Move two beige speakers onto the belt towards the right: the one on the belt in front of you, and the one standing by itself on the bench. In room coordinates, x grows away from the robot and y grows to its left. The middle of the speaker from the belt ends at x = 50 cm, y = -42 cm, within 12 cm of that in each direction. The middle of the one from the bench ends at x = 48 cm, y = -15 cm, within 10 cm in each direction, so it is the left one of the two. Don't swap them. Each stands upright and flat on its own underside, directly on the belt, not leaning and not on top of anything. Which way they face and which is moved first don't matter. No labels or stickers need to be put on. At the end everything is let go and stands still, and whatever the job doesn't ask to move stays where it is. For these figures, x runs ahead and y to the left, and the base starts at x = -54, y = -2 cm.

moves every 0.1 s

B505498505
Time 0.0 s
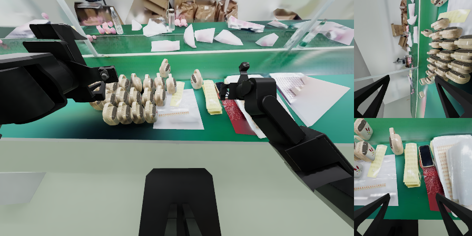C560 R563601339500581559600500500099e611587258 L445547317501536593501593464099e374557250

R499502498 B509497510
R499502498 B514495514
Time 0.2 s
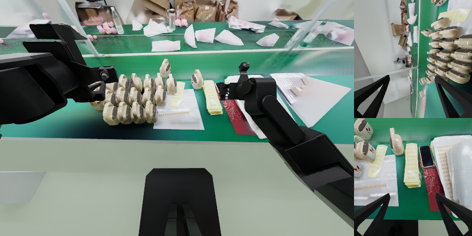C560 R562601340500581559600500501099e610587259 L444547317501536593501593464099e374557250

B518494517
B519493518
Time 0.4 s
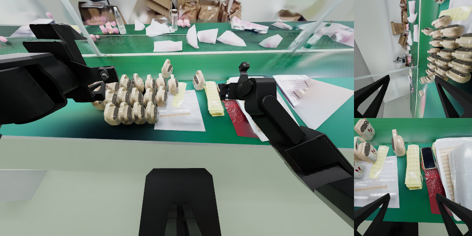C561 R564595339501581559600500500099e611582257 L446542317502536593500593464099e375551251

B520493518
B520493517
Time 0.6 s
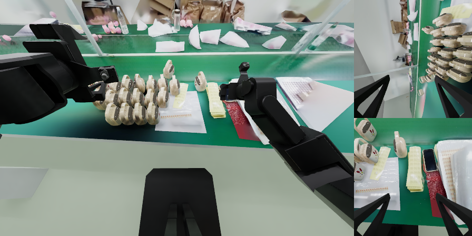C560 R566597336500581559600500500099e614584254 L448544314501536593501593464099e378553247

B520493517
B520493517
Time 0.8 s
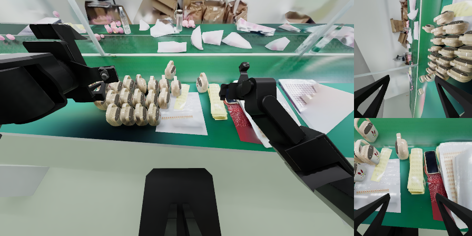C560 R566594339500581559600500500099e613581258 L447541317502536593501593464099e377551251

B519493517
B519493517
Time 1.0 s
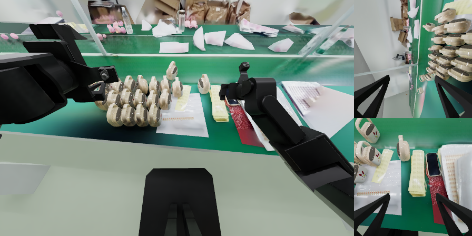C560 R566594339500581559600500500099e613581258 L447541317502536593501593464099e377551251

B519493517
B519493517
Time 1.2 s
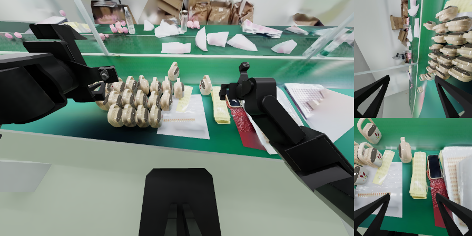C560 R565593340500581559600500500099e613580258 L447540318501536593501593464099e376549251

B520493517
B520493517
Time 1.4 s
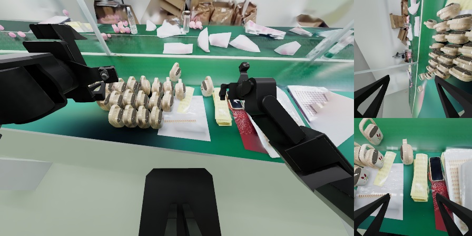C560 R564594340500581559600500501099e613581259 L446541317501536593501593464099e376550250

B520493517
B520493517
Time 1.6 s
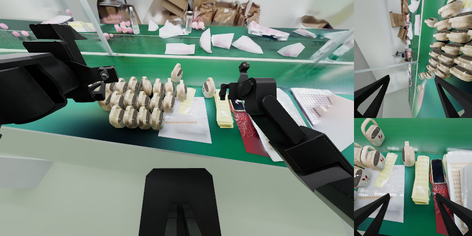C561 R564596344500581559600500501099e612583263 L446542321501536593501593464099e376552253

B519493518
B519493518
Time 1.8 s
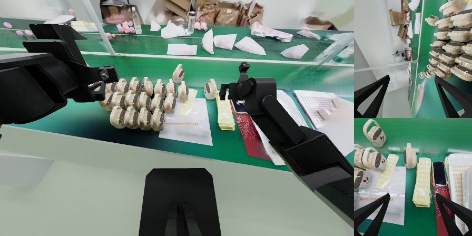C560 R563594339500581559600500501099e611581258 L444541316501536593501593464099e374550249

B519493517
B519493517
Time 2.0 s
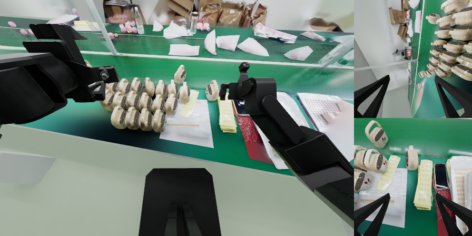C560 R570593339500581559600500500099e617579257 L451539316501536593501593464099e381549249

B519492517
B519492517
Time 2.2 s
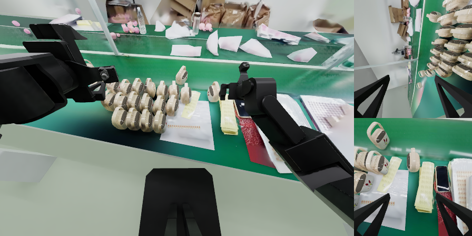C561 R566598341500581559600500500099e613585259 L448544320502536593500593464099e377554253

B520492517
B520493518
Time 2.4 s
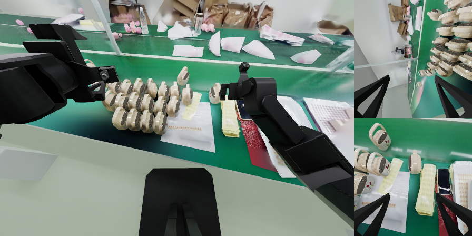C560 R564596338500581559600500500099e612583257 L446543316501536593501593464099e375552249

B520493518
B520493517
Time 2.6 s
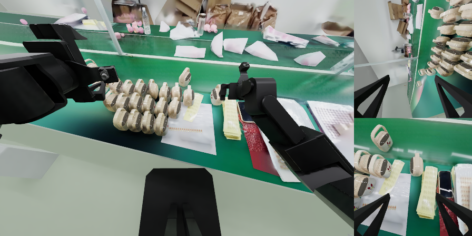C561 R565597336500581559600500500099e612583255 L446543315502536593500593464099e376553248

B519493517
B519493517
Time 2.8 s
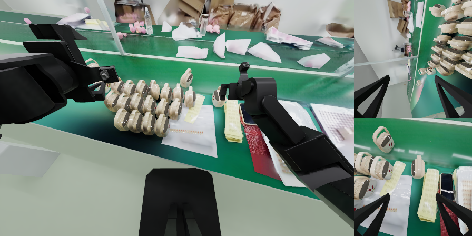C560 R564596340500581559600500500099e612583259 L446543318501536593501593464099e376552251

B519493517
B519493517
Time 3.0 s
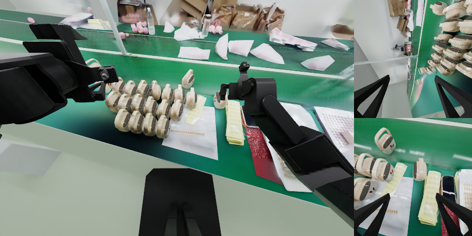C560 R564596340500581559600500501099e612583259 L446543318501536593501593464099e376552251

B519493517
B519492517
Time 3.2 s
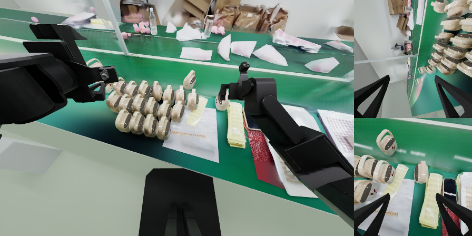C560 R561597344500581559600500501099e610584262 L443543321501536593501593464099e373553253

B519492517
B520492518
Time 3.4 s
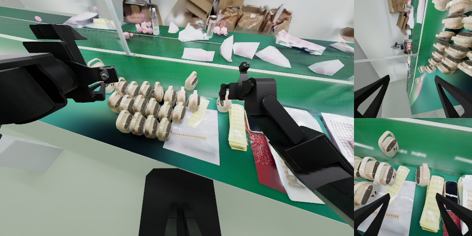C560 R568595339499581559600500502099e617581258 L450541314500536593501593464099e381551246

B520493518
B520493518
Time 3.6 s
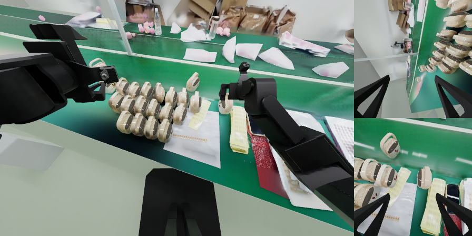C560 R568595340500581559600500500099e615582258 L449542318501536593501593464099e379551250

B520493517
B519493517
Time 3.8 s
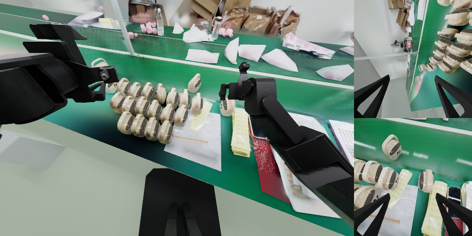C560 R562601341500581559600500501099e610587259 L444547318501536593501593464099e374557251

B519493517
B519492517
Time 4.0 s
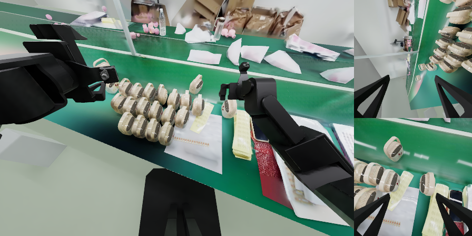C560 R564596342500581559600500501099e612583260 L446543319501536593501593464099e375552252

B519492517
B519492517
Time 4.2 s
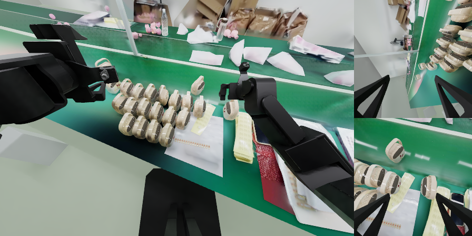C560 R564600340500581559600500501099e612587259 L446547318501536593501593464099e376556250

B519492517
B519493517
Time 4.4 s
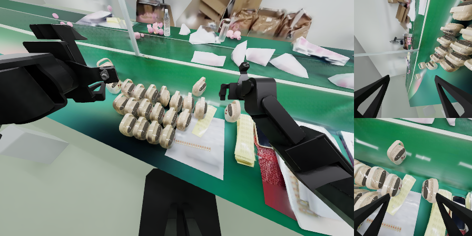C560 R564600340500581559600500501099e612587259 L446547318501536593501593464099e376556250

B519493518
B519493517
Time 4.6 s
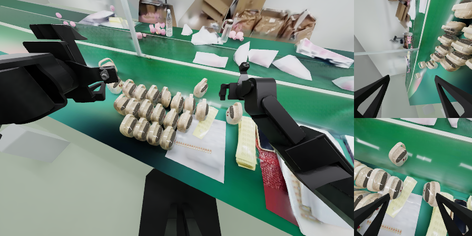C560 R564596341500581559600500500099e612582259 L446542318501536593501593464099e376552251

B520493517
B520493518
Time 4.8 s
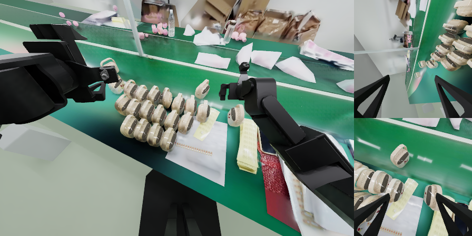C560 R568600339499581559600500501099e617587258 L450547315500536593501593464099e381556247

B520493517
B515495512
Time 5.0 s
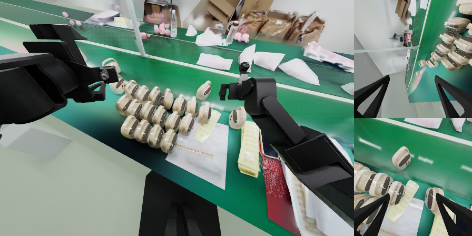C560 R563596341499581559600500501099e611583259 L445543317500536593501593464099e375553249

B510497507
B506499504
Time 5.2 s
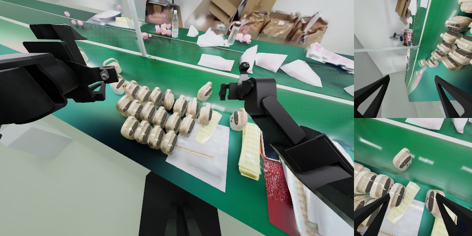C560 R562596336500581559600500500099e610583255 L444543314501536593501593464099e373552247

hold
hold
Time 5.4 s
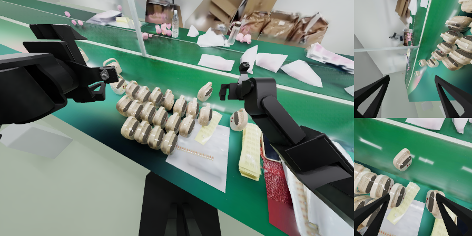C560 R562596336500581559600500500099e610583255 L444543314501536593501593464099e373552247

hold
hold
hold
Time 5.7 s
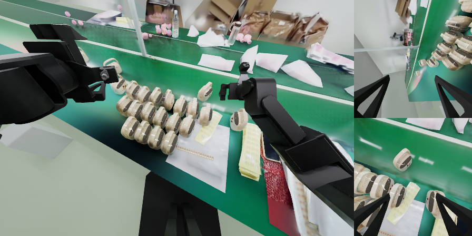C560 R562596336500581559600500500099e610583255 L444543314501536593501593464099e373552247

R497500508500503500461
R494501514500507500461
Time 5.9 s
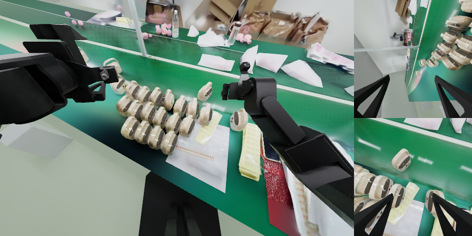C560 R563596337503581559600499497074e608583256 L444543314501536593501593464099e373552247

R485502526501511500476
R479503534501513501500e469498541
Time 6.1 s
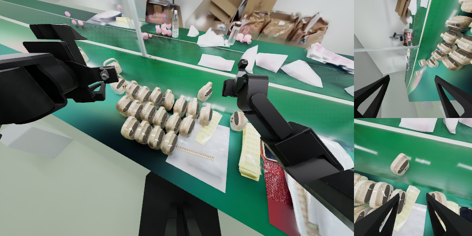C560 R560596342508580560599500487058e604584261 L444543314501536593501593464099e373552247

R482505526499508501500e481492533
R488504526499507498500
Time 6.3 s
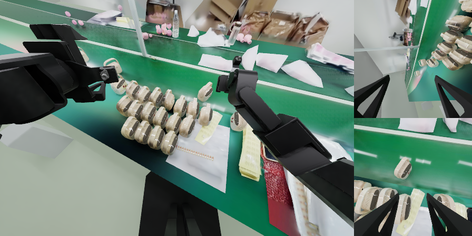C560 R557596347511580560598500481059e599583268 L444543314501536593501593464099e373552247

R488507530500511499500
R478509535500512500500
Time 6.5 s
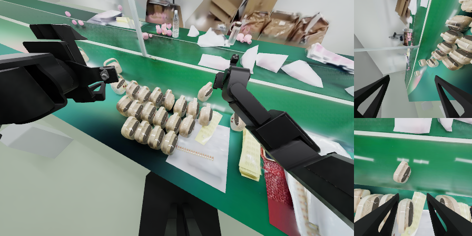C560 R555597353516579559596500473059e594582273 L444543314501536593501593464099e373552247

R484505524499507500500e477492526
R487508523499508500500e478489526
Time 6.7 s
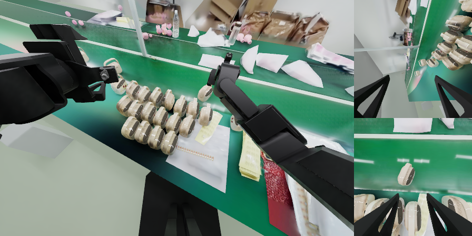C560 R551598357518580557595502468059e588582278 L444543314501536593501593464099e373552247

R492507528501513497500
R487509529499513498500
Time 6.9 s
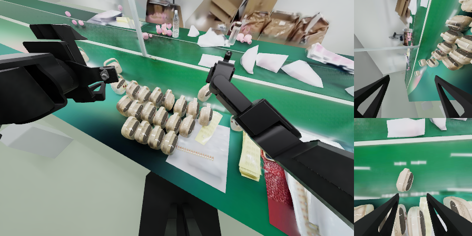C560 R551599363525579556591501458059e583580282 L444543314501536593501593464099e373552247

R482510523499509500500
R491510519499509499500
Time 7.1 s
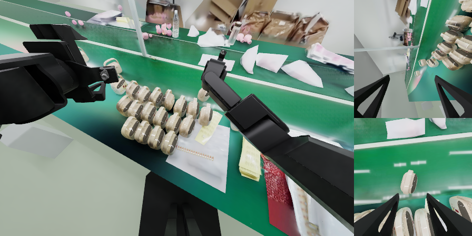C560 R547601367528579555588501453059e576579286 L444543314501536593501593464099e373552247

R495510514498508499500
R495506513499507500500
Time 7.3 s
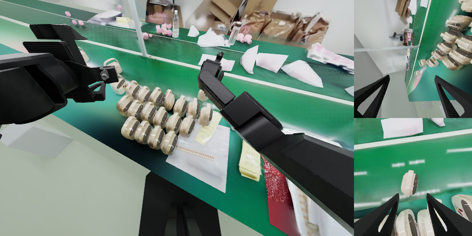C560 R546603369532579553586500449059e572579287 L444543314501536593501593464099e373552247

R497502510500505500500
R497502508500503500500
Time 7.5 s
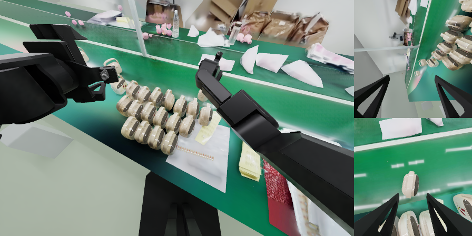C560 R546604370533579552585499447059e570578288 L444543314501536593501593464099e373552247

R498503507
R496503507500503501500e491494507
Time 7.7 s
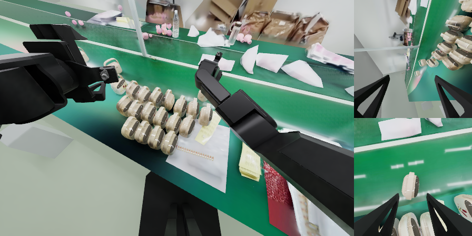C560 R546605371534579552584500445059e569578289 L444543314501536593501593464099e373552247

R495503507500503501500e490494507
R495501509500502500500
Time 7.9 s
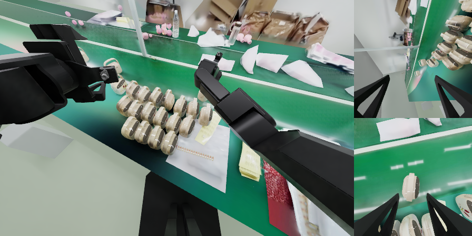C560 R546606373535578552583500444059e567578289 L444543314501536593501593464099e373552247

R493503506
R494501503
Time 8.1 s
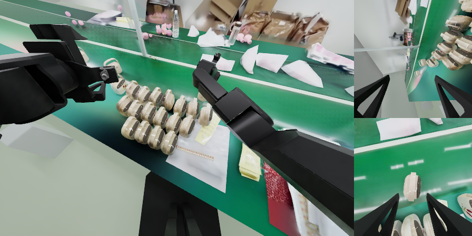C560 R545607373535579551582500443059e566577290 L444543314501536593501593464099e373552247

R498498503
R499497503
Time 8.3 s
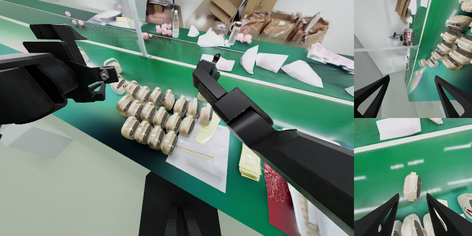C560 R545607373535579551582500443059e566577290 L444543314501536593501593464099e373552247

R498497503
R498497503
R498497503
R498497503
R498497503
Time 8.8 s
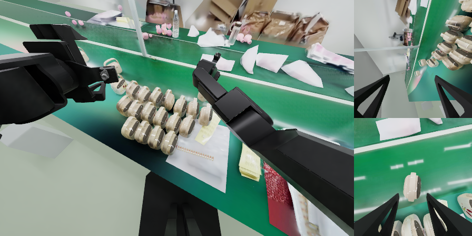C560 R545607373535579551582500443059e566577290 L444543314501536593501593464099e373552247

R498498502
hold
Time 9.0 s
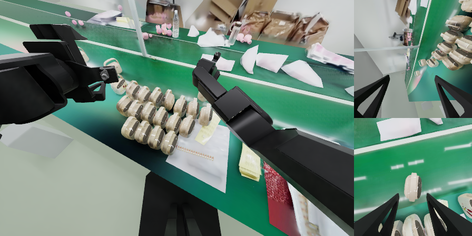C560 R545606374535579551582501443059e565577290 L444543314501536593501593464099e373552247

hold
hold
R501507502500502500500
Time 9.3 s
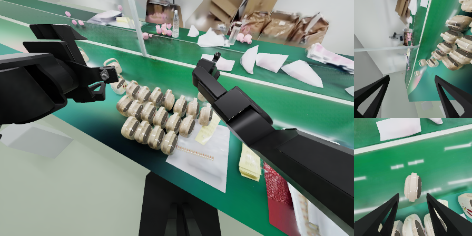C560 R545606374535579551582501442059e565577290 L444543314501536593501593464099e373552247

R501514504500503500500
R502524503499504500500
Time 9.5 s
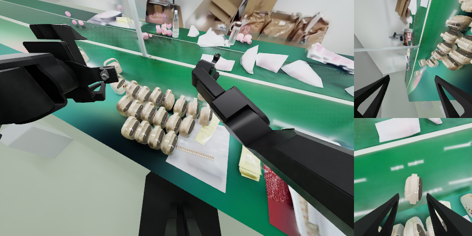C560 R545609376536578551580502441059e562577290 L444543314501536593501593464099e373552247

R504529504499505500500
R505531501497504500500
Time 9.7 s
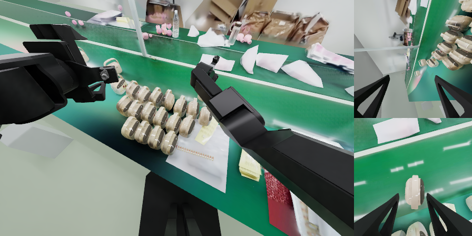C560 R546613377538577551579502438059e559578290 L444543314501536593501593464099e373552247

R505529499496503500500
R505524499498502500500
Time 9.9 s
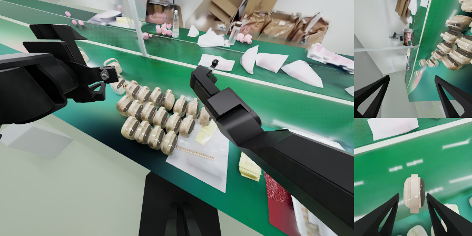C560 R547618378539578549578501437059e557578290 L444543314501536593501593464099e373552247

R505521500
R504519500
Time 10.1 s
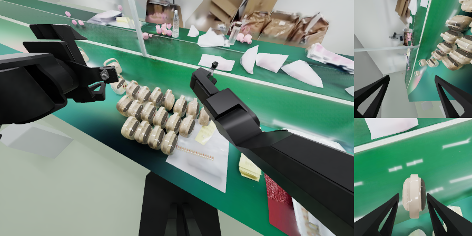C560 R548621379539578549577502437059e556579290 L444543314501536593501593464099e373552247

R504519500
R503515500e499496504
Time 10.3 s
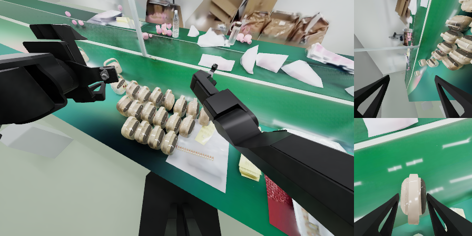C560 R548625379538579548577502436059e555579290 L444543314501536593501593464099e373552247

R502511500e500495505
R505501504500499497460
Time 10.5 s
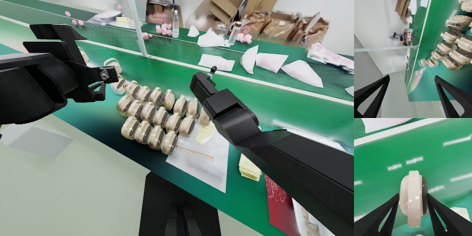C560 R548627379538579548577502436052e555578290 L444543314501536593501593464099e373552247

R505499502500500498460
R503499501500500498460
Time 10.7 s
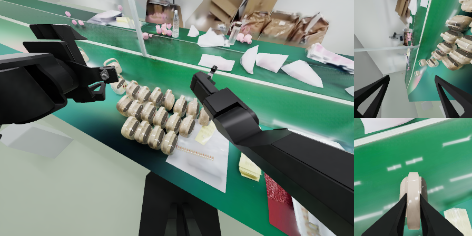C560 R548627379538579548577501436022e555578291 L444543314501536593501593464099e373552247

R502500500500499499476
R502500500500499499482
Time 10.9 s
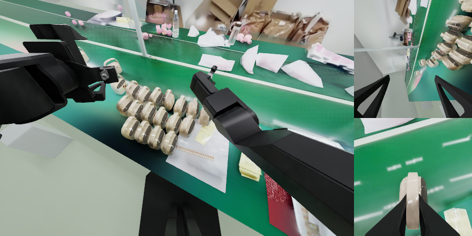C560 R548627379538579548577501436019e555577291 L444543314501536593501593464099e373552247

R503499500500500498481
R503499500500500498481
R502490501
R501480501
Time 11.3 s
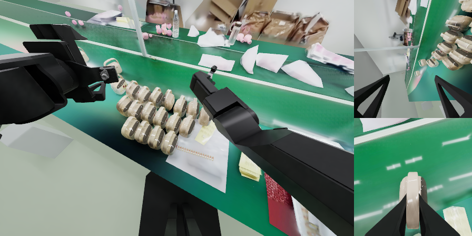C560 R547627378538581545576500436019e555577291 L444543314501536593501593464099e373552247

R504469503502499498490
R506458508505498498490
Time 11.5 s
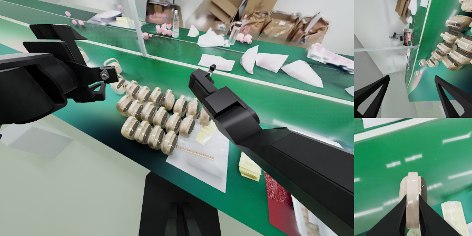C560 R545623377537582544577500436019e556577292 L444543314501536593501593464099e373552247

R511467509505499497490
R511479510505499497490
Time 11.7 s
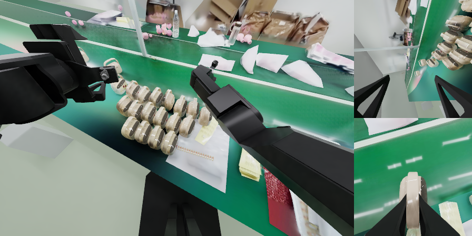C560 R546619378537581545577500436019e558576292 L444543314501536593501593464099e373552247

R507488506503500497490
R507491504502500498490
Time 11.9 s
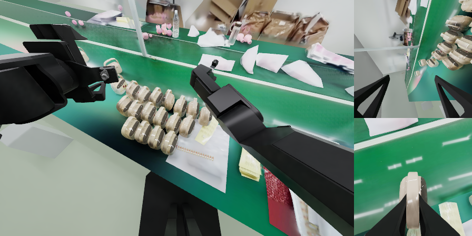C560 R546618378537581546577500436019e558576292 L444543314501536593501593464099e373552247

R507491504502499498490
R507491505503499498490
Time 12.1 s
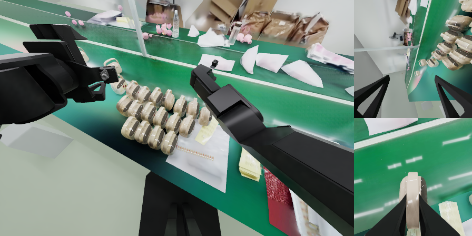C560 R546618378537581545577500436019e558576292 L444543314501536593501593464099e373552247

R508491505503500497490
R508492504503500498490
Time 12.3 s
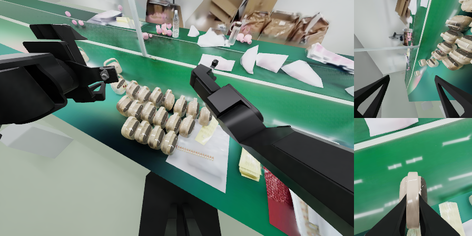C560 R546618378537581546577501436019e558576292 L444543314501536593501593464099e373552247

R508492504502500498490
R508492504
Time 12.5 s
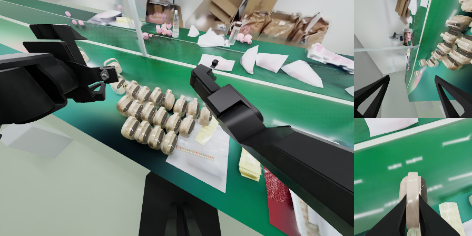C560 R546618378537581546577501436019e558576292 L444543314501536593501593464099e373552247

R508492504502500498490
R508492504502500498490
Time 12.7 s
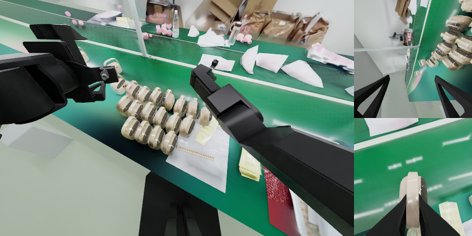C560 R546618378537581546577501436019e558576292 L444543314501536593501593464099e373552247

R508492504502500498490
R518492504503500498490
R528492504503500498490
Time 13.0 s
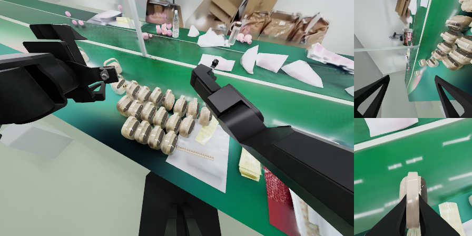C560 R547617378537580546577501437019e559576292 L444543314501536593501593464099e373552247

R542493502502500498490
R547497498
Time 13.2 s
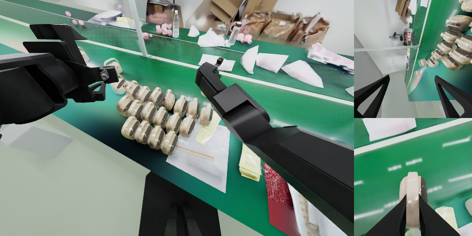C560 R555615379537580547577501437019e564575292 L444543314501536593501593464099e373552247

R543498497502500497490
R539501494
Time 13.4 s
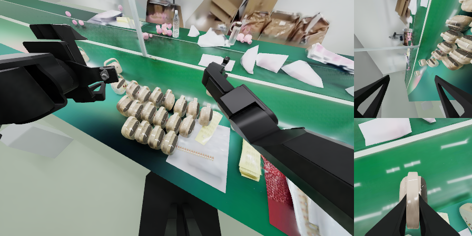C560 R562615379538579548577501437019e570576290 L444543314501536593501593464099e373552247

R539502492
R545499493
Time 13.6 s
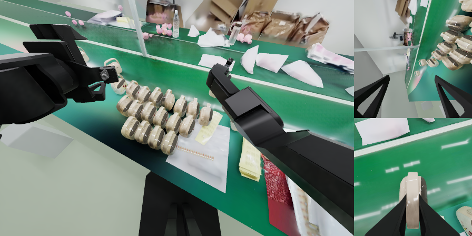C560 R567616378538579548578501438019e574577288 L444543314501536593501593464099e373552247

R536497495
R534497493
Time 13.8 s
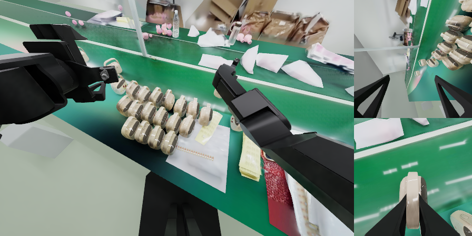C560 R574616377539579548577500437019e579577287 L444543314501536593501593464099e373552247

R534498492
R545498489
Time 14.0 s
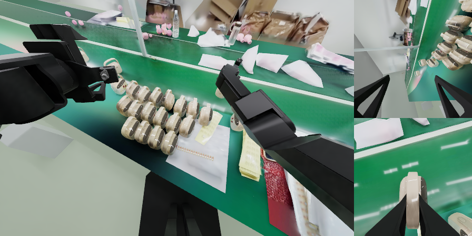C560 R578616376537579548578501438019e582577285 L444543314501536593501593464099e373552247

R539498490
R535497489
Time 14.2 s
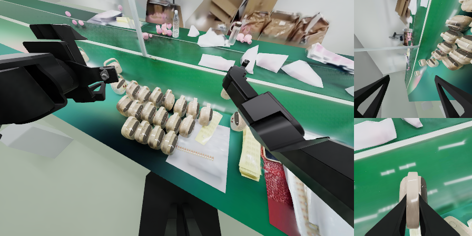C560 R586616375539579548577500437019e587578282 L444543314501536593501593464099e373552247

R533497489
R543497486
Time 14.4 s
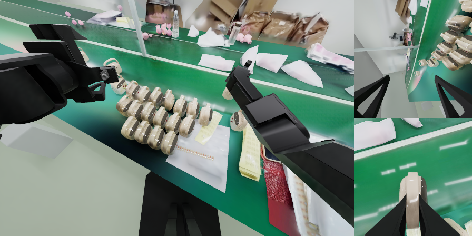C560 R590616373537579548578501438019e590578280 L444543314501536593501593464099e373552247

R537498488
R534496487
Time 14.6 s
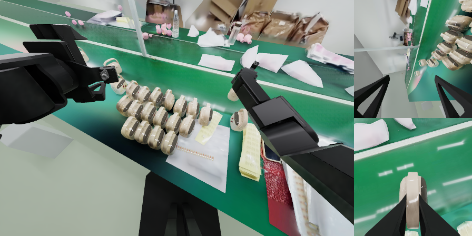C560 R596616371538579548577501437019e595578277 L444543314501536593501593464099e373552247

R533496486
R543496482
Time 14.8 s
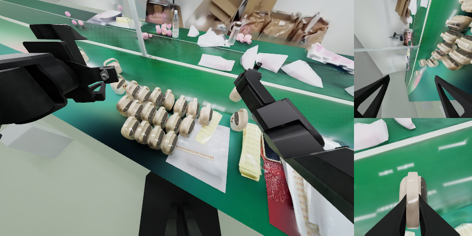C560 R601616369537579548578502438019e598578274 L444543314501536593501593464099e373552247

R537496486
R534495487
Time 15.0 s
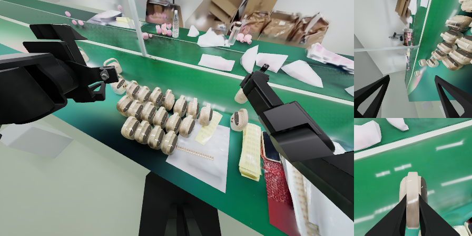C560 R607617366538579547577501437019e602578271 L444543314501536593501593464099e373552247

R532496486
R543495482
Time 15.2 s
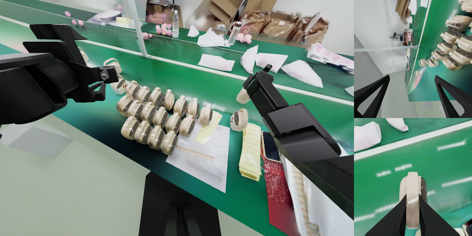C560 R611616365537579549578502438019e605577269 L444543314501536593501593464099e373552247

R536496484
R534495485
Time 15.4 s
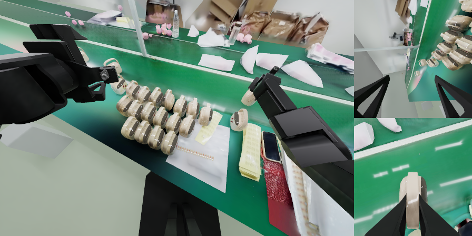C560 R618617362538579548577501437019e608577266 L444543314501536593501593464099e373552247

R533494486
R544494481500500498490
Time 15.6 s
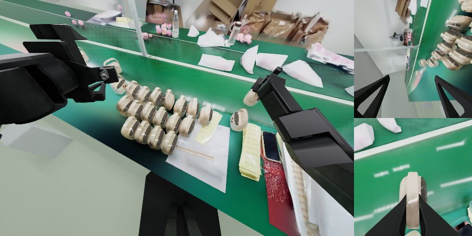C560 R622617360536580549578502438019e611576263 L444543314501536593501593464099e373552247

R537495483
R535494484501501497490
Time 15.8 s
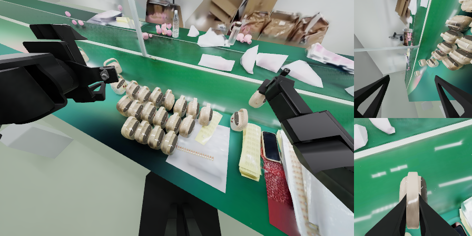C560 R628616358537580548578502437019e614575260 L444543314501536593501593464099e373552247

R535496485
R545496478500500497490
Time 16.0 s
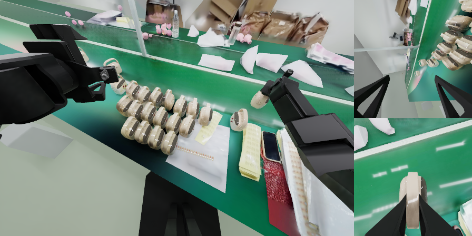C560 R632617356535579550579503439019e616575257 L444543314501536593501593464099e373552247

R538494483499502496490
R537494483499502497490
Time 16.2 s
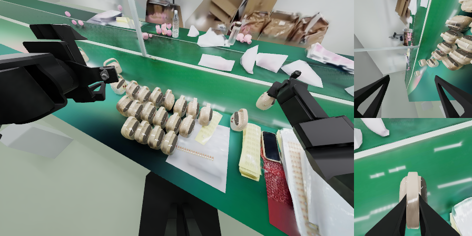C560 R638616353536579549579502438019e619573254 L444543314501536593501593464099e373552247

R536498483
R547495478500501497490
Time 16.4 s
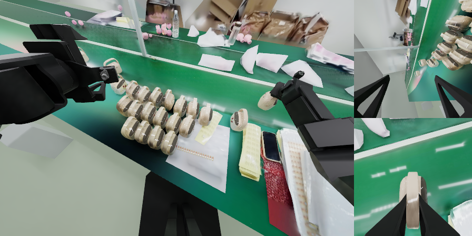C560 R642616352534579551580504440019e621572253 L444543314501536593501593464099e373552247

R540496480499503496490
R538496481499502496490
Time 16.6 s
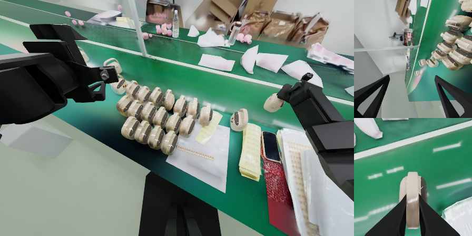C560 R649616349536579550579503439019e623570250 L444543314501536593501593464099e373552247

R537497483
R547496477499502497490
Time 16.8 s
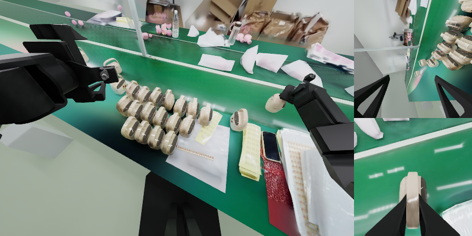C560 R653616348535579551580503440019e625569248 L444543314501536593501593464099e373552247

R540495480498503497490
R537497481498502497490
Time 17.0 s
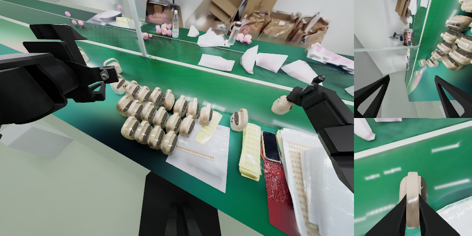C560 R660616345536579550579502439019e626568247 L444543314501536593501593464099e373552247

R533499483
R533498482499502498490
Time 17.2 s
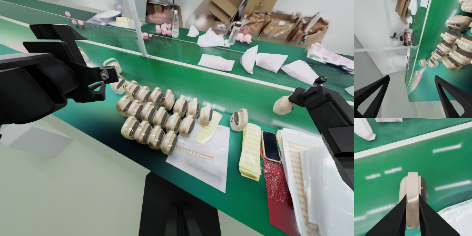C560 R663617344535579550580503439019e627567246 L444543314501536593501593464099e373552247

R530503483499502497490
R524507487499501497490
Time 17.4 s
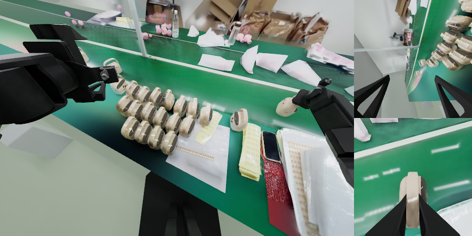C560 R667618342536578550579502439019e628566245 L444543314501536593501593464099e373552247

R516506489
R512506491
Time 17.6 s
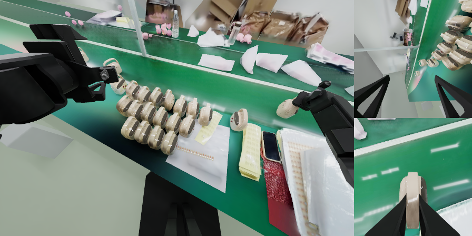C560 R669620341537579549579502438019e628566245 L444543314501536593501593464099e373552247

R509506494
R506508495
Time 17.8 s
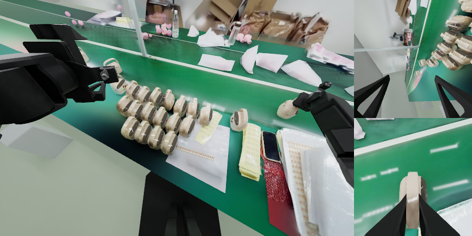C560 R670621340538578549578501438019e628566245 L444543314501536593501593464099e373552247

R504506496
R502507496
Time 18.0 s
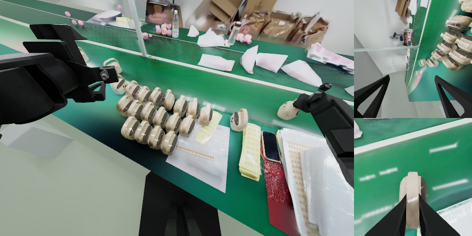C560 R671623339538579549578501437019e628566245 L444543314501536593501593464099e373552247

R500507498
R500508499
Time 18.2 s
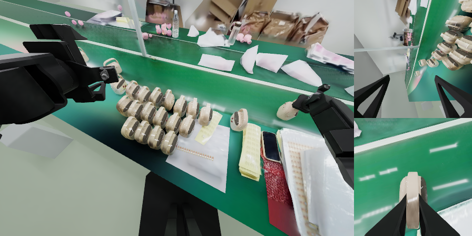C560 R671624339538579549578501438019e627567246 L444543314501536593501593464099e373552247

R500508499
R501505499
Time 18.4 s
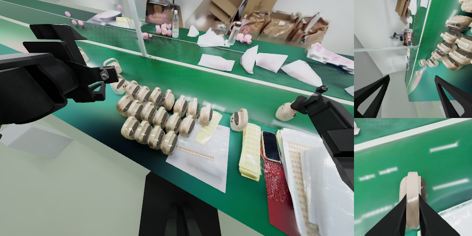C560 R671626339538579548578501437019e627567246 L444543314501536593501593464099e373552247

hold
R501497501
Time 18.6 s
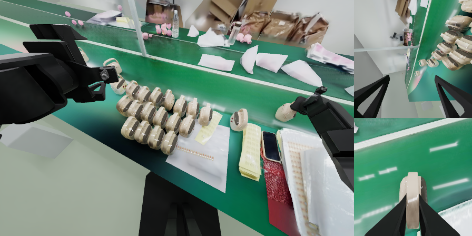C560 R671627339538579548578501437019e627567246 L444543314501536593501593464099e373552247

R501496502
R501496502
R501496502
R501496502
R501496502
R501496502
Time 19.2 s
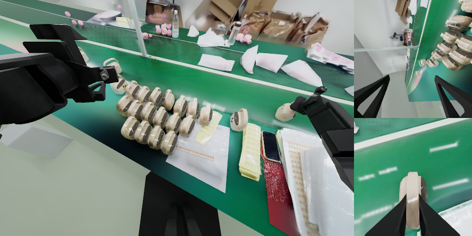C560 R671627339538579548578501438019e627567246 L444543314501536593501593464099e373552247

R501496501
R501497501
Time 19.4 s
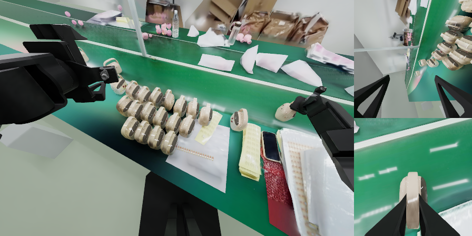C560 R671627339538579548578501438019e627567246 L444543314501536593501593464099e373552247

R501498500
R501498500
hold
R501498500
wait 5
R501499500500500500540
R501498500500500500540
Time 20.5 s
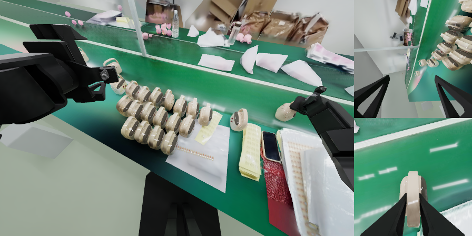C560 R671626339538579549578501438036e627567246 L444543314501536593501593464099e373552247

R501499500500500500534
R501500498500500500514
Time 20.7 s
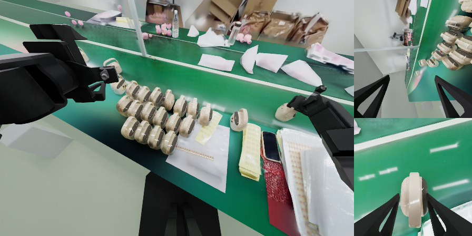C560 R671626340538579549579501438058e627567246 L444543314501536593501593464099e373552247

R502501497
R502501497
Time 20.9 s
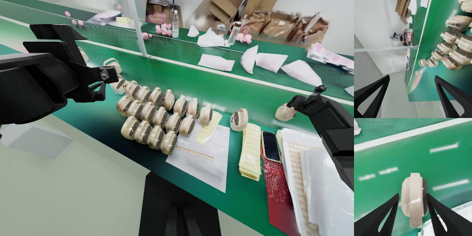C560 R670626340538578549579501438059e627567246 L444543314501536593501593464099e373552247

R502502497
R502502496
R501493495
R499484493
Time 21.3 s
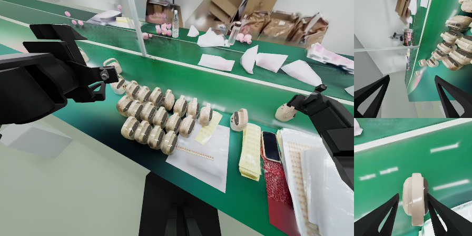C560 R669623341537578550579501439059e627567246 L444543314501536593501593464099e373552247

R498469489
R497464483
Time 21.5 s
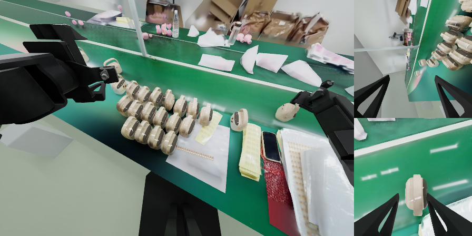C560 R669617339538579549579501438059e629565243 L444543314501536593501593464099e373552247

R484461482500498499500
R472460484501497499500
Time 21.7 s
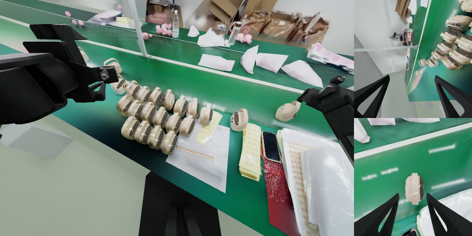C560 R666608335539579548578500438059e632563238 L444543314501536593501593464099e373552247

R462476487501494500500
R461491490501492500500
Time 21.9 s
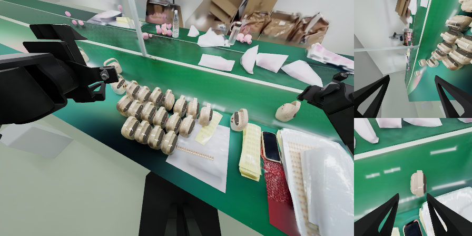C560 R658603334537578551581500441059e633562234 L444543314501536593501593464099e373552247

R463500488499493501500
R465503486499495501500
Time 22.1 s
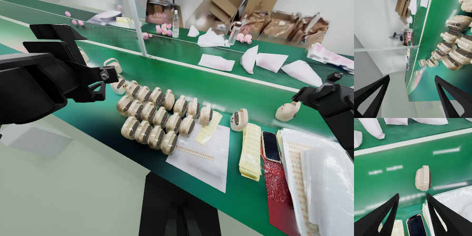C560 R651603332534578553583501445059e633563231 L444543314501536593501593464099e373552247

R465503488500495500500
R462505488499494500500
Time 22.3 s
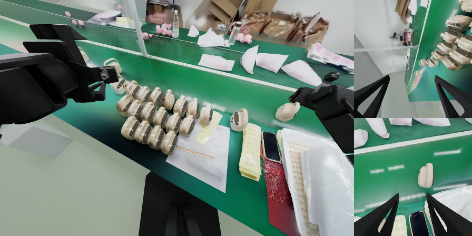C560 R645601331534577554585500447059e633563229 L444543314501536593501593464099e373552247

R460508487499494501500
R458511487498494502500
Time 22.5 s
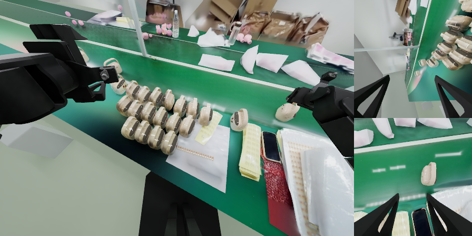C560 R639600330533576556587500450059e633564228 L444543314501536593501593464099e373552247

R455516486497494502500
R455515487498493502500
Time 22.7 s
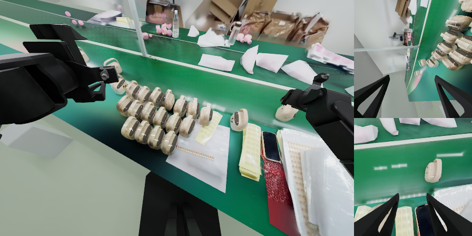C560 R631600328531576557589499453059e632566227 L444543314501536593501593464099e373552247

R455514487498493503500
R457514486497494502500
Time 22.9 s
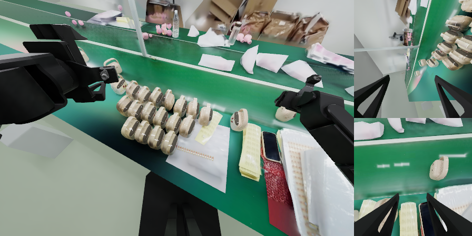C560 R624601327528576558590499457059e631567227 L444543314501536593501593464099e373552247

R456513486497494502500
R455513486498494502500
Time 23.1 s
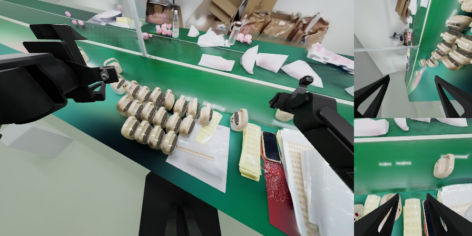C560 R617601325527576559592499460059e630568228 L444543314501536593501593464099e373552247

R456513486498494502500
R455514485497493503500
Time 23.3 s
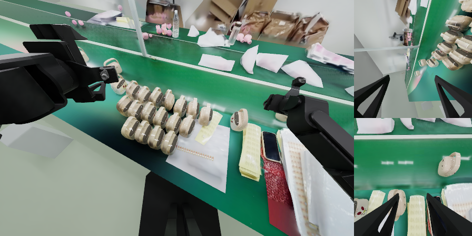C560 R609601324524576560593499464059e629570228 L444543314501536593501593464099e373552247

R458513486497494503500
R464512487497495502500
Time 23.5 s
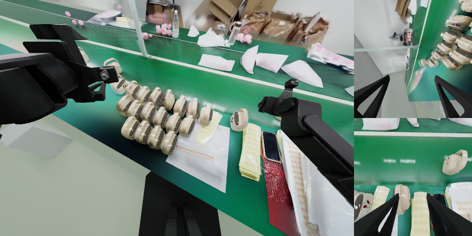C560 R602602322522577560594498467059e628572229 L444543314501536593501593464099e373552247

R472511490498496502500
R478508492499497502500
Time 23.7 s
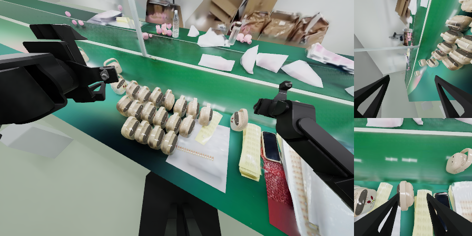C560 R598603321521577561595498469059e627573229 L444543314501536593501593464099e373552247

R480508492498498502500
R480508493498498503500
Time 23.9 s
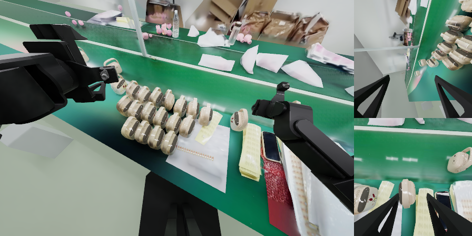C560 R595604319520577560596498471059e626574230 L444543314501536593501593464099e373552247

R483508495498498502500
R486506496
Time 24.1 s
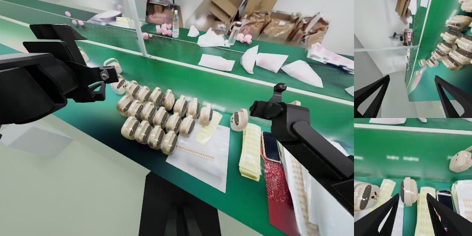C560 R593604319519578560596498472059e626574230 L444543314501536593501593464099e373552247

R488505497
R487504497500499503500
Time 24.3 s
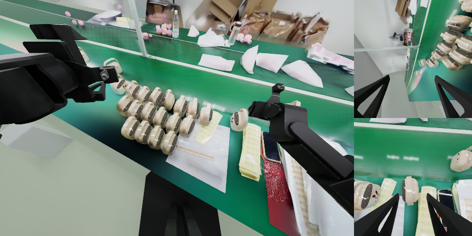C560 R592604318519578560596498472059e625575231 L444543314501536593501593464099e373552247

R488504497500498502500
R487506496
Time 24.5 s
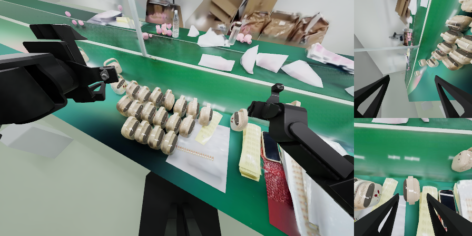C560 R591604318518577561596499473059e625575231 L444543314501536593501593464099e373552247

R489507496
R491506497
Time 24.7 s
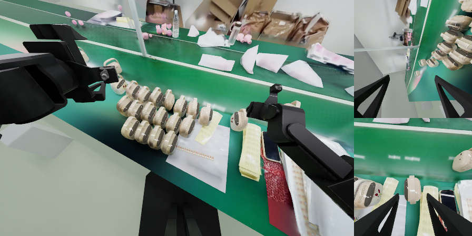C560 R590604318518577561596499473059e625576231 L444543314501536593501593464099e373552247

R494504498
R495504498
R496504498
R496504498
R496505498
R496504498
R496505498
R496504498
R496505498
R496504498
R496505498
R496504498
R496512499
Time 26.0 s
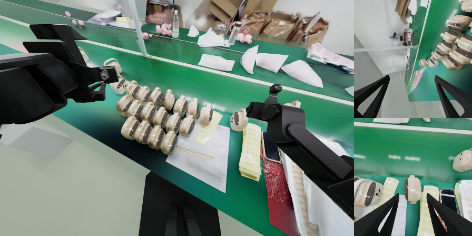C560 R589604318518577561596499474059e624576231 L444543314501536593501593464099e373552247

R497520501498499502500
R498532500497498503500
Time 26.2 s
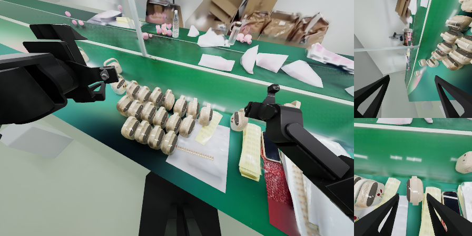C560 R588606320515576563597500477059e624577231 L444543314501536593501593464099e373552247

R504538500497500501500
R506540495495501501500
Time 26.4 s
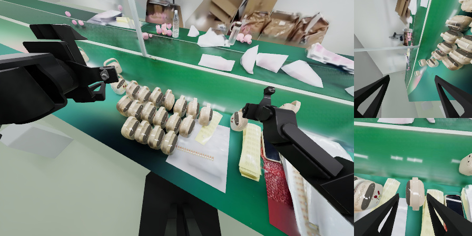C560 R588611321514576563598500478059e623578230 L444543314501536593501593464099e373552247

R504537495494501502500
R505531496496502502500
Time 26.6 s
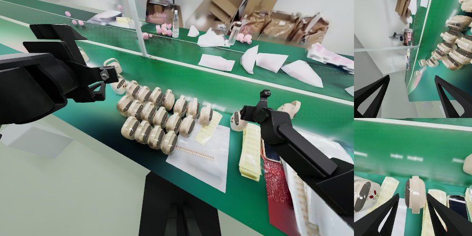C560 R589615322513577563598500479059e622579229 L444543314501536593501593464099e373552247

R504529497497502502500
R503529496496502501500
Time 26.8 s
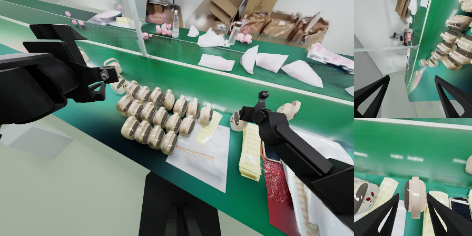C560 R589618323513576563598500479059e621580229 L444543314501536593501593464099e373552247

R503529496496503501500
R501526496496502502500
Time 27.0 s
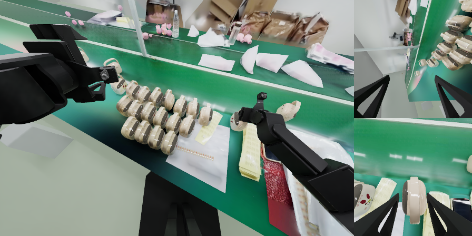C560 R590621324514577563598500478059e620581229 L444543314501536593501593464099e373552247

R499523496496501502500
R501517495497502501460
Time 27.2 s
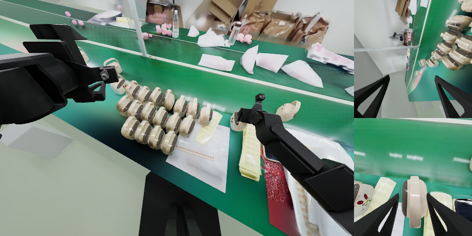C560 R590623324514577562598500478052e620582229 L444543314501536593501593464099e373552247

R500513495497502501460
R498511495498501502460
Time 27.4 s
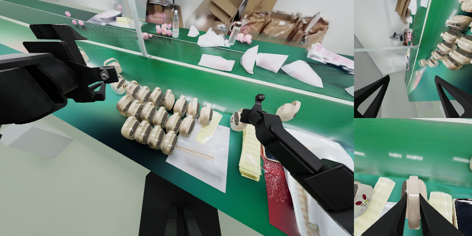C560 R590624324514577562598500478022e619582229 L444543314501536593501593464099e373552247

R498511494498501502476
R499511494497501501481
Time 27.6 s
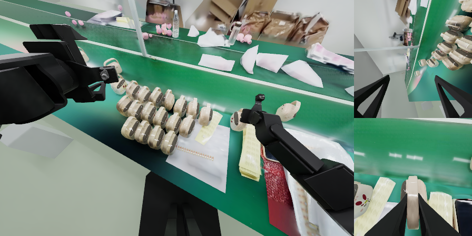C560 R590624324514577562598500478020e619582229 L444543314501536593501593464099e373552247

R498511494497501501481
R499510495498501501481
R499501494
R499491494497501502490
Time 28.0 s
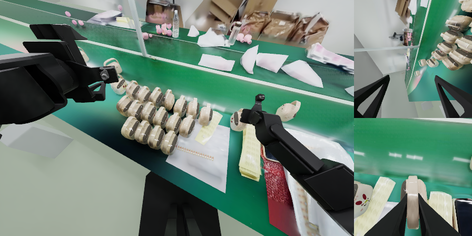C560 R590624323514578561597500478020e620582229 L444543314501536593501593464099e373552247

R499480495
R500469499
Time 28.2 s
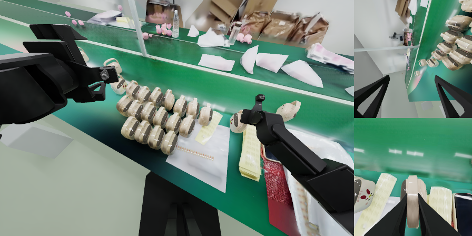C560 R589621321512581557597501477020e620581229 L444543314501536593501593464099e373552247

R503473504503500499490
R503484506504500499490
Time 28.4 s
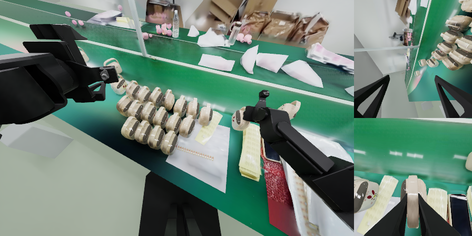C560 R589617322513580559598501478020e622579230 L444543314501536593501593464099e373552247

R502497501
R502499500
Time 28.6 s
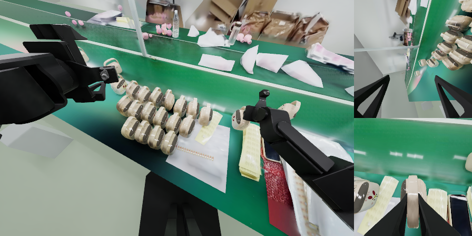C560 R589616322513580559598501478020e622579230 L444543314501536593501593464099e373552247

R502499499
R502499499
R502499500
R502499500
R502499500
R502499500
R502499499
R502499499
R502499499
R505499508
R509499516
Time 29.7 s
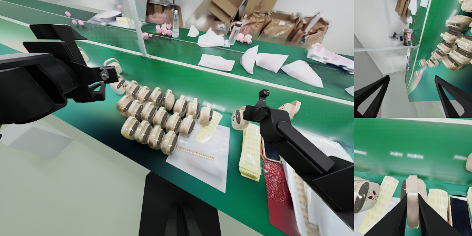C560 R589616323512580559598501479020e622579231 L444543314501536593501593464099e373552247

R515498530
R520499537
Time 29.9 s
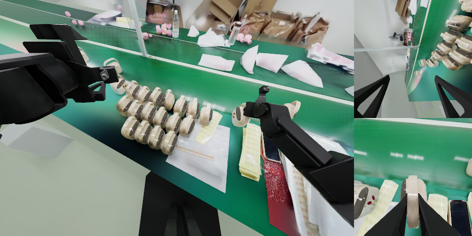C560 R591615329512579560598501479020e621578235 L444543314501536593501593464099e373552247

R517500530500503500490
R516502528499503500490
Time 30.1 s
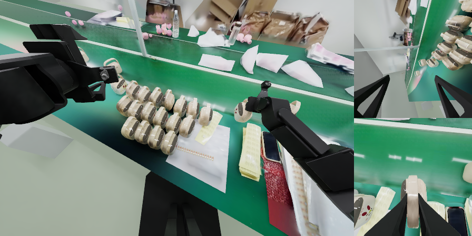C560 R595615335514579560597500478020e621577239 L444543314501536593501593464099e373552247

R513504531
R513502537
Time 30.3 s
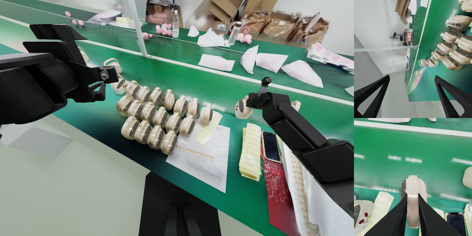C560 R598614341514579560597500478020e621577243 L444543314501536593501593464099e373552247

R513504536
R512507535
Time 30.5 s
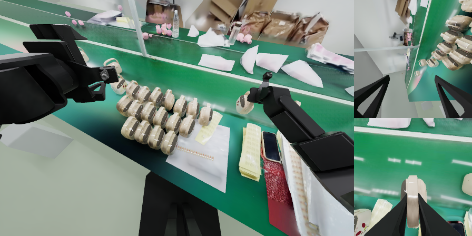C560 R602613349514578561597500477020e620576248 L444543314501536593501593464099e373552247

R510508532
R509510531499502501490
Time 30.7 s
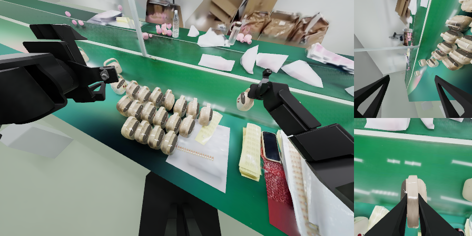C560 R605614355515578561597499477020e618575252 L444543314501536593501593464099e373552247

R508511527
R502511518
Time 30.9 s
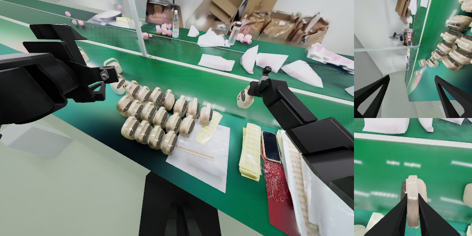C560 R607615360516578561597499476020e617574256 L444543314501536593501593464099e373552247

R500515511
R498519508
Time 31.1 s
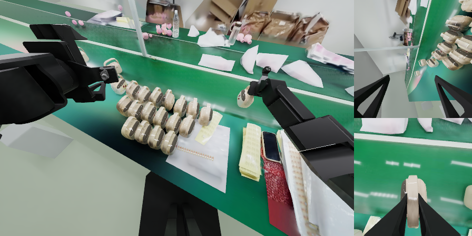C560 R608617361516578561597499475020e616574257 L444543314501536593501593464099e373552247

R494514506
R493513504
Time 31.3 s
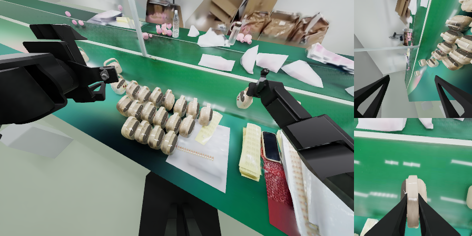C560 R609619362516579560597499475020e615575258 L444543314501536593501593464099e373552247

R493512503
R492514503
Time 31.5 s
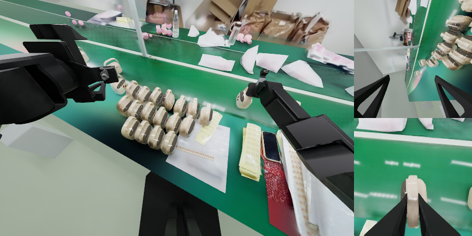C560 R608620362516578560597499475020e615575258 L444543314501536593501593464099e373552247

R492512502
R493512501
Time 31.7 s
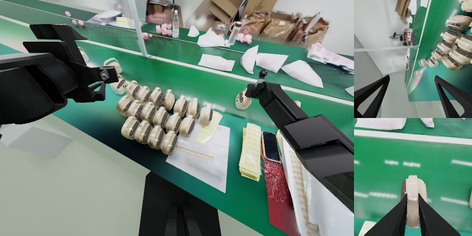C560 R609622362516578560597499475020e614576259 L444543314501536593501593464099e373552247

R493511501
R492513501
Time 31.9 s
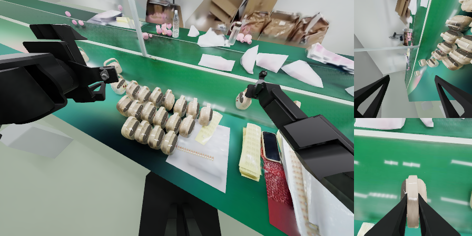C560 R609623363517578560597499475020e614576259 L444543314501536593501593464099e373552247

R491514500
R491512500
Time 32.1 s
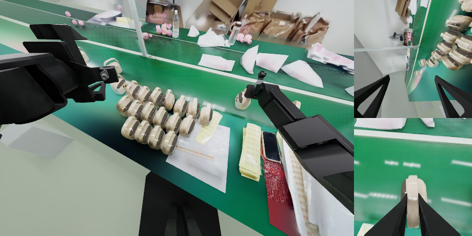C560 R609624363516578561597499475020e614576259 L444543314501536593501593464099e373552247

R492510499
R492508499
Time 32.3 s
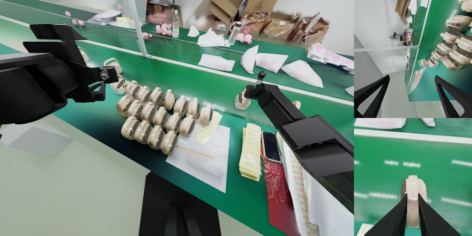C560 R609624363516578560597499475020e614576259 L444543314501536593501593464099e373552247

R492508499
R492508499
R492508499
R492508499
R492507499
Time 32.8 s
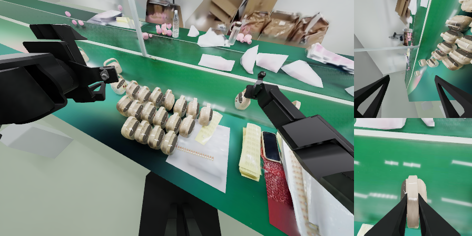C560 R609624363516578561597500475020e614576259 L444543314501536593501593464099e373552247

R492507499
R493507499
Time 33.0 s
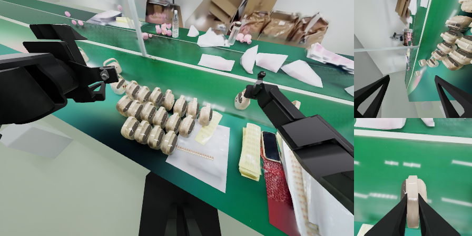C560 R608624363516578561597500475020e614576259 L444543314501536593501593464099e373552247

R493507499
R494507498
R493507498
R493507498
R493507498
R493507498
R493507498
R494507498
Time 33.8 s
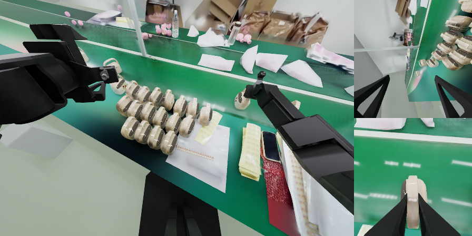C560 R608624364516578561597500475020e613576259 L444543314501536593501593464099e373552247

R494506498
R494504499
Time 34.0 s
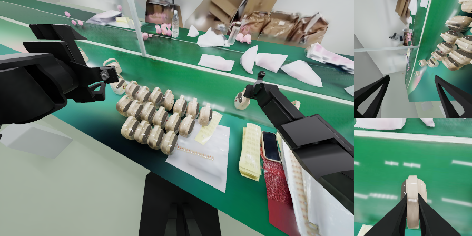C560 R608624364516578561597500475020e613576259 L444543314501536593501593464099e373552247

R494504499
R494504499
R494504499
R494504499
R494504499
R495504499
R495504499
R495504499
R495504498
R495504498499499501540
R495503499499499501540
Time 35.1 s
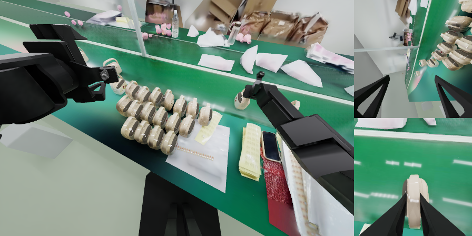C560 R605625364514578561597502476036e613577260 L444543314501536593501593464099e373552247

R499502498499500500534
R511497498500502498513
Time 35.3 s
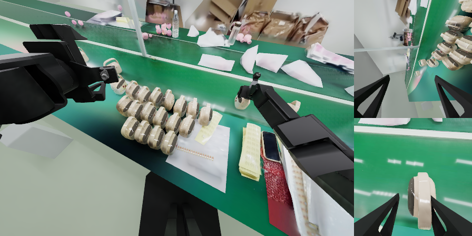C560 R603627364512579560597502477059e612577260 L444543314501536593501593464099e373552247

R515495498501502498500
R514495499
R515495498501502498500
R515496498500502498500
R514488496500502498500
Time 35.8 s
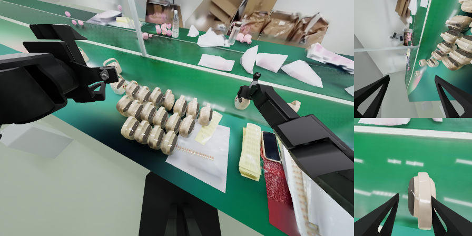C560 R603627364512579559597502477059e612577260 L444543314501536593501593464099e373552247

R514479494501502498500
R513465492502501497500
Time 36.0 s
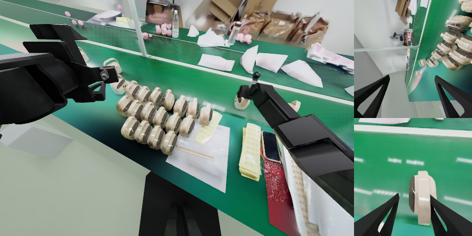C560 R601625363511580558597503477059e612577260 L444543314501536593501593464099e373552247

R514455489502501497500
R518449488503502496500
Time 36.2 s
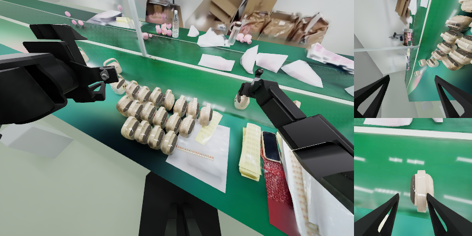C560 R600618360511581558597503477059e614576259 L444543314501536593501593464099e373552247

R518447489504502496500
R516454491504501497500
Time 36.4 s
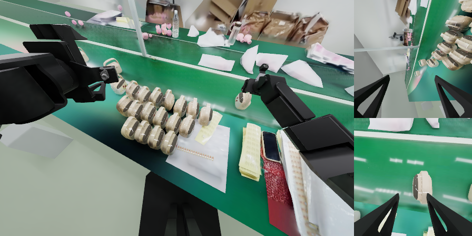C560 R600610359511581558597503478059e617574258 L444543314501536593501593464099e373552247

R517461492504501496500
R519474495503502496500
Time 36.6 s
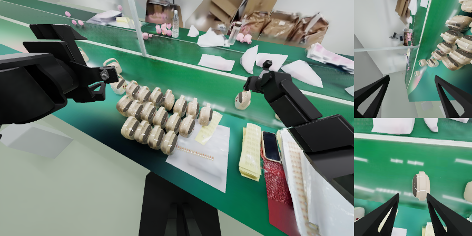C560 R599606358511580559598503478059e618573257 L444543314501536593501593464099e373552247

R519482498503502497500
R520487498502503497500
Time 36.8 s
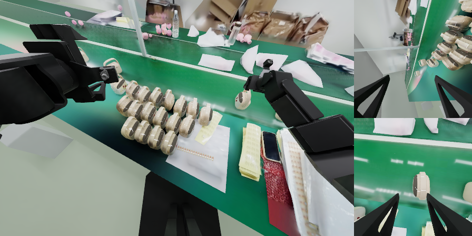C560 R599605357511580559598503479059e618572257 L444543314501536593501593464099e373552247

R521487498502503497500
R520487498502503497500
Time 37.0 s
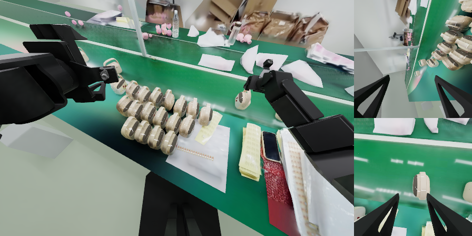C560 R599606357511580559598503479059e618573257 L444543314501536593501593464099e373552247

R520487498502503497500
R520487499502503497500
R520487499502503497500
R520487499503503497500
R520487499503503497500
R520487498502503497500
R520487498502503497500
R520487499502503497500
R500500500500500500500 B500500500
hold
R503497500
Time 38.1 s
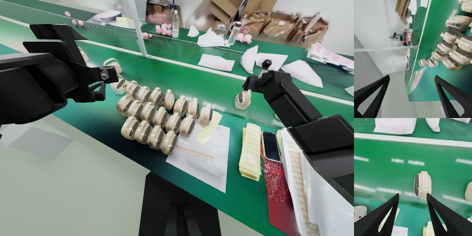C560 R598606357509581559598504479059e618573257 L444543314501536593501593464099e373552247

R508495499
R511494499
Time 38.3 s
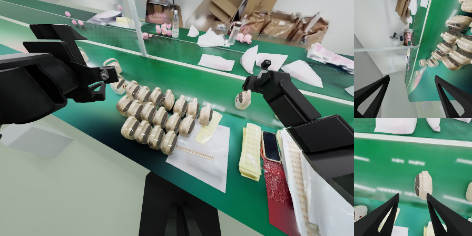C560 R597606358509581558598504479059e618573257 L444543314501536593501593464099e373552247

R511494499
R511494499
R511494499
R511494499
R511494499
R509496499
R508497499
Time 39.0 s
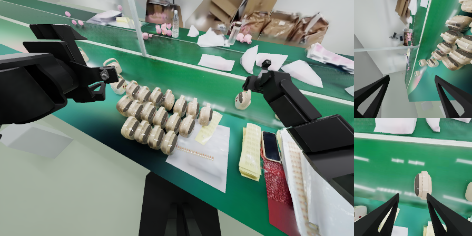C560 R598606357510581558598503479059e618573257 L444543314501536593501593464099e373552247

R507498499
R504498499
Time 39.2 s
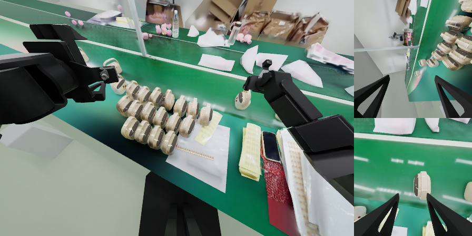C560 R598606357510581558598503479059e618573257 L444543314501536593501593464099e373552247

R504499499
R504498500
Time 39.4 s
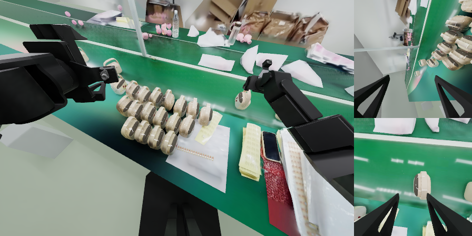C560 R598606357510581558598503479059e618573257 L444543314501536593501593464099e373552247

done
